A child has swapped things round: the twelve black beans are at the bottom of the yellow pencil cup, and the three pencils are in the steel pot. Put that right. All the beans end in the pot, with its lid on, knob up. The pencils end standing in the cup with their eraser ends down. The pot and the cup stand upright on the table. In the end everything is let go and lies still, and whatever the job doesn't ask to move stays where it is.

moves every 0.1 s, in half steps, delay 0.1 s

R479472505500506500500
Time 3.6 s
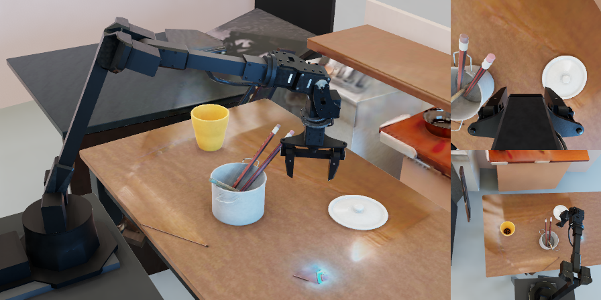C530 R538634461500599514401498512056

R462444510498512499500
R436432522496520500500
R419432538496526500500
R421452541495522502493
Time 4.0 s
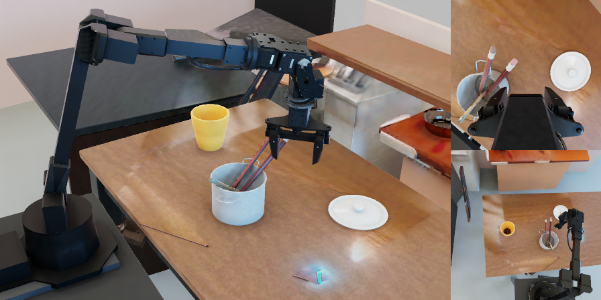C530 R529625464501599514404497527056

R434462539496516500493
R440470535495516502500
R443474539495516502500
R444476546496516500500
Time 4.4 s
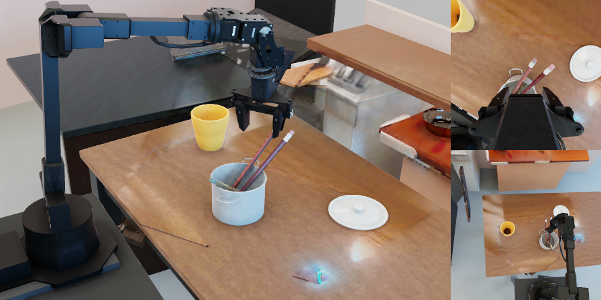C530 R516618472502599511410497543050

R443478548496516500500
R446482551495516502493
R450486556495516502493
R454488557495516502500
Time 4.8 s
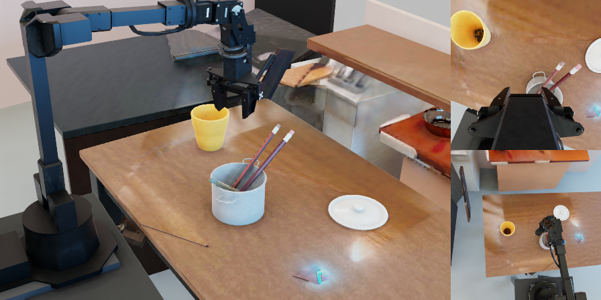C530 R506615482502600507418497557045

R459490560496516500500
R464492567496516500500
R464496567496516500500
R470504570496514500494
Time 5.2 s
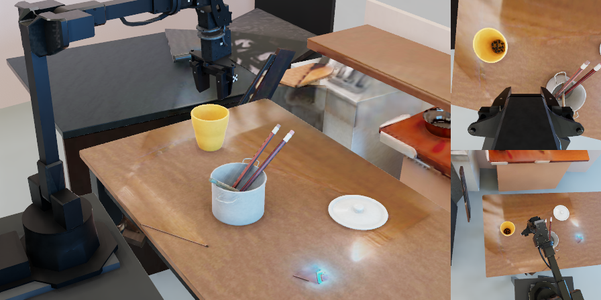C530 R497612494503600506428498570043

R476510571495516502494
R481512571495518502500
R486520569493516501492
R488526570493516501492
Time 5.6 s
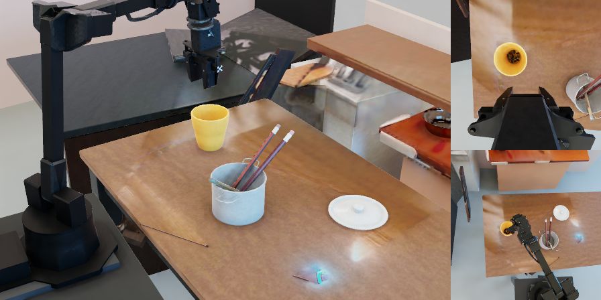C530 R493613508503600504440499580036

R490530569495518502500
R496538558495516502500
R500540545493514501500
R504536533493512501500
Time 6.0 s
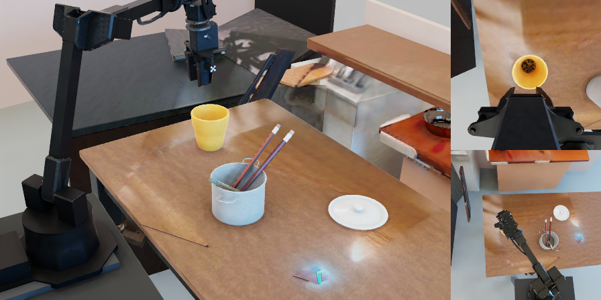C530 R491619521502600501451500587030

R503530526496510500500
R502522519497508501500
R503520513
R503518508498504499500
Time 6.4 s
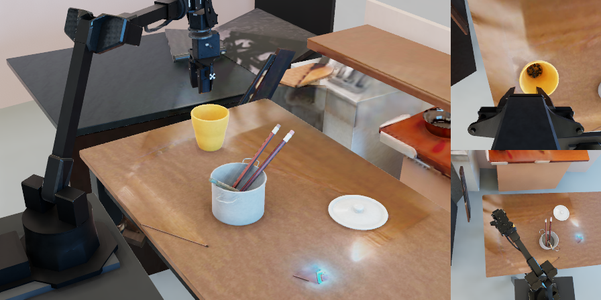C530 R492624525501600498457502590030

R504518506
R503516508499502497500
R503518508
R503518508501502498500
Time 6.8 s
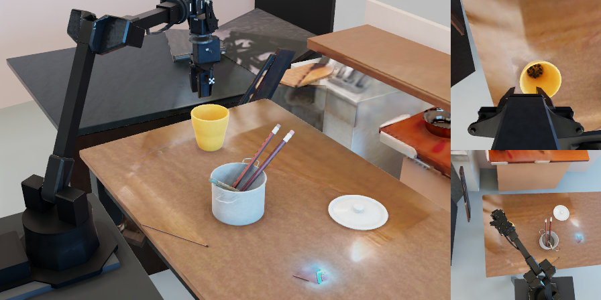C530 R491627526500600496460503591030

R504514509
R505512507
R506508505
R504506506
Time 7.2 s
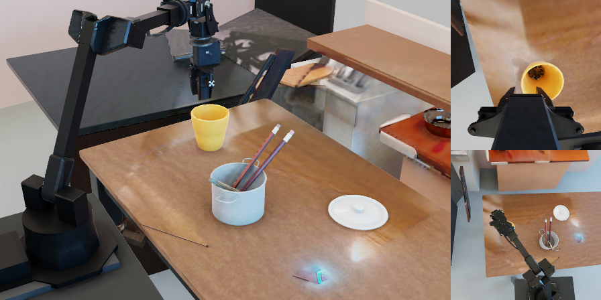C530 R491628526500600496461503592030

R504506506
R504506506
R504506506
R503504504
hold
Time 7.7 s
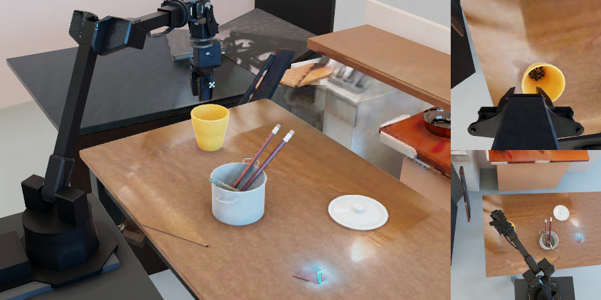C530 R492629527500600497461503592030

hold
hold
R505522498
R510542498
R507546495
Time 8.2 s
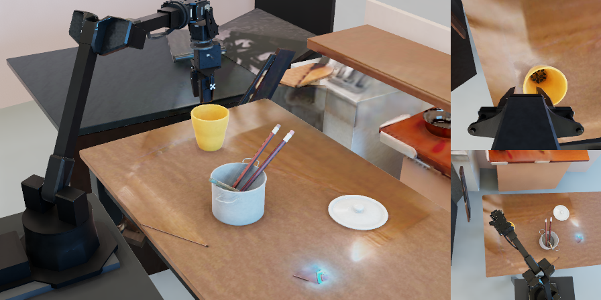C530 R492631527501600498460502592030

R506540492497502501500
R505526494
R505520494
R504510496499500502470
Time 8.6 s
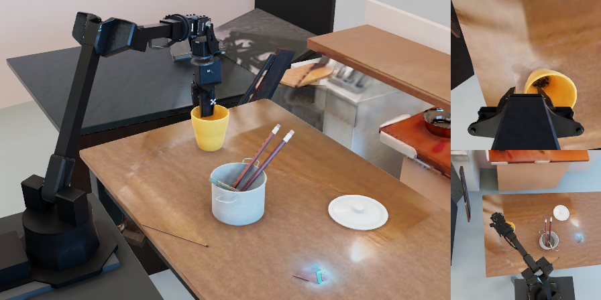C530 R492638527501600497460503592030

R504504496500502500470
R504500496500502500485
R504502496499500502494
R504502496499500502494
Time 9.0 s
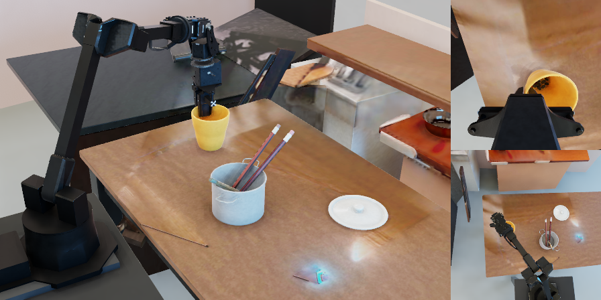C530 R492639527501600497461503592007

R504502497500502500494
R506484492503502499494
R509466487506500501494
R512454479521502499494
R517450470533502496494
R519446467541502494494
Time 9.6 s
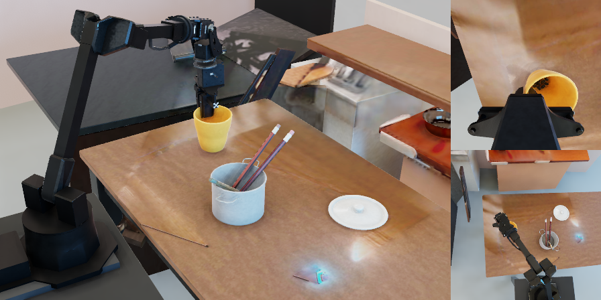C530 R494637524501600503461498592007

R517452466543502495494
R517460461540502495494
R518462460538504495494
R517462457540504495494
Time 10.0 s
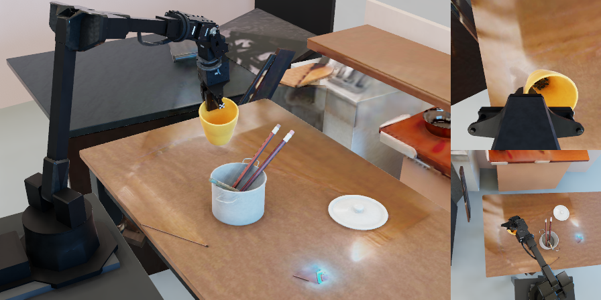C530 R497630518503595532460472587007

R517464457541504494494
R519468453541506494494
R517468453540504495494
R515472452536504495494
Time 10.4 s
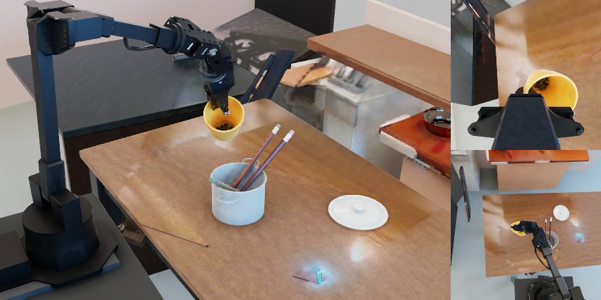C530 R499625510505581558459449575007

R515476456530506495494
R513480464524506496494
R508486479514504498494
R504488482512502499494
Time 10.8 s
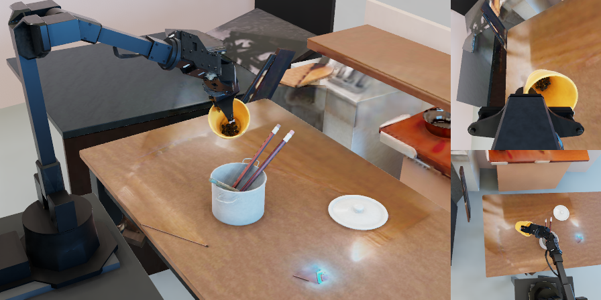C530 R502622503509569572459436565007

R500486487515500496494
R501486485514500498494
R498486486513498500494
R497486487513498500494
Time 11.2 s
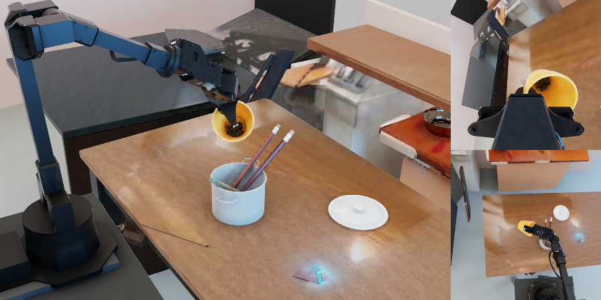C530 R504621500512562577458433561007

R495488487513498500494
R495486488513496500494
R494488495508496502494
R493488501505496503494
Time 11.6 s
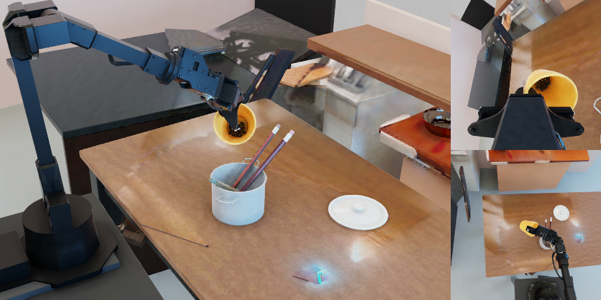C530 R504621498513558581458429557007

R492488503504496500494
R492488503504496500494
R492488503504496502494
R492490503504496502494
R495492502
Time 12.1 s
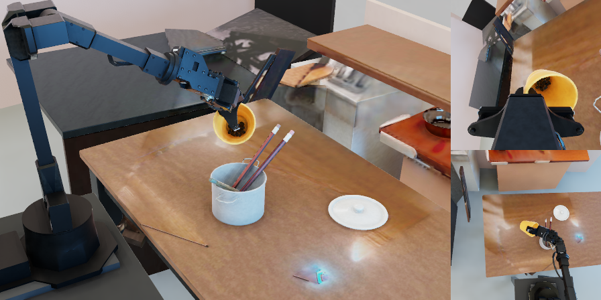C530 R504620498512557581458429556007

R497494501
R499496502
hold
hold
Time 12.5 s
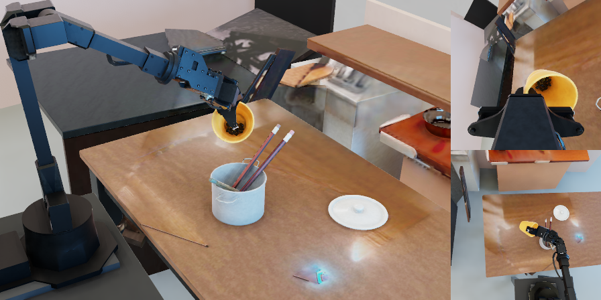C530 R503620498511556582458428555007

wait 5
R502500479517500497494
R506498456533500496494
R511502438534504499494
R512498435534506499494
R508502435536506500494
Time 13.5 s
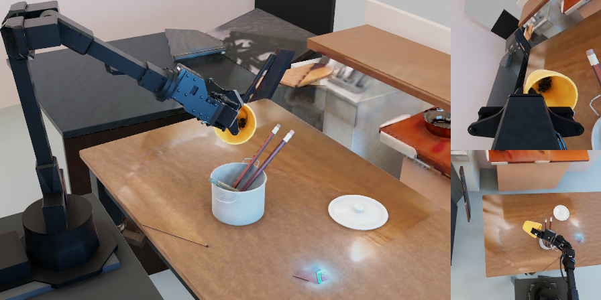C530 R503616490512535593452420536007

R505508436535504502494
R503508448535504502494
R503506462535504502494
R500504469535502502494
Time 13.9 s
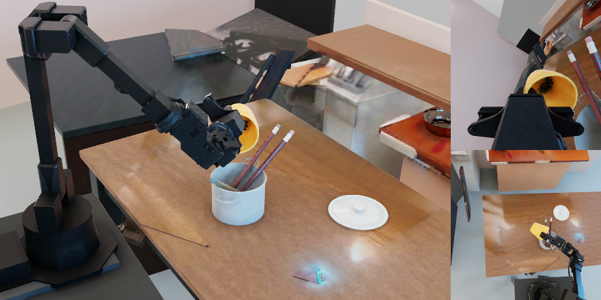C530 R504615480512508599450415513007

R500504473536502500494
R499504475538502501494
R498506477537502503494
R498508486521502504494
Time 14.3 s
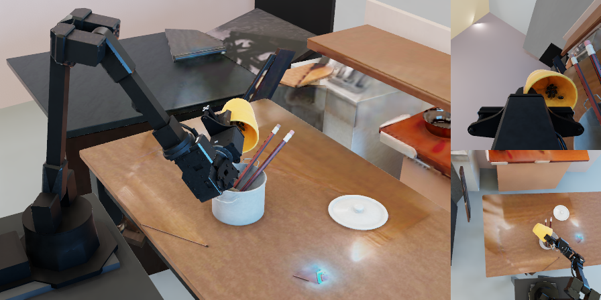C530 R503613475512481597447416490007

R500508487517500502494
R498504486522500500494
R500508487523500503494
R500508487524500501494
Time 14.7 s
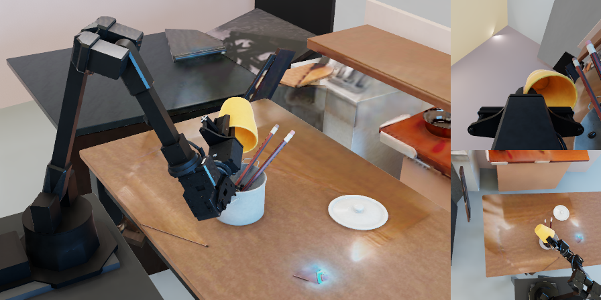C530 R503613472512466593447419477007

R499508484524500501494
R500510487524500501494
R502508492513500500494
R501508498
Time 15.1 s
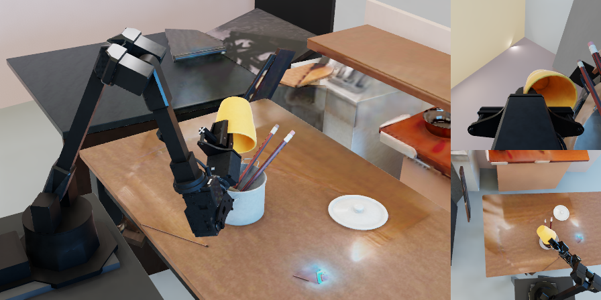C530 R502614469512450586446424463007

hold
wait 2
R501500512483500503494
R502496523469500505494
R501500530457500505494
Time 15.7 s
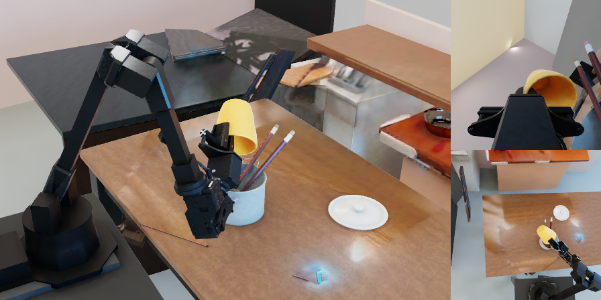C530 R503614469513454588447422466007

R499500529458500504494
R497504530458500504494
R497506530457500505494
R496506531457498505494
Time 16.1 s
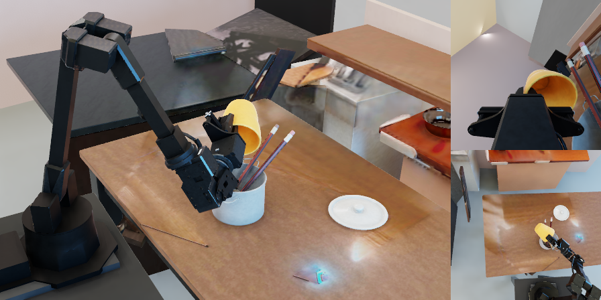C530 R504613474515480597450414490007

R497510530456500503494
R500510531457500501494
R502506532459498502494
R502502546457498501494
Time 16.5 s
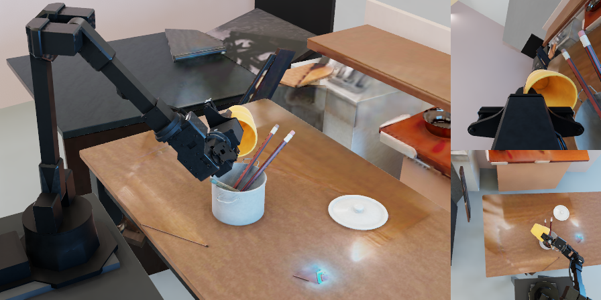C530 R503615479515505599455412511007

R501500556457500501494
R497502561458498499494
R494504562461496498494
R492508561461498498494
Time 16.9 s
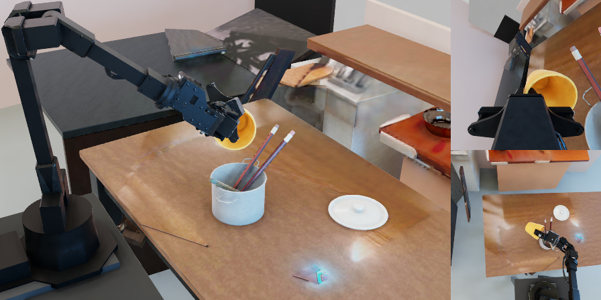C530 R503617489512537592459417539007

R492508561461498498494
R491510558461498498494
R493510559462498497494
R491514558463496497494
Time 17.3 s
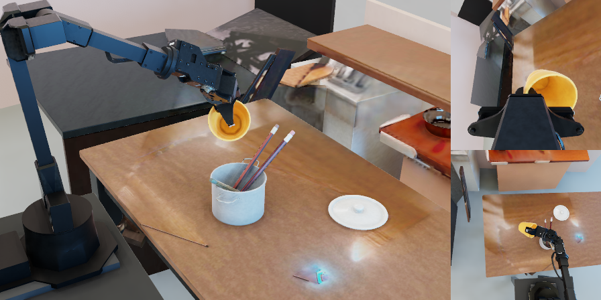C530 R501619499509563577461431561007

R489514557464496496495
R490522555463498497494
R489520557465498498494
R488522556465496498494
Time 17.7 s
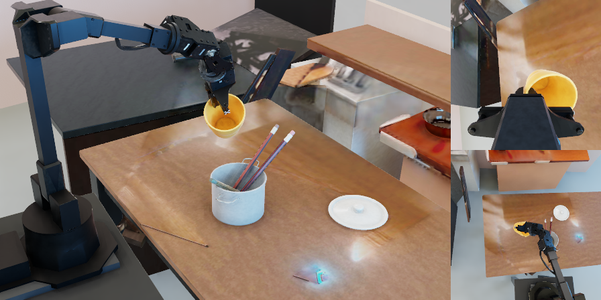C530 R500622508508582557462450578007

R481526551463494502495
R478528549462494504495
R477530547462494504494
R478534545462494504495
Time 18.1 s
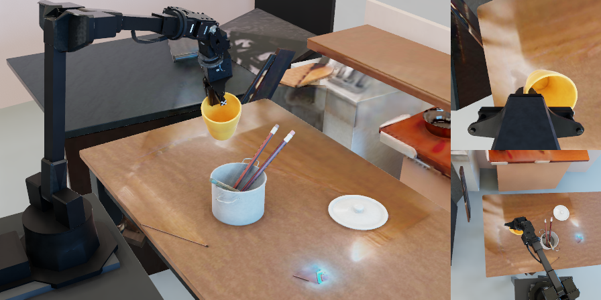C530 R498627517506594533463471588007

R479534539464496505495
R484522528479496501494
R489522521482496500494
R489520517479498501494
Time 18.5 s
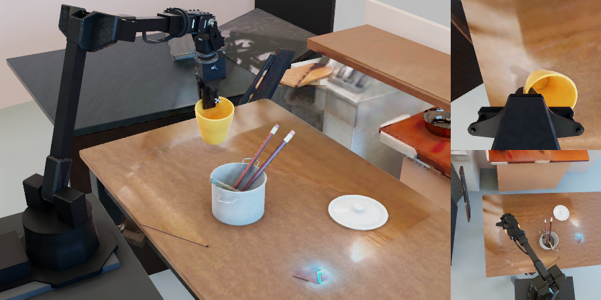C530 R495632522502599514462487592007

R490522520482498500495
R489522517482498500494
R491518513489498499495
R494516513494498499494
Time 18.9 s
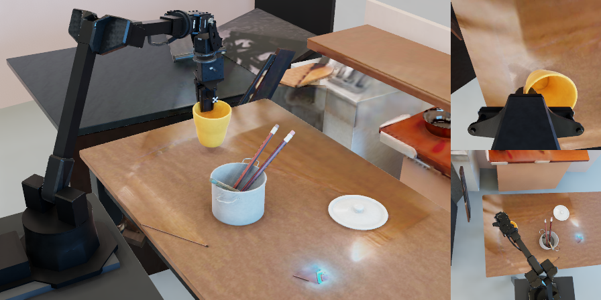C530 R493636525500600501462500592007

R495514511
R495514511
R494512508496498498495
R496506507
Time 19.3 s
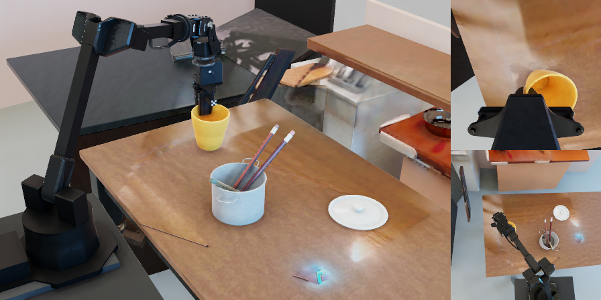C530 R493638526500600498462502592007

R498502504
R498502504
R498502504
hold
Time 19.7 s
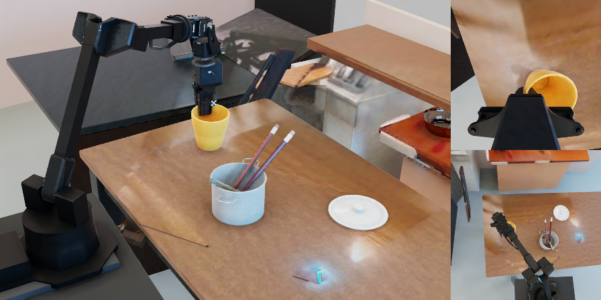C530 R493638527500600498461502592007

R497502501
hold
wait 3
R500500500500500500517
R500500500500500500517
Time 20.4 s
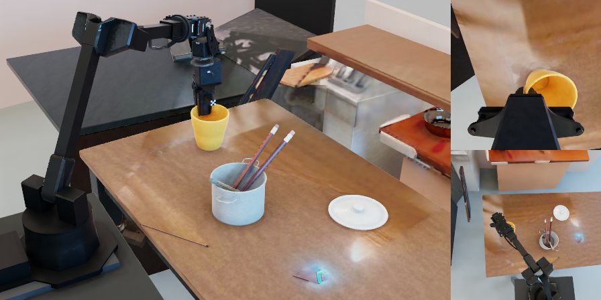C530 R492638527501600497461503592008

R500500500500500500512
hold
hold
hold
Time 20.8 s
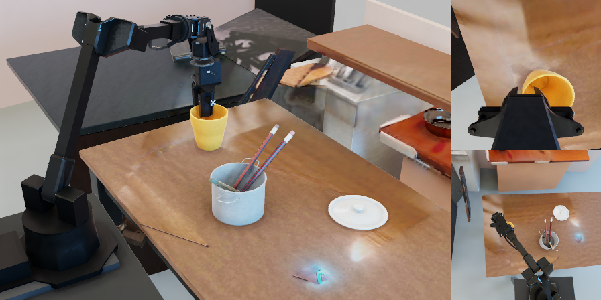C530 R492638527501600497461503592022

hold
R507466495
R514430489
R521436466498498504500
R524462443497496510500
R527472437496500512500
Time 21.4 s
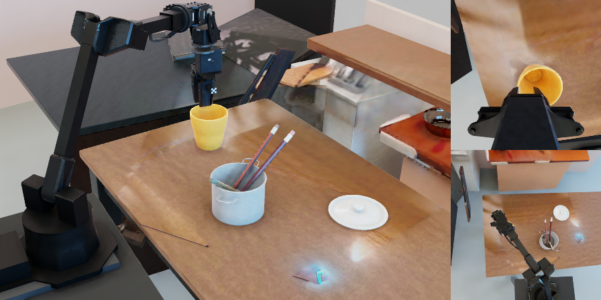C530 R493631524499600494458505591022

R526482430496500513500
R522490428494498517500
R521492430494500517500
R522494428496498518500
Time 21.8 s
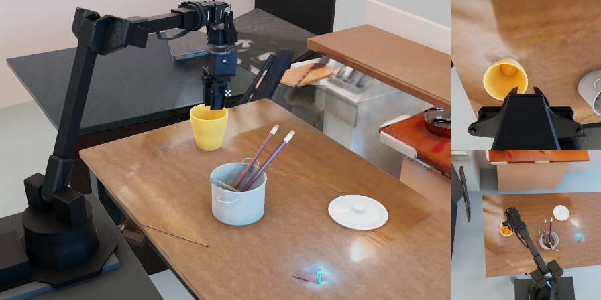C530 R498628511491599489455506589022

R521494426496498518500
R519494429495500515500
R519496429495498515500
R519498425494498517500
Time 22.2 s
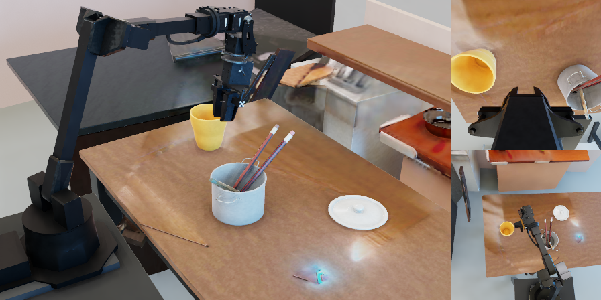C530 R502627498481597484451505587022

R520498427494498517500
R520500427494498517500
R519504425494498517500
R519504427493500514500
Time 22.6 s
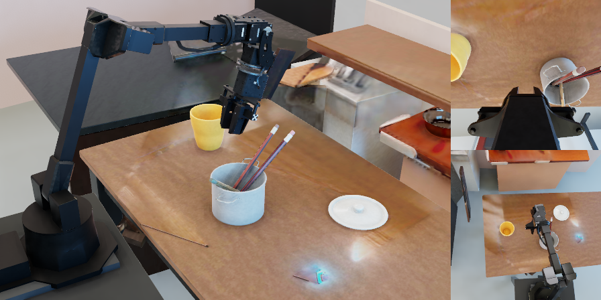C530 R506627485471593480446501584022

R513508433493500514500
R509512442496498513500
R507512450496500512500
R505510458496502509500
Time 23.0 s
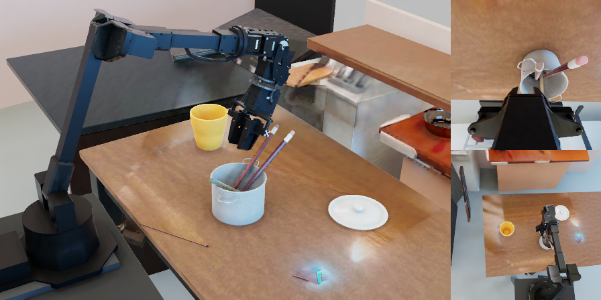C530 R509628474464590476444500583022

R503506466496500507500
R499510475499500506500
R496512480499502506500
R497514483
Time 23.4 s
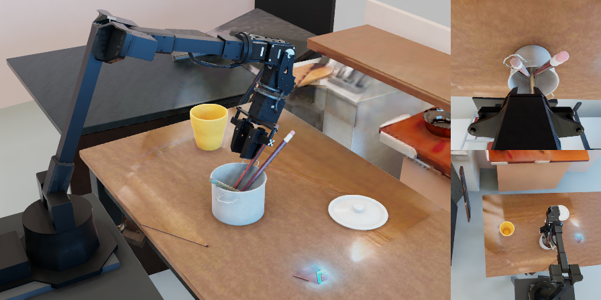C530 R509629469462589474443500582022

R499512484498500504500
R499514484
R499516484501500503500
R502512487
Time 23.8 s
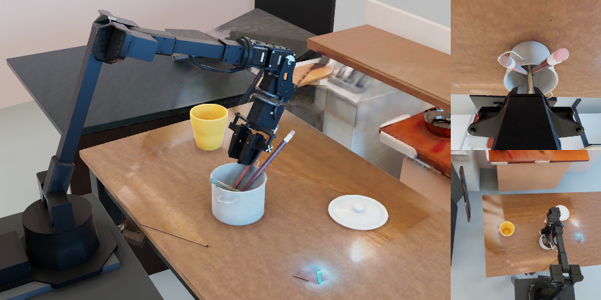C530 R508630466459587472443499582022

R505508494
R504508496
R504508496
R504506496
R504506496
R505506498
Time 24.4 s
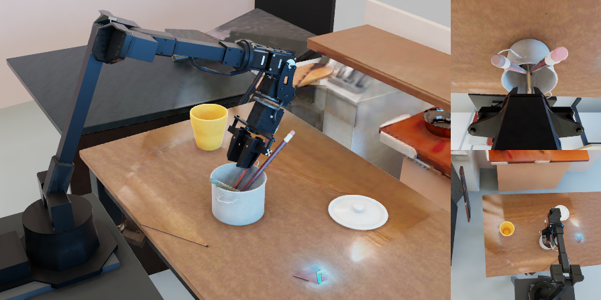C530 R508631465458586472443499582022

R503504499
hold
hold
hold
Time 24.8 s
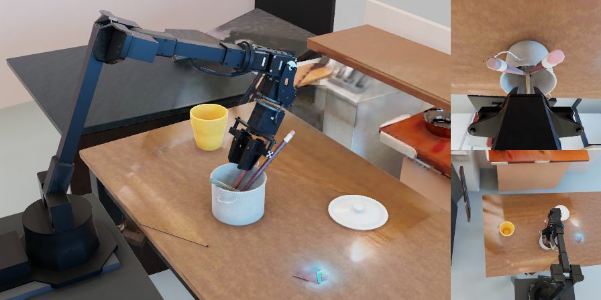C530 R508631465458587473443499582022

hold
R492516494500498500500
R484534488500496500500
R482532487
R486524488500498500500
R489518490
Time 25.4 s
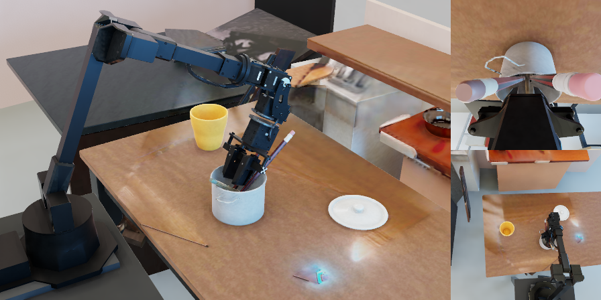C530 R506638463458586471442498581022

R490512493
R496504498500500500478
R500500500500500500478
R500498500500500500491
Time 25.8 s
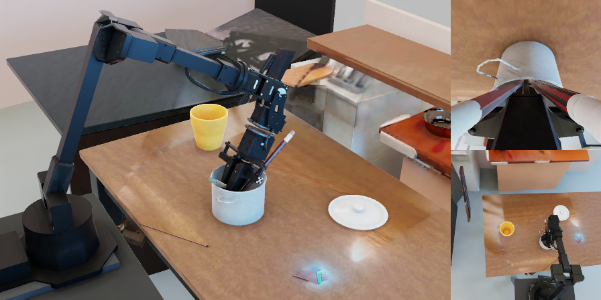C530 R504641462457586471441498581008

R500498500500500500495
R500498500500500500495
R500496500501500498495
R492470494
R483446489502500496495
R485432490511500483495
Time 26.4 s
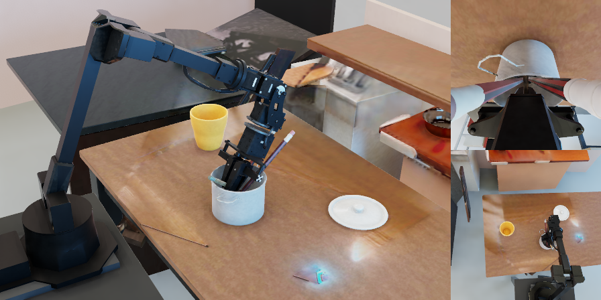C530 R504639461459587472441498581006

R485430490519500476495
R489434504524498474495
R494442517527496473495
R496458540531492478495
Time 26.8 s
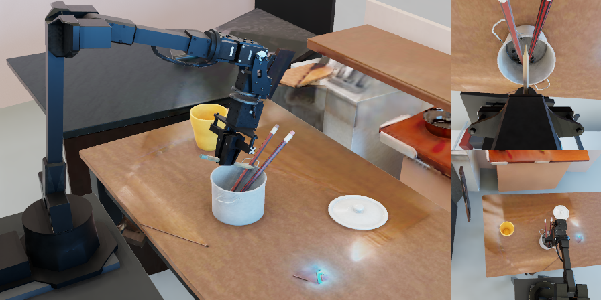C530 R502627460471594479440499580006

R493468555533488478495
R492478561530486479495
R489480566530486479495
R489484568532486480495
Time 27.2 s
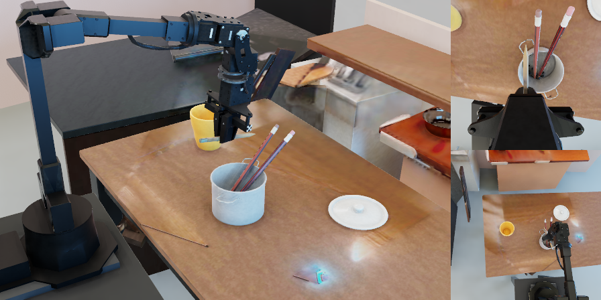C530 R502620469490599501434492575006

R488486570532484480495
R488490570530484479495
R488492570530484479495
R486492569529484481495
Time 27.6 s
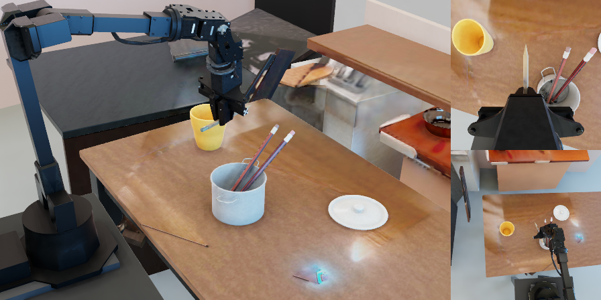C530 R502619482504597523426488566006

R484492568531486482495
R485496566531486482495
R485496566529486481495
R484498568529486481495
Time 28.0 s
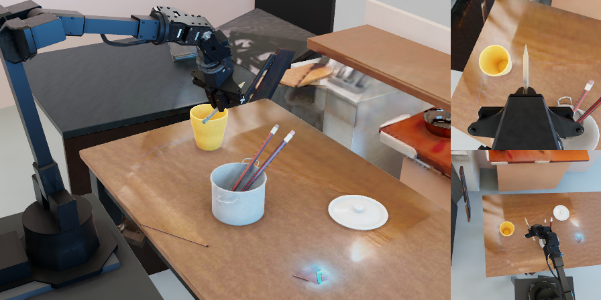C530 R502618493514590541419487557006

R484498568531484482495
R482502567531484482495
R486506564529486483495
R484508559525488486495
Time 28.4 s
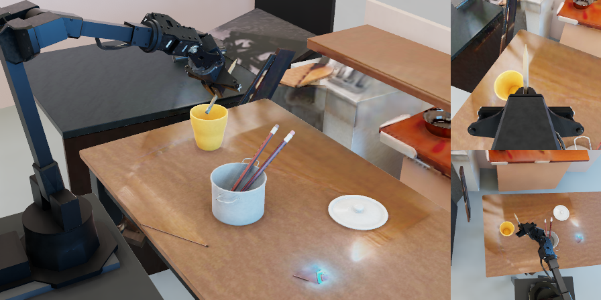C530 R501616508524572565411490544006

R486510555524490487495
R485514548520490492495
R487514540514492494495
R489512535514494494495
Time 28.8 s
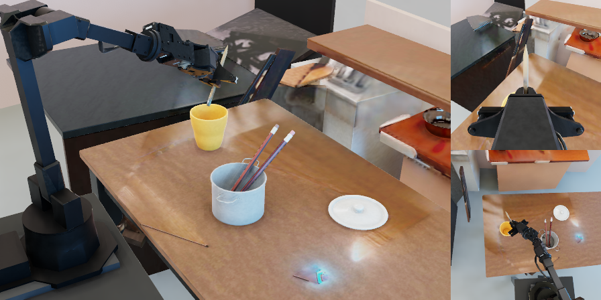C530 R499617518526556578407494536006

R490512533514494494495
R490512520507496499495
R491512518504496500495
R492508521508496497495
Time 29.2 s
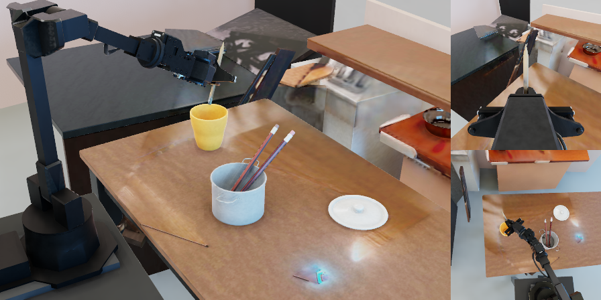C530 R499618523526548584405497532006

R489510521510496498495
R488508514
R487510513504496502495
R489508517507494499495
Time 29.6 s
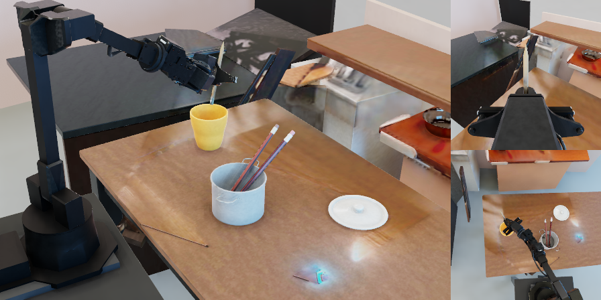C530 R499619525528544585405498532006

R488510519509494500495
R486510520509492500495
R483504516508492502495
R486502511505494503495
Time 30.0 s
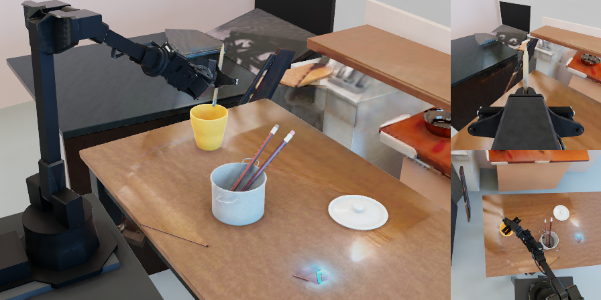C530 R500621527529540587405501531006

R487498509505496503495
R487496509504496504495
R487496509504494504495
R487498509505494503495
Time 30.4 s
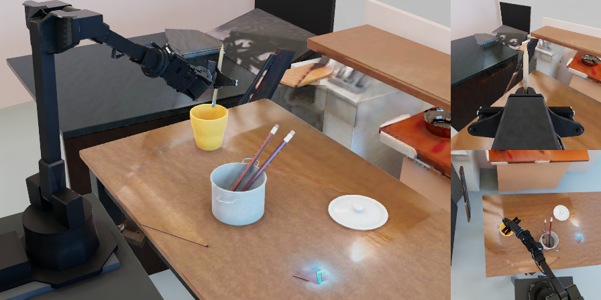C530 R500621527529540587405501531006

R490498506
R494500504
R496500503
hold
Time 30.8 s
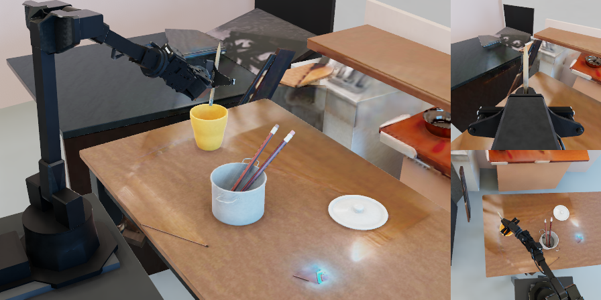C530 R498621528526539588404500529006

hold
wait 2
R500524496
R503552490
R503564486
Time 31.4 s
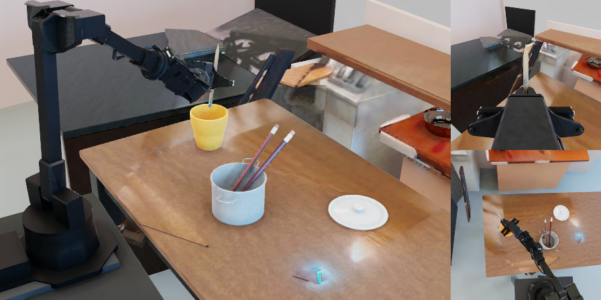C530 R498623528525537589404500527006

R506560483
R507540486
R510530485
R509516491500504500514
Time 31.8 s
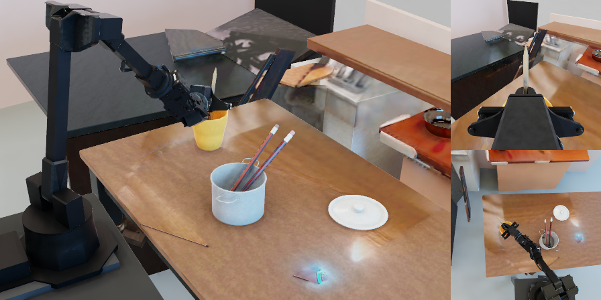C530 R497633527524538589403499526006

R508506493499504502509
R509500496500502500505
R507500495
R507500495
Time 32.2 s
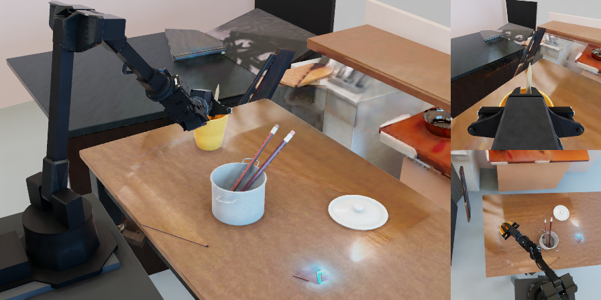C530 R497635526524538589404499527015

R507500495
R502472479499502502500
R495444462501500503500
R502448443498502508500
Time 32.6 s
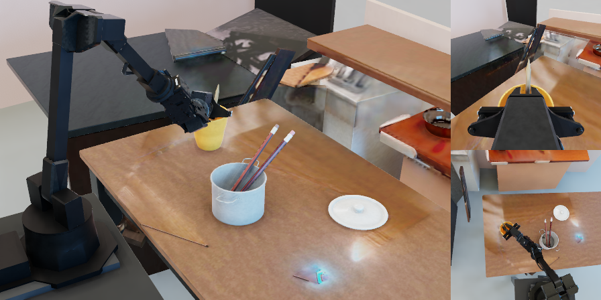C530 R497635525523540589404496527015

R513458433497506514500
R522480424494510517506
R523482422491510518506
R515486452496506509500
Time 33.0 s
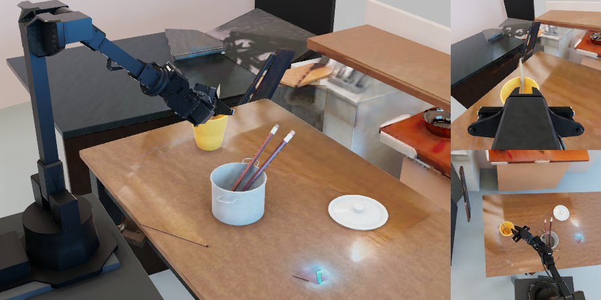C530 R497628511519546587406483529019

R517488453492510507500
R515494438487510518500
R515490456492508507500
R519490453488512505500
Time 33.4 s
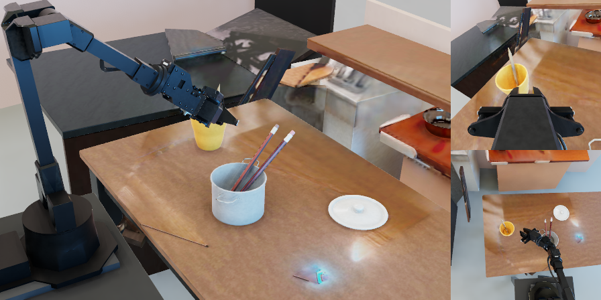C530 R500627500518554582410476535020

R517494439479516514500
R523490431476518513500
R526486435475520510500
R524488438476520508500
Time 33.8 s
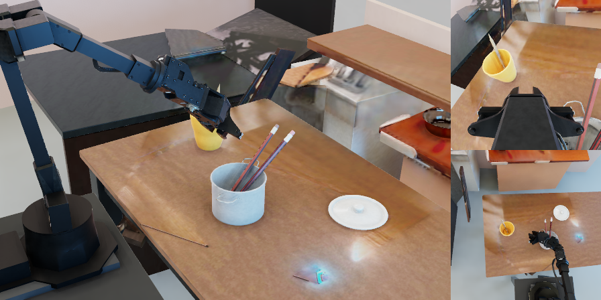C530 R502628488518569570418471549020

R522490442475520505500
R520494445472522506500
R521494448473522505500
R519496453475520505500
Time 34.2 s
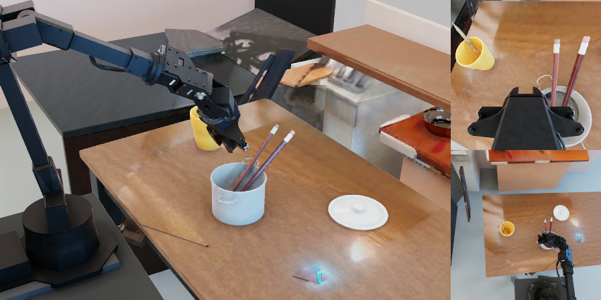C530 R505628477521583552429476567020

R518498455475520505500
R513496473484512501500
R512500479487508500500
R512506477483512503500
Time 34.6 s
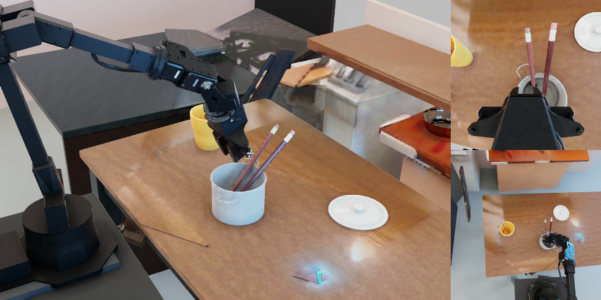C530 R507629469523591536438485577020

R511504479483510503500
R508500488490504502500
R507506495492504503500
R507510495487504503500
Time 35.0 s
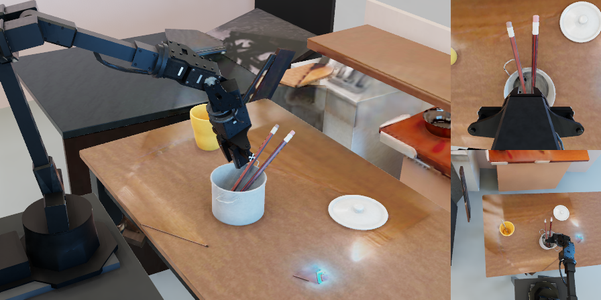C530 R509630465523594526445491583020

R506510496487502503500
R507508499489500504500
R507510499489502504500
R506506501493502501500
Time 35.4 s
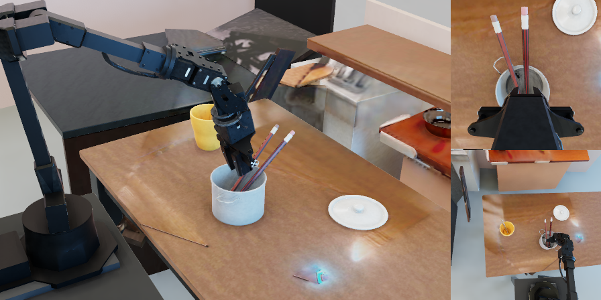C530 R510632462521596517448496586020

R503502504
R502498505
R504496504
R503496504
R503496504
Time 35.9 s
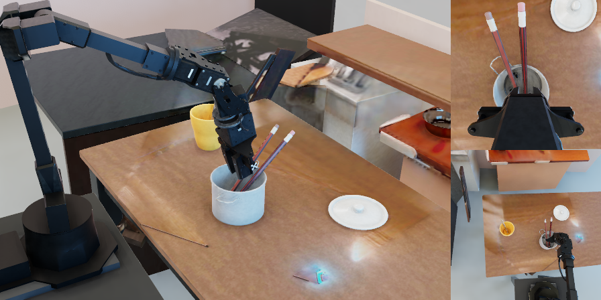C530 R510633462520597515449497586020

R503496504
R504498502
hold
hold
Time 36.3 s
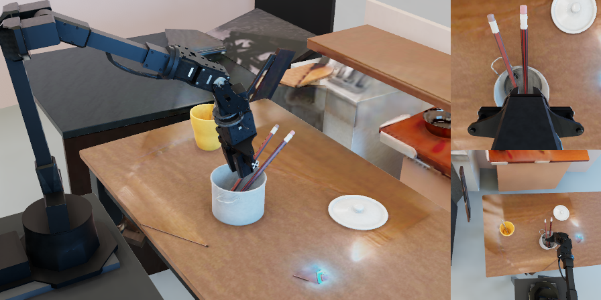C530 R510633463520597515449498586020

hold
R504516502
R504530504500498500500
R505536503
R505524503
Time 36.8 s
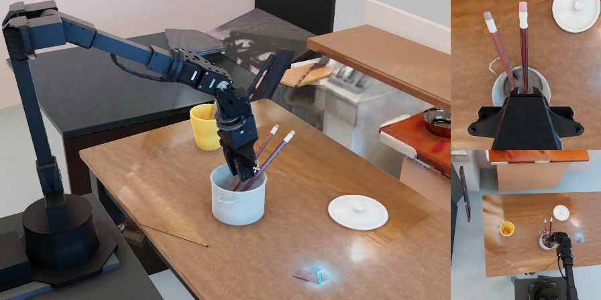C530 R510636463519597514449498586020

R504522502
R505520503
R504520504
R504520504
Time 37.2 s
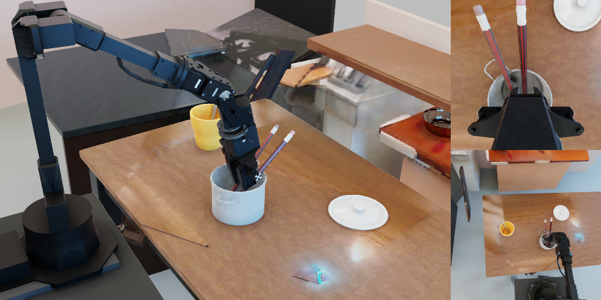C530 R511639463519597514449498586020

R504514502
R502514501
R504516502
R504514502
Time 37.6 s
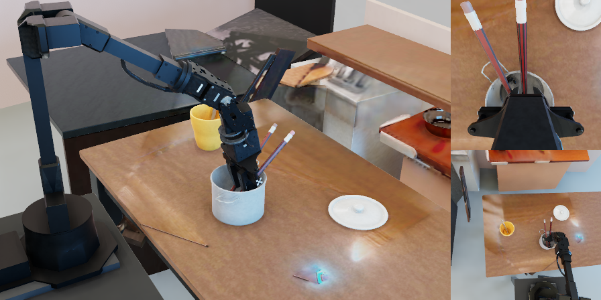C530 R512641464519597514449498586020

R501508503
R501504503
R502504501
R504504502
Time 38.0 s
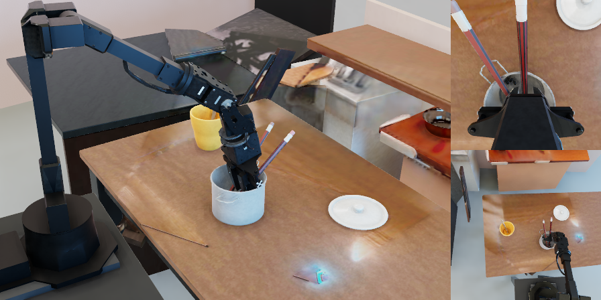C530 R512642464519597513449498586020

R502504501
hold
hold
R502500501500500500480
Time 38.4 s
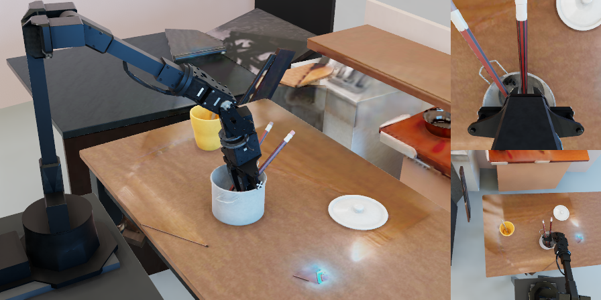C530 R512643464520597514449498586020

R500500500500500500480
R500500500500500500493
R502500501500500500494
R500500500500500500494
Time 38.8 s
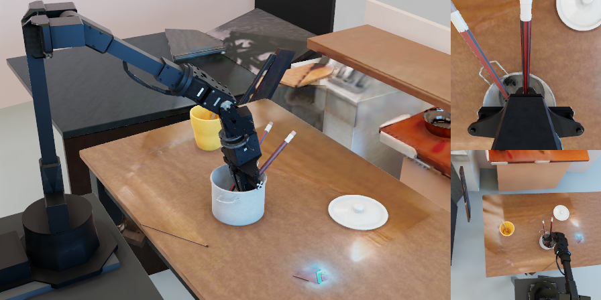C530 R512643464520597514448499586007

R500500500500500500494
R511462505
R520424510
R516416512505504507494
R508428515511510514494
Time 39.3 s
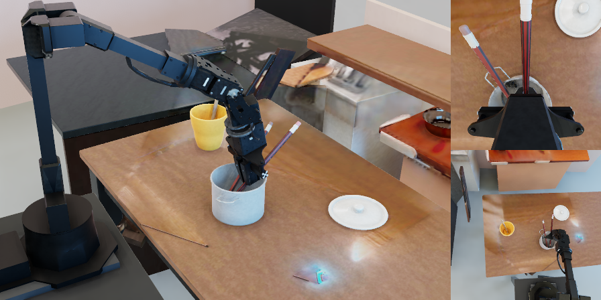C530 R514637465518597514448497585007

R499448520517518520494
R493464523522522524494
R489474526522520527494
R493476523522520529494
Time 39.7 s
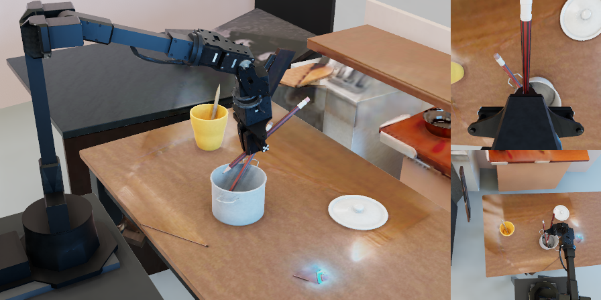C530 R514626471508596525458480589007

R492478525521520530494
R492480525522522529494
R491480527522522529494
R491480527522520529494
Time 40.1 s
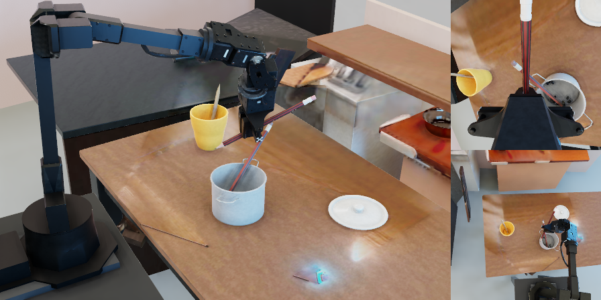C530 R512622478496591540477460589007

R491480527523518529494
R489480526522518531494
R489480526522520529494
R491480527522518529494
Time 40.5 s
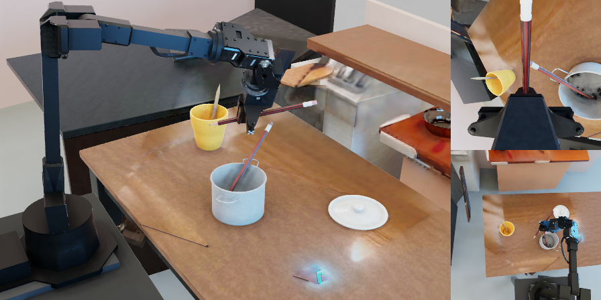C530 R511619485487582556499443582007

R491480527522518529494
R491482527522518529494
R491480527523518529494
R488482528523518529494
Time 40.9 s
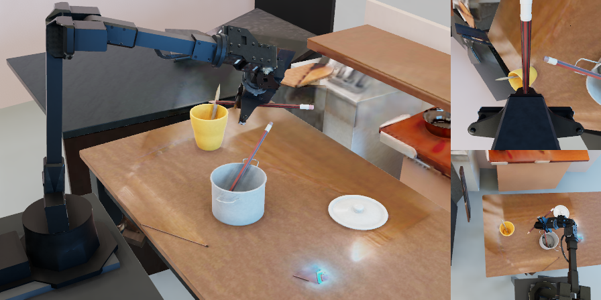C530 R510615492483568571522432570007

R487484527522516529494
R487486527522516529494
R490486529523518529494
R492488530522520529494
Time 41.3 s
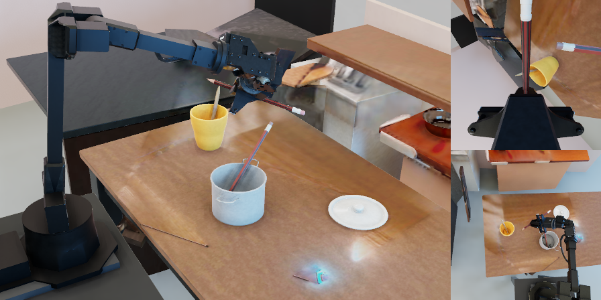C530 R509611497481551584544428554007

R493488532522520529494
R489486535522518527494
R490488533521518526494
R490488533521518526494
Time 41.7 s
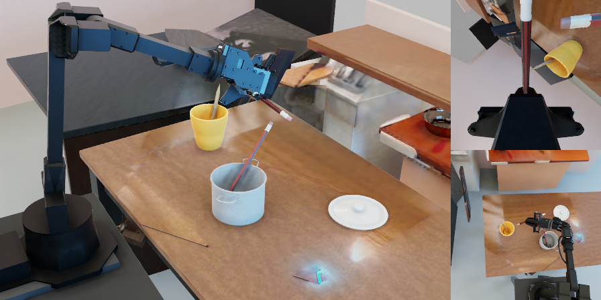C530 R508608504486533593564432534007

R491484536521520526494
R489484535522520527494
R488484534523518525494
R489486535522518524494
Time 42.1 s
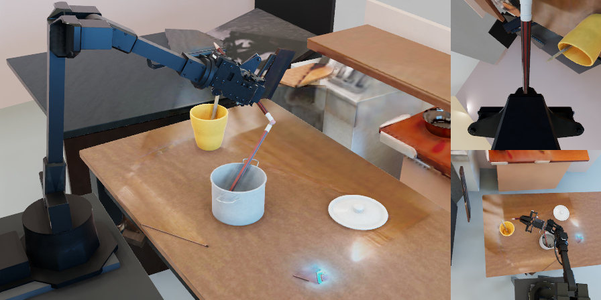C530 R507606511496516599581442513007

R489486535521516526494
R488486534522516527494
R488488534522518524494
R487488536522518524494
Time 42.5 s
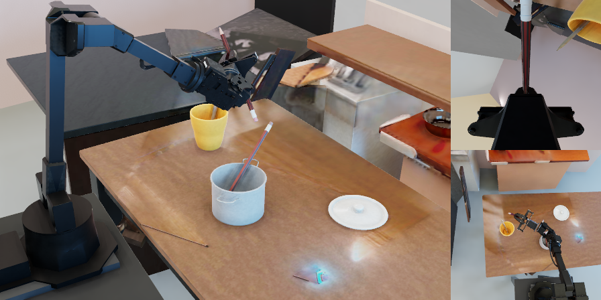C530 R507603517509500600591459492007

R487486536522516524494
R485488535521516526494
R488494523513508515494
R488494521510506512494
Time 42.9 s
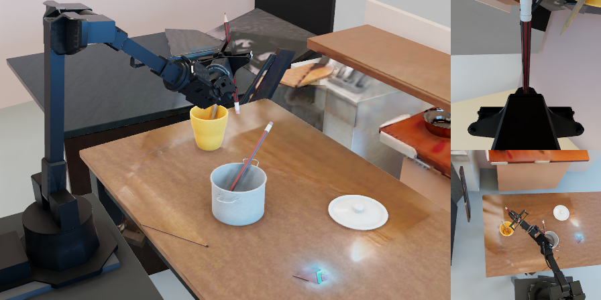C530 R506601523523488596594478474007

R495490520515512514494
R489492521513510513494
R490496515507504508494
R494500513507504508494
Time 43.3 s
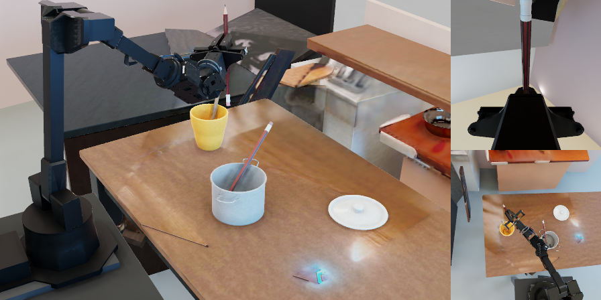C530 R505598527531481593593488466007

R497500514510508512494
R494502517510506512494
R492502516510506512494
R496500513508506511494
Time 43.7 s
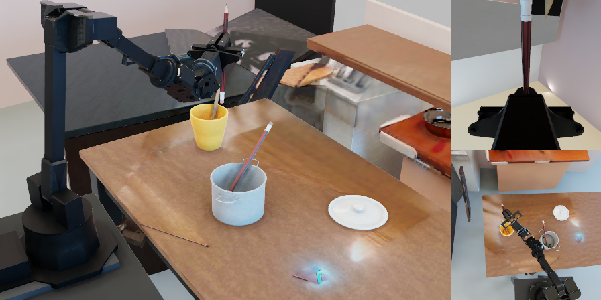C530 R505599529538478590592497460007

R496496509504502504494
R496498503
hold
R500496500
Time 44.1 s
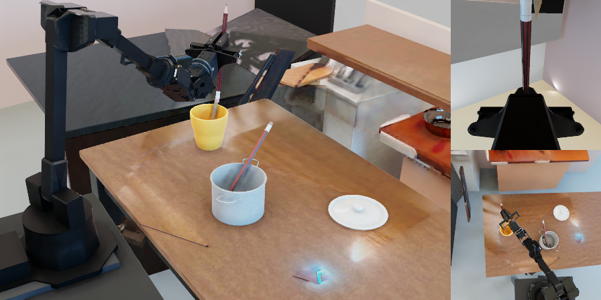C530 R504599530540478589591501459007

hold
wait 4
R494498504
R487496507
R485498508
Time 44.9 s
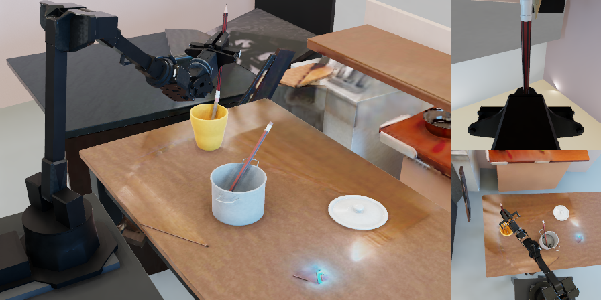C530 R504599531541477588591501458007

R486498506
R486500506
R486500506
R489502504
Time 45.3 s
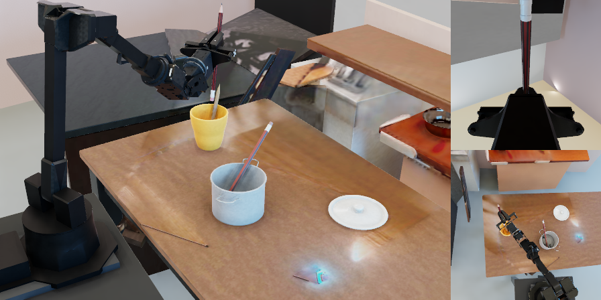C530 R501599533541478589591502458007

R495502502
hold
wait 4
R503530495
R508560488
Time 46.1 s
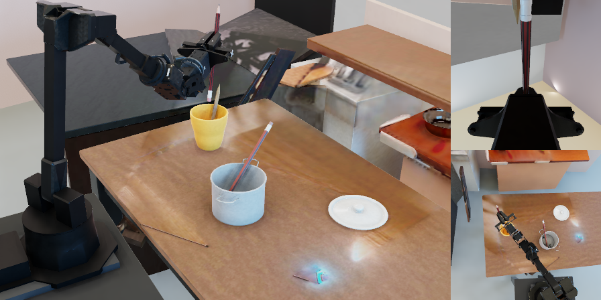C530 R500600533541479589591501459007

R508540488
R502546492
R496548489
R496552491
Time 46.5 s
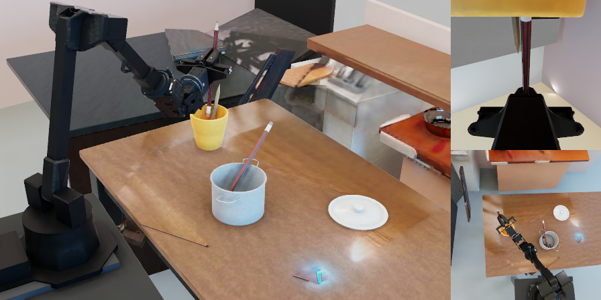C530 R499609532540479589591501460007

R496546494
R498528495
R498520495
R500508496505500498515
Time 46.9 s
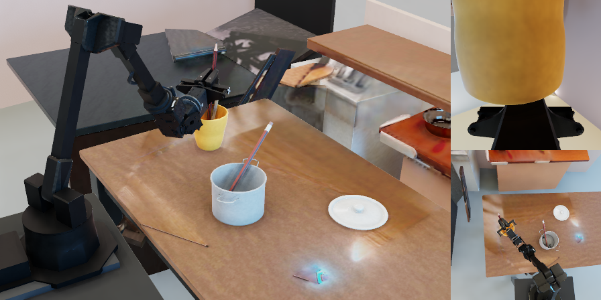C530 R499618531540481589591501459007

R502498496505500498515
R502494496505500498511
R502494496
R502494496
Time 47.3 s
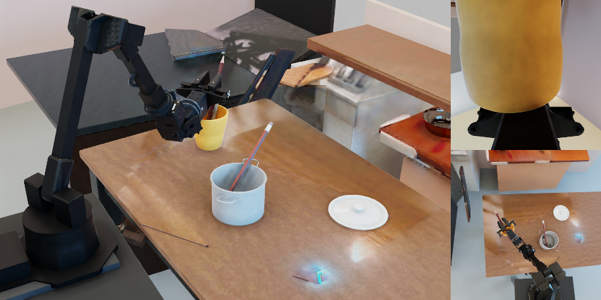C530 R499620531541481589591501459021

R502492496
R502496496
R496480471502498501500
R488460447501496503500
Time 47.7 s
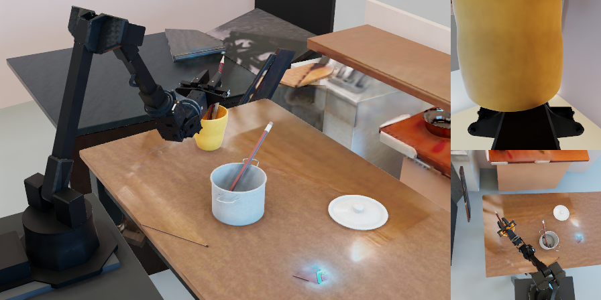C530 R498620530540480589591502459021

R493466438496486512500
R497472443496478518500
R511492438487482522500
R515504434480486526500
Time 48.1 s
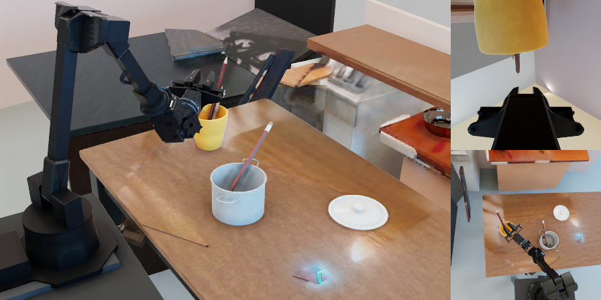C530 R495615520528484595596512473021

R519504431477490524500
R521508430475494523500
R524510429470498521500
R524512429467502517500
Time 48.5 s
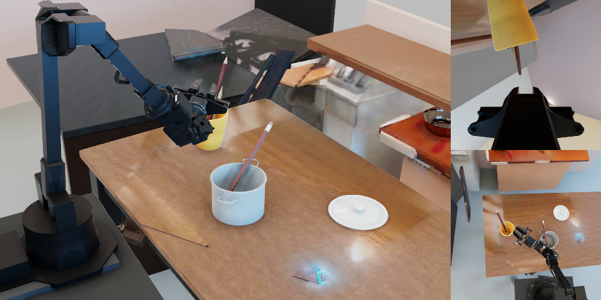C530 R496616508516503599594528483021

R525508432465506512500
R527508437463508511500
R526506439463510506500
R528506440462512501500
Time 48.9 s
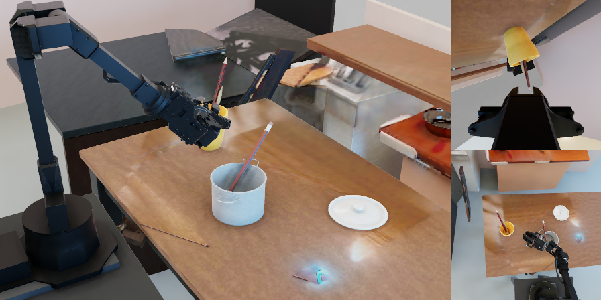C530 R497620496511529595590538478021

R528506443462514501500
R527504446462516499500
R526504448462516497500
R525504450462518495500
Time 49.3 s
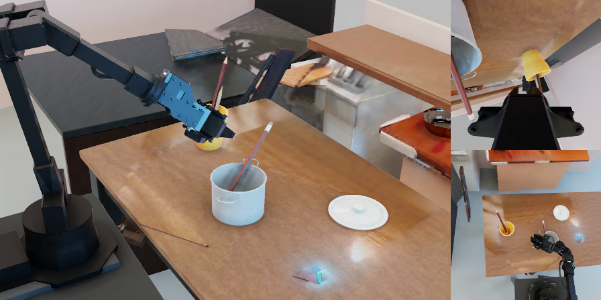C530 R499623486513555583586535464021

R527504451464518496500
R527504451464518496500
R527508451463520493500
R526508453464520491500
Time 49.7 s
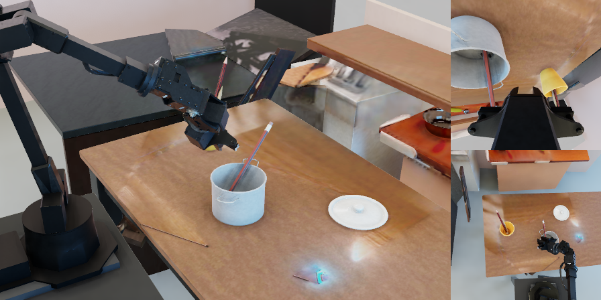C530 R501627476517575564581526447021

R520500472479512492500
R520500478484508492500
R521506475479512494500
R521506477479512492500
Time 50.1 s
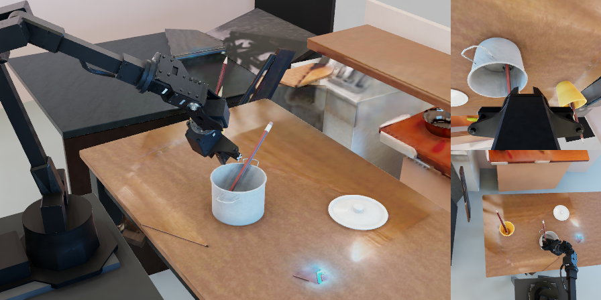C530 R503630469521585548576517437021

R517500488487506491500
R516502495490502493500
R518506495487502494500
R517506497487502494500
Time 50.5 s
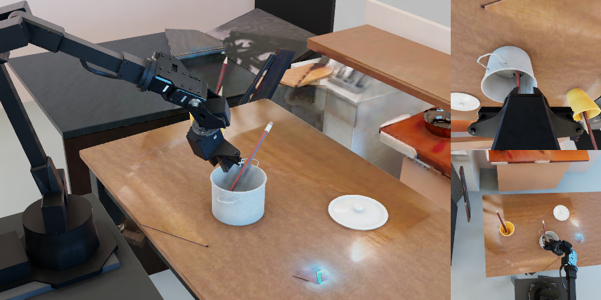C530 R504631466523589538573509433021

R516506499487500494500
R517508497487500494500
R516506499490502493500
R515500501495502493500
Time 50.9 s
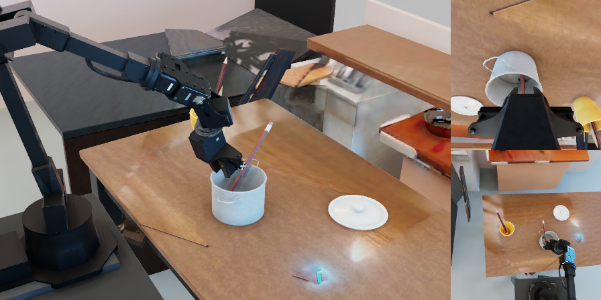C530 R505634465523593530573504431021

R513494502499500493500
R514492503499500493500
R513494502499500493500
R513494502499500493500
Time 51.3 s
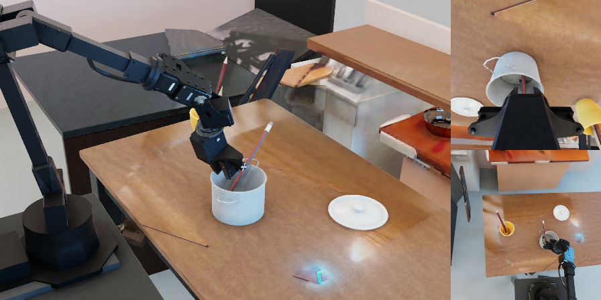C530 R505634465523593529572503431021

R510496503501500494500
R504498500
hold
hold
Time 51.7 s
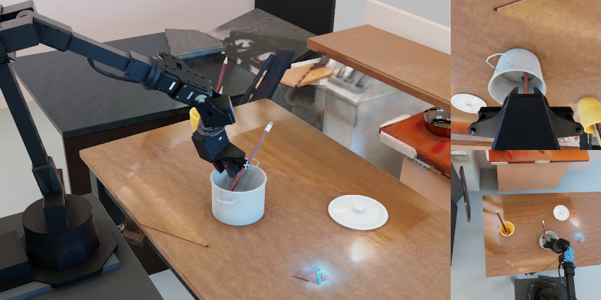C530 R506634465526592528572501431021

hold
R504514504
R509528509
R504534509
R501522507
R499518506
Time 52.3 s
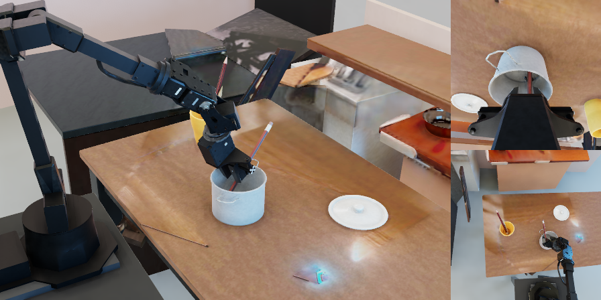C530 R509637466528592528572499431021

R497520505
R496520507
R496520504
R496516504
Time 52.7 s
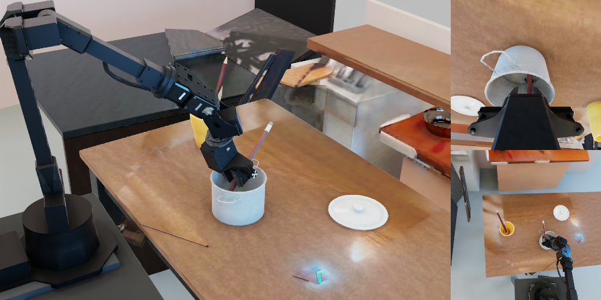C530 R510640467528592528572499431021

R496516503
R497516505
R496514503
R495508502
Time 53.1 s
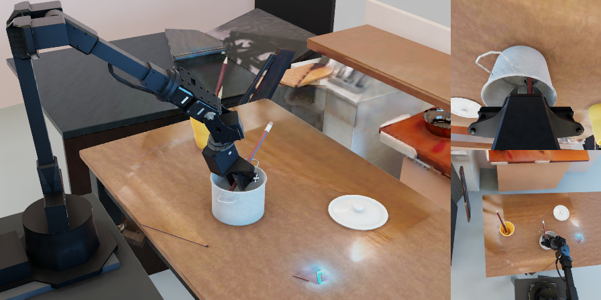C530 R510642468528592528572499431021

R493506501
R494504499
R496504500
R493504501
R496504500
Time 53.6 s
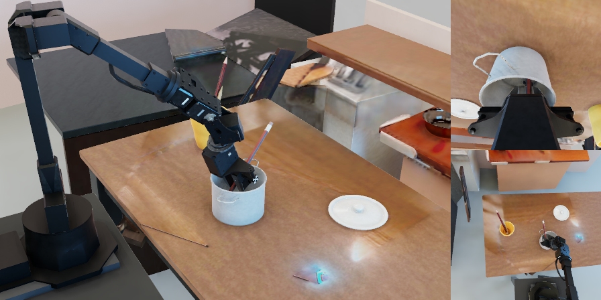C530 R510642468528592528572499431021

hold
hold
hold
R498500499499500502479
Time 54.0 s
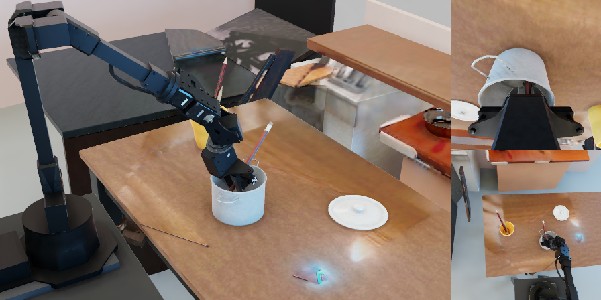C530 R510643468527592528572500431021

R500500500500500500479
R500500500500498500492
R500500500500500500494
R500500500500500500494
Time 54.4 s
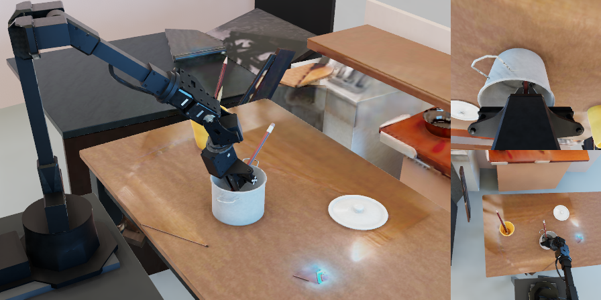C530 R510643468527592528572500431007

R500500500500500500494
R508462506
R516422512
R514416516491492496494
R511426514484486488494
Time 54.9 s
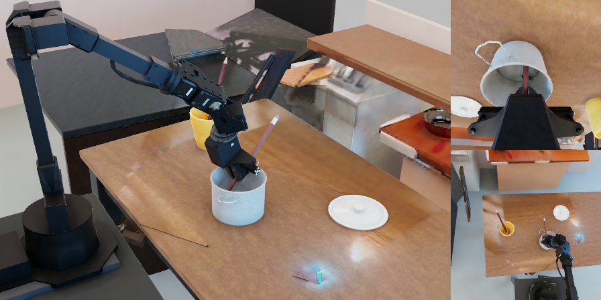C530 R511637469525593527572501430007

R500450518476480486494
R496464521470478483494
R495470524470478483494
R494474526470478485494
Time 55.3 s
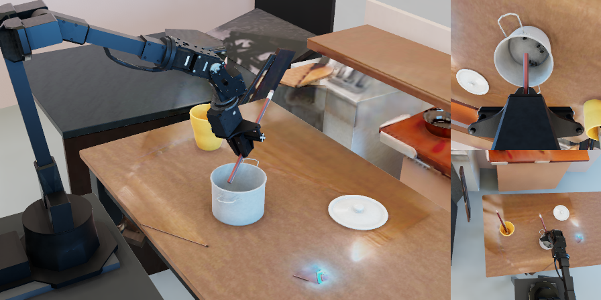C530 R513628473533593514579481442007

R494474526470478485494
R494476526470478485494
R496478525470478485494
R496478527468480484494
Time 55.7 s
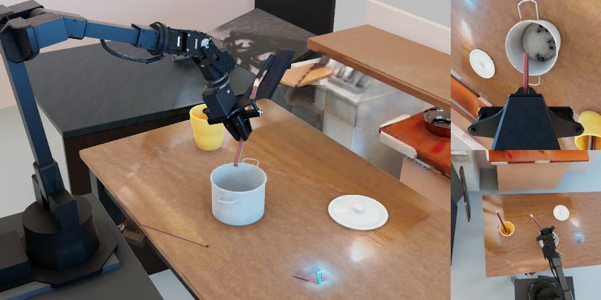C530 R512623478544590501583460461007

R495478524469480482494
R494482526468480484494
R496482525468482484494
R498480526469482482494
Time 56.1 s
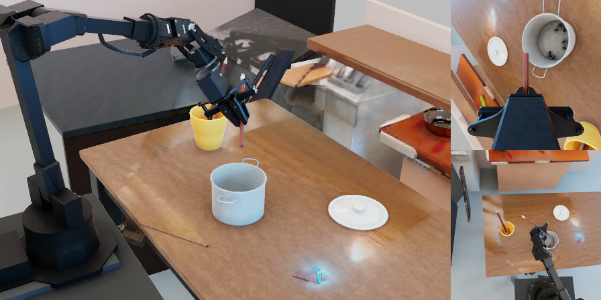C530 R512620482555583492581445480007

R496480525469482482494
R496480525468482484494
R496482525468482484494
R499482524469482482494
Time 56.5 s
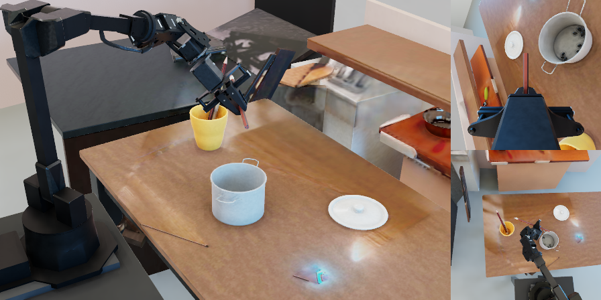C530 R512617488568572483574433507007

R499480524470482480494
R499478524470484480494
R496480525467484481494
R498480526467482481494
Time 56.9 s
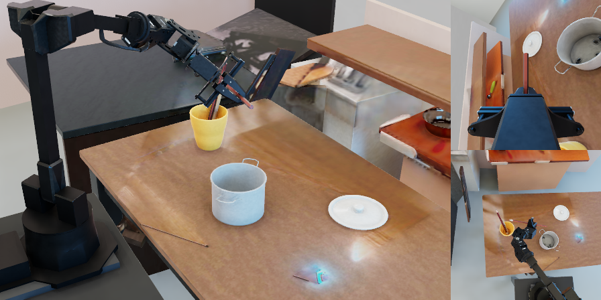C530 R512614493579558480562428532007

R498480526470482480494
R499476524470484480494
R497478523470484480494
R496478525470484479494
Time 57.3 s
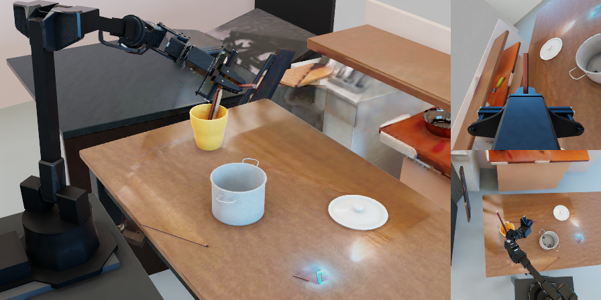C530 R512611499588544481546431556007

R499478524470484480494
R499480524468484480494
R499478524470484479494
R497478523470484479494
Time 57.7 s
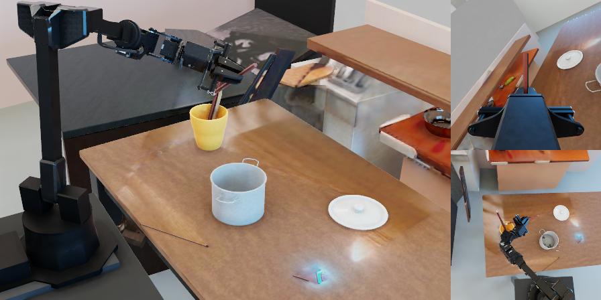C530 R512608505595529487528441575007

R497478523470484479494
R497480523470486479494
R497480523470486479494
R497480523470484479494
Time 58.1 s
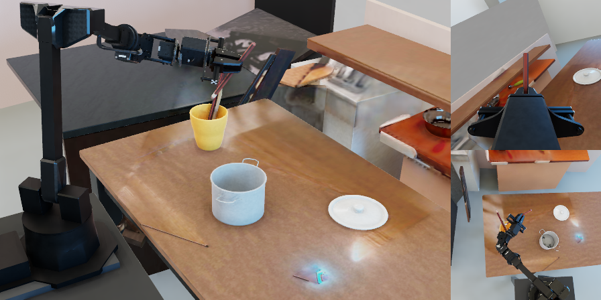C530 R511605511599514497509455589007

R497482523470484479494
R497484523470484480494
R497490514482490487494
R498492513487490489494
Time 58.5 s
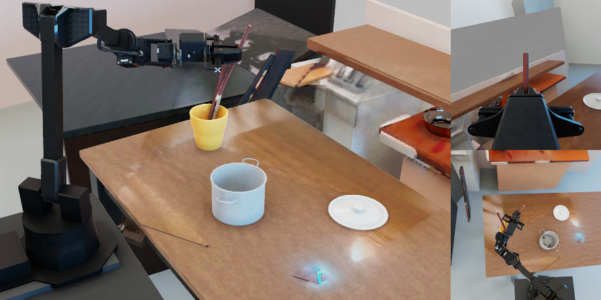C530 R511602516600502506495473596007

R498492517481488488494
R498492517483488489494
R500496513490492493494
R500498513488492492494
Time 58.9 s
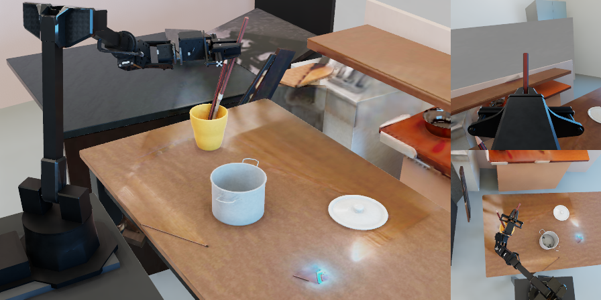C530 R511600518599496513486484598007

R499498515485490490494
R499500515482488491494
R500498513484490492494
R502498505492496494494
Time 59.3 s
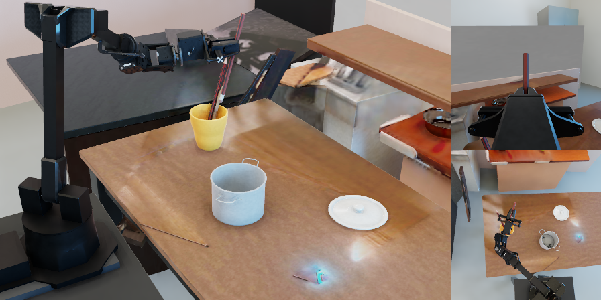C530 R510600522598492521479495598007

hold
hold
hold
R503498499
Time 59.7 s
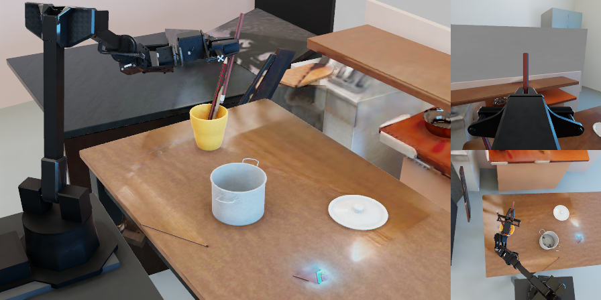C530 R510600522597491522478497597007

hold
hold
hold
R492522503
R483546503
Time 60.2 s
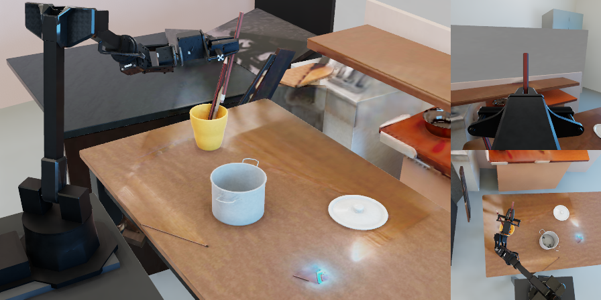C530 R510601523597491523477498597007

R484562501
R486562497
R488554496
R489546495
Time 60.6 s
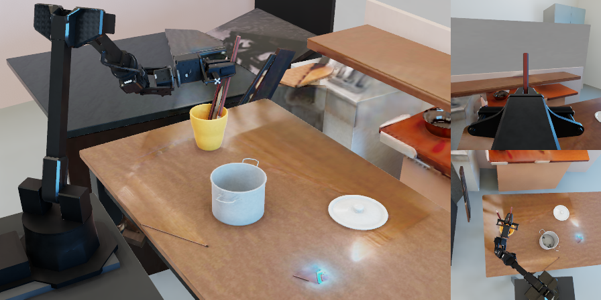C530 R508613523597493523476499597007

R490528497
R492518498
R496504498502502496515
R496498498502500496515
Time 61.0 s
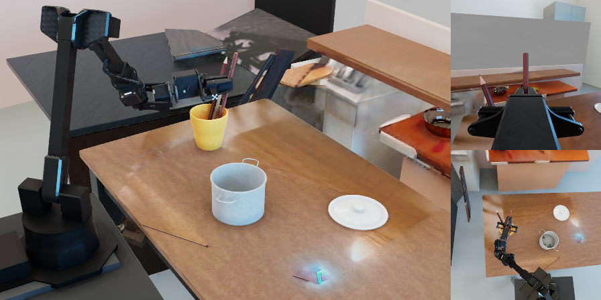C530 R507620523597493523477499597008

R497494496502502496511
R497494496
R497492496
R497492496
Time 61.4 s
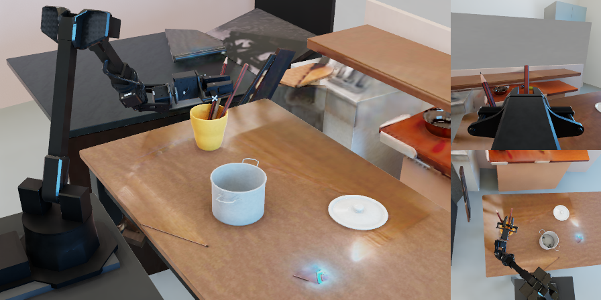C530 R507621523597493524476499597021

R499494497
R476476486
R451456473501502503500
R477474457502504519500
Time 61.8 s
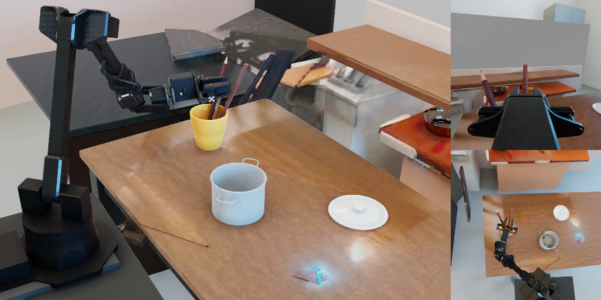C530 R504620521597493523477501597021

R517484448507506530500
R544510444503508539500
R556514441503512539500
R539508461502508523500
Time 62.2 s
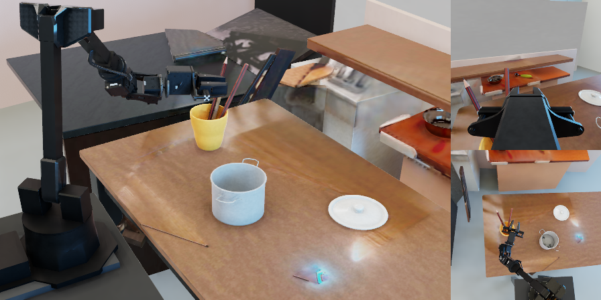C530 R505618512597512519482495598021

R538510463502506523500
R546520456502506537500
R537510465504508524500
R540506464506510523500
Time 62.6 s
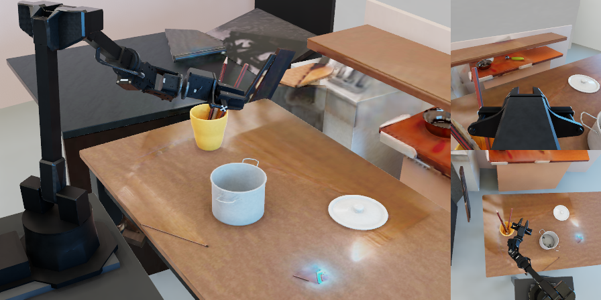C530 R513621504595530513488493599021

R547516459505508536500
R538502468507506521500
R544500466508508520505
R549510464506508532505
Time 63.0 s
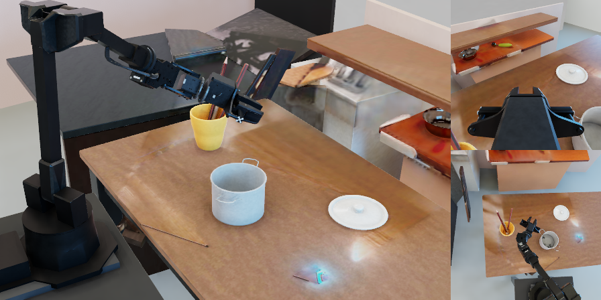C530 R519625497588547508495493600022

R540502473508508520500
R540500473507508517507
R542510469506506528507
R554508464509510527500
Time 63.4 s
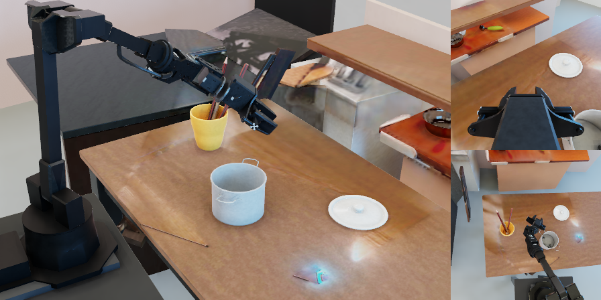C530 R525627491578563504502492600030

R555506460508510524500
R555512460509510527500
R559512458508512529500
R563516449505514530500
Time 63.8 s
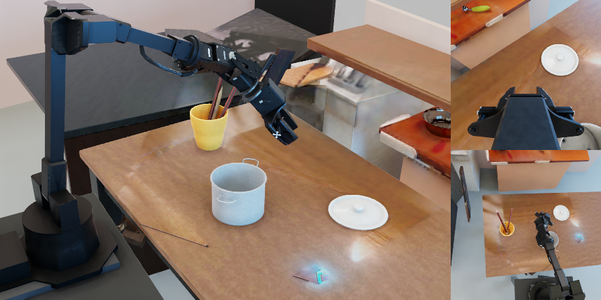C530 R534629485562578504508489599032

R562520442504516533500
R543514459501512521500
R542514461501512521500
R546518456503512530500
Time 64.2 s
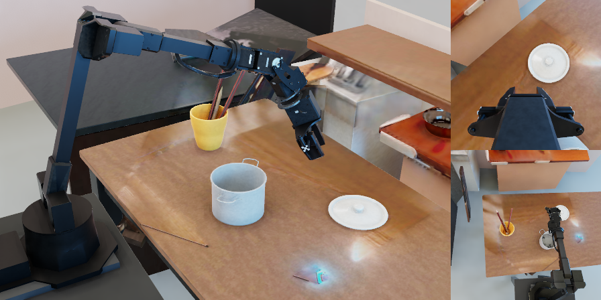C530 R543632477546589501517490598032

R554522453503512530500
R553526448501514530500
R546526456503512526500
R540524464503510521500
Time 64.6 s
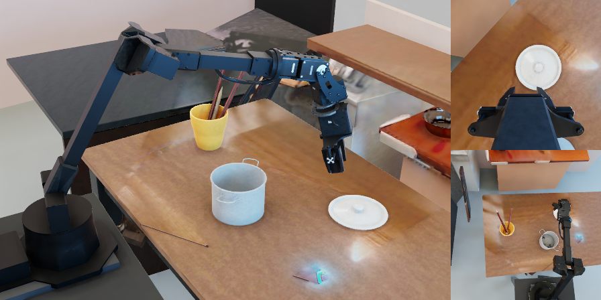C530 R551636470525597499525495597032

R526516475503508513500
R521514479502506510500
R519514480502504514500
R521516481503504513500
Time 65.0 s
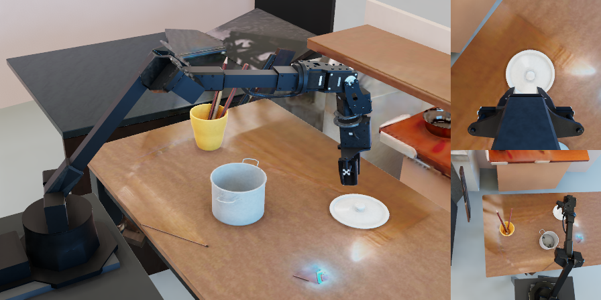C530 R556639466513599499529498596032

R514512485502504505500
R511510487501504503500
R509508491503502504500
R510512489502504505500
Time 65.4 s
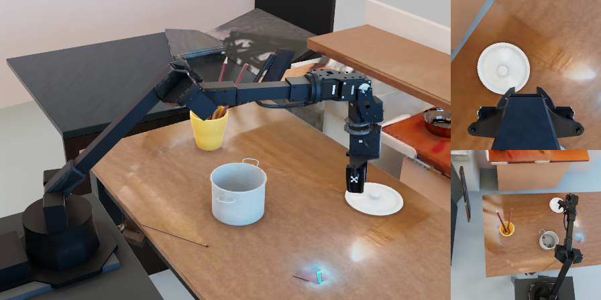C530 R558641464508600498530499595032

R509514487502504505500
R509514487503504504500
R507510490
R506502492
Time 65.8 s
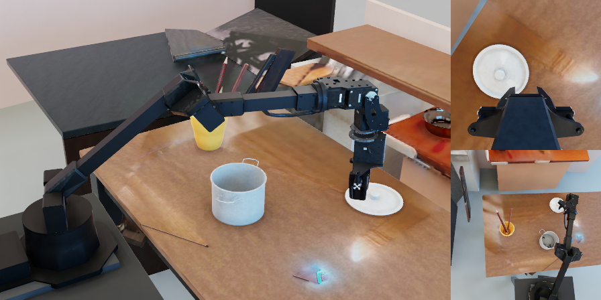C530 R559644464505600499532500595032

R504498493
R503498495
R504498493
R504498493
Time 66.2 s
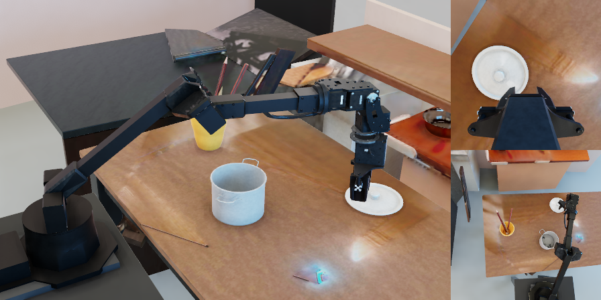C530 R559645463504600499532500595032

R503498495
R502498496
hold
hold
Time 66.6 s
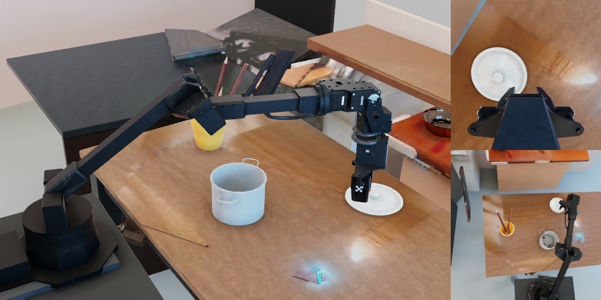C530 R559644463505600499532499595032

hold
R509500509500486496500
R515498519498472490500
R519500525500470487500
R522500527499470484500
R526500533501468480500
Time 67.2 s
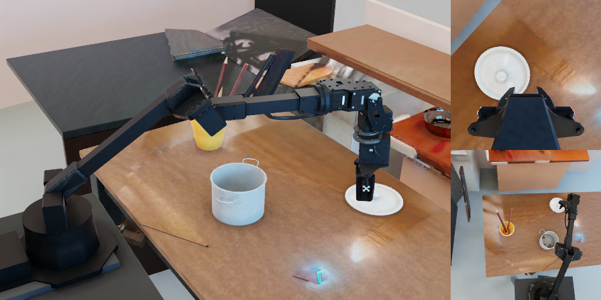C530 R561644463508600500516499599032

R525500535501468480500
R522498533500470482500
R520500528501474485500
R516500526500480487500
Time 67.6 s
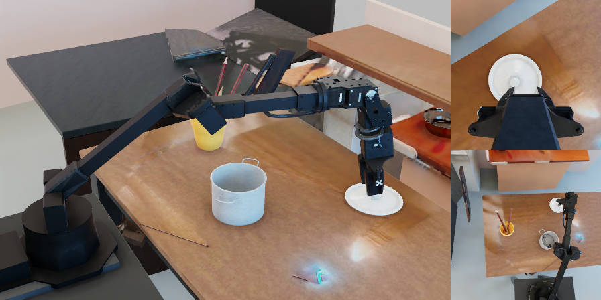C530 R565644467517599503496498600032

R511502519500490491500
R512500521502488492500
R515500523501484489500
R515500523502482487500
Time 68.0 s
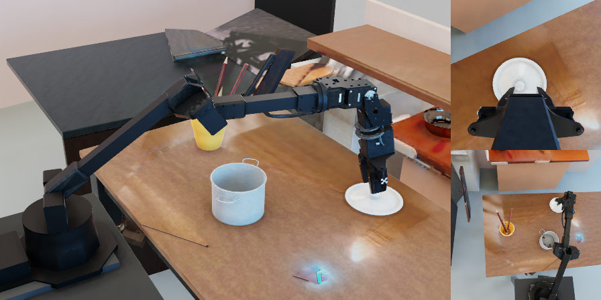C530 R566644469520598504485499599032

R514498525502482487500
R510498521502490492500
R506498514501496494500
R505500512501498494500
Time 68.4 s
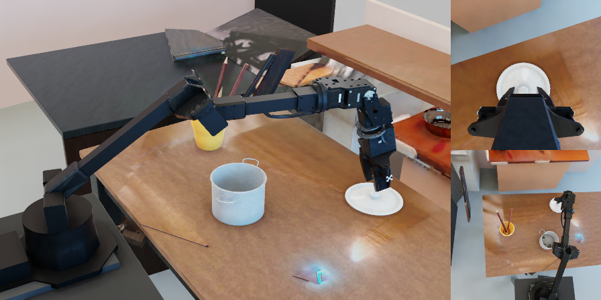C530 R568644471523597506476499597032

R505498512503498495500
R505498512
R505498513
R504496509
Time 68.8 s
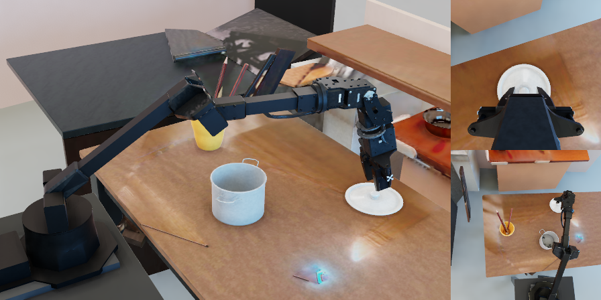C530 R568644471525597507476499597032

R501500507
hold
hold
hold
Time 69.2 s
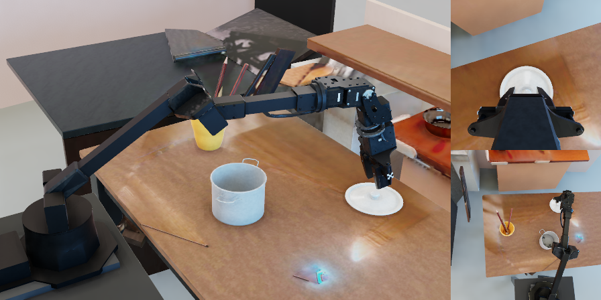C530 R569644473526596508475499597032

hold
R501516494
R501532489
R497534487
R498528486
R499520488
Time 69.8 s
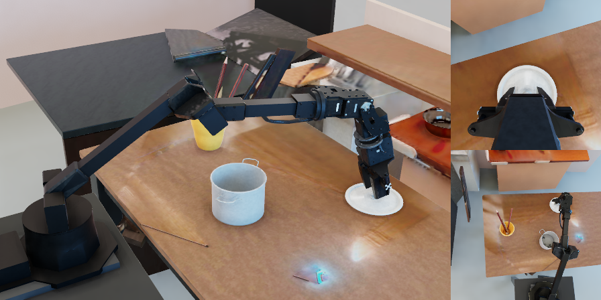C530 R568650473526596508474499597032

R501516489
R501510489499502502468
R501504489499502502468
R501504489499502502483
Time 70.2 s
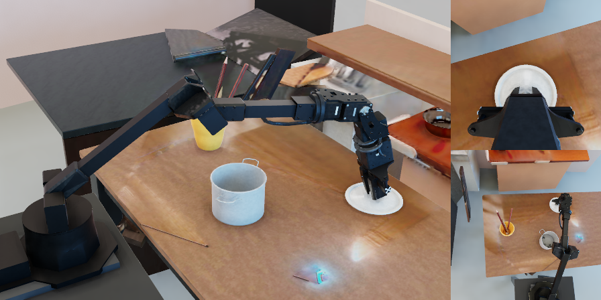C530 R569651473527596508474499596017

R500504491499502502484
R500506491499502502484
R500506491499502502484
R486464497
R470422505
R455422500499498502490
R445428499498496499490
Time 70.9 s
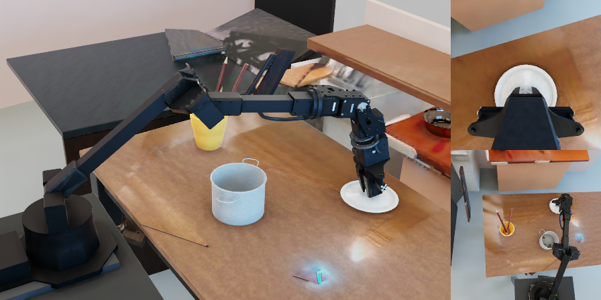C530 R565647472525597508474499596017

R437440496499496497490
R436450498500494496490
R459462502
R459464502
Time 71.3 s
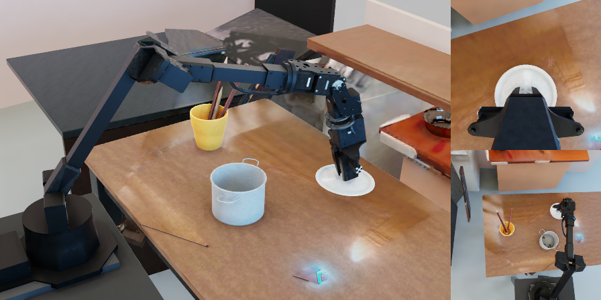C530 R554639469522597507474499596017

R442468500501496498490
R448470501
R450468502501496494490
R437472500501494494490
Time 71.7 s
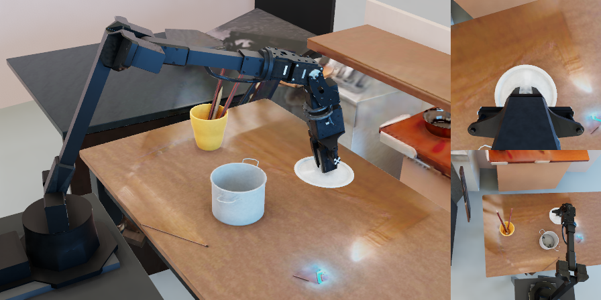C530 R544634468522597508472499596017

R438472498502494496490
R440472499500496496490
R434478498500496496490
R431480499500494496490
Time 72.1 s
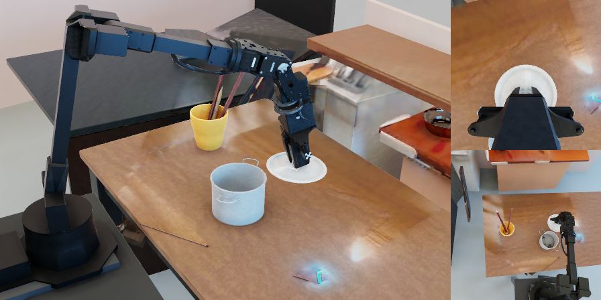C530 R531631466522597508470499595017

R436482498502494496490
R443488498502494496490
R452492498
R462492501
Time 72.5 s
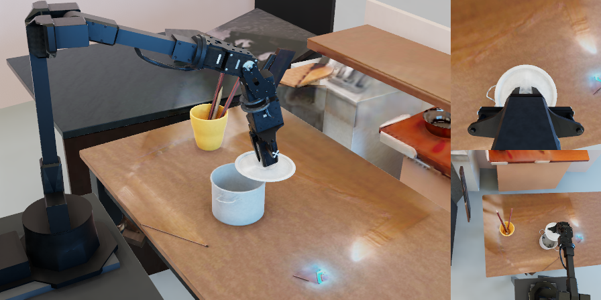C530 R519629464522597509467499594017

R470492503
R477496502
R482500505
R485500504
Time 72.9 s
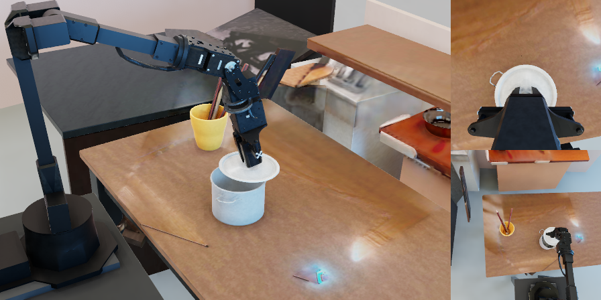C530 R513629464522597509466499594017

R485500504500496496490
R486500502
R486502502
R490500502
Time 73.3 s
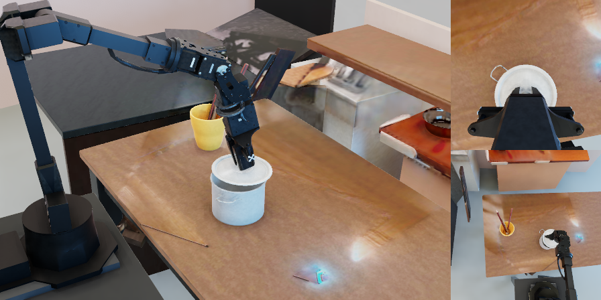C530 R511630464522597509466499594017

R496498504
R497496505
R497494505
R500494504
R500496504
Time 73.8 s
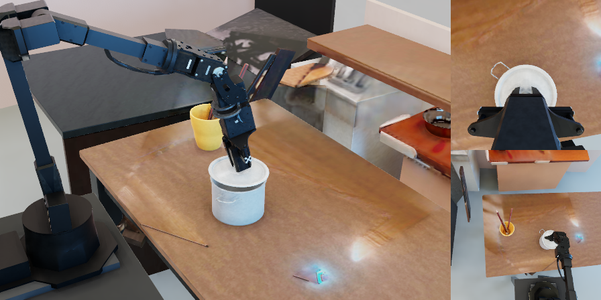C530 R509631464522597510466499594017

R498496504
hold
hold
hold
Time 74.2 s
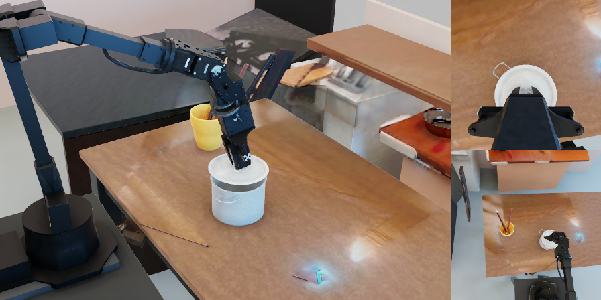C530 R509630464523597510465498594017

hold
R501508498
R504512497
R502516496
R502514496
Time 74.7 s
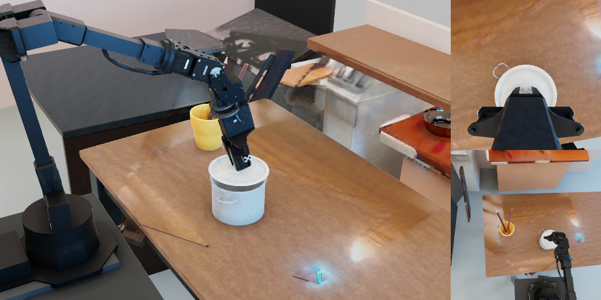C530 R510631465525596511465498594017

R501514494
R501516494
R500514496
R500508496
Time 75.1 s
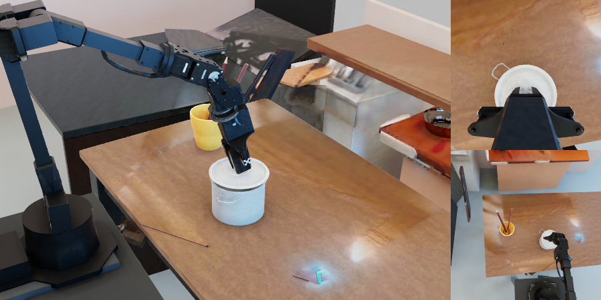C530 R510632465526596511465498594017

R502506496
R502506496
R502504496
R502504496
hold
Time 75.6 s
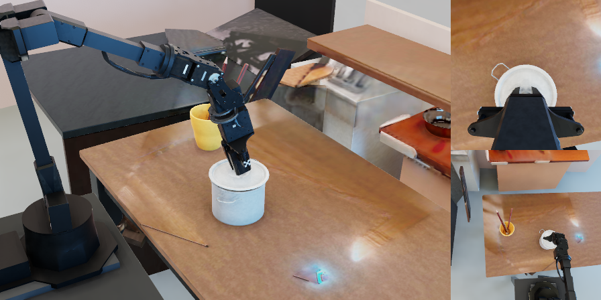C530 R510633464526596511465498594017

hold
hold
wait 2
R500500500500500500514
R500500500500500500514
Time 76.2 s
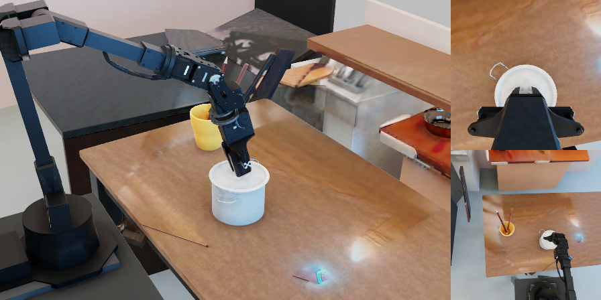C530 R510633464525596511465498594018

R500500500500500500511
hold
hold
hold
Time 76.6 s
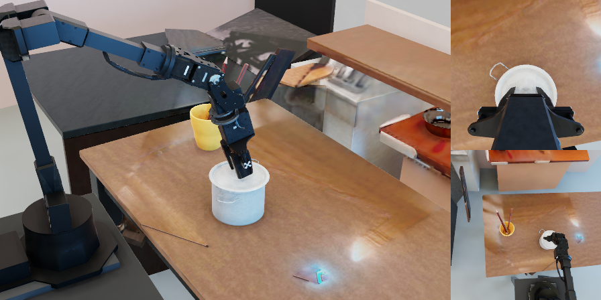C530 R510633464525596511465498594029

hold
R498464499
R497426501
R496406500
R498398499
R496438498
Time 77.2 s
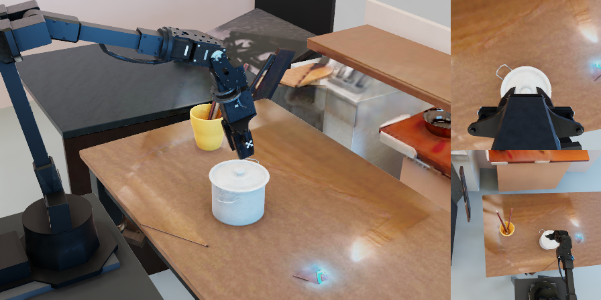C530 R510622464524596510465498594029

R496476500
R492496498
R493498496
R492498498
R492496498
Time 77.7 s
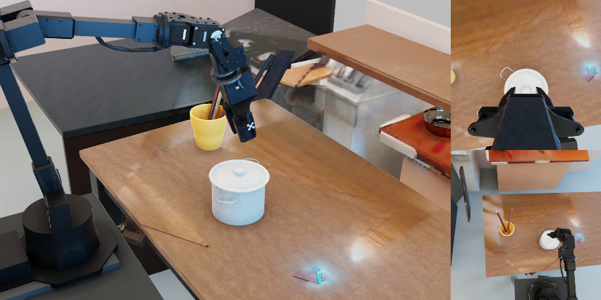C530 R510617464525596511465498594029

R496496500
R498496499
hold
hold
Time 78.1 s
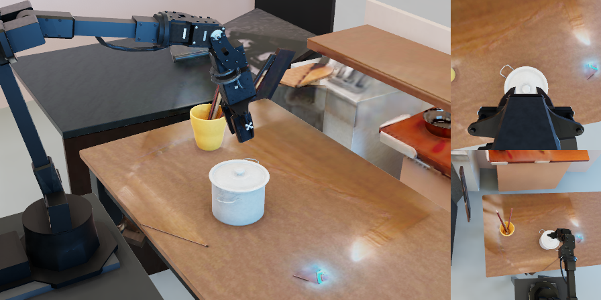C530 R510617464524597510465498594029

hold
hold
hold
hold
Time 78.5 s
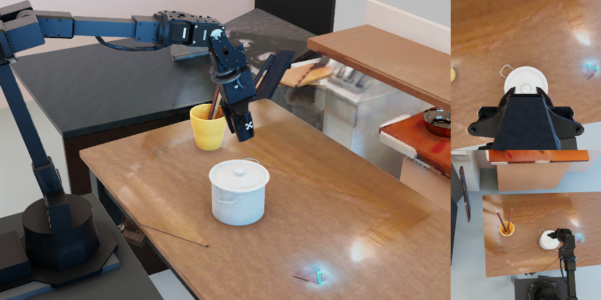C530 R510617464524597510465498594029

hold
hold
hold
hold
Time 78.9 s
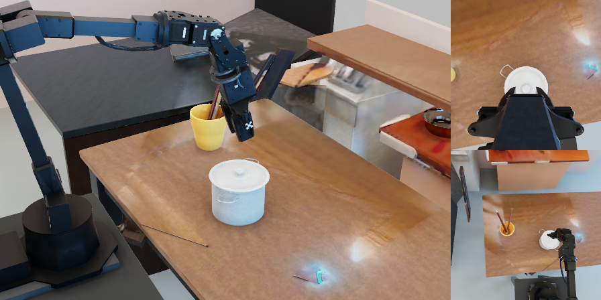C530 R510616464524597510465498594029

hold
hold
hold
hold
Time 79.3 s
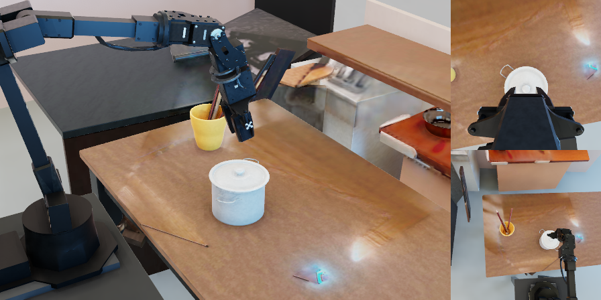C530 R510616464524597510465498594029

done
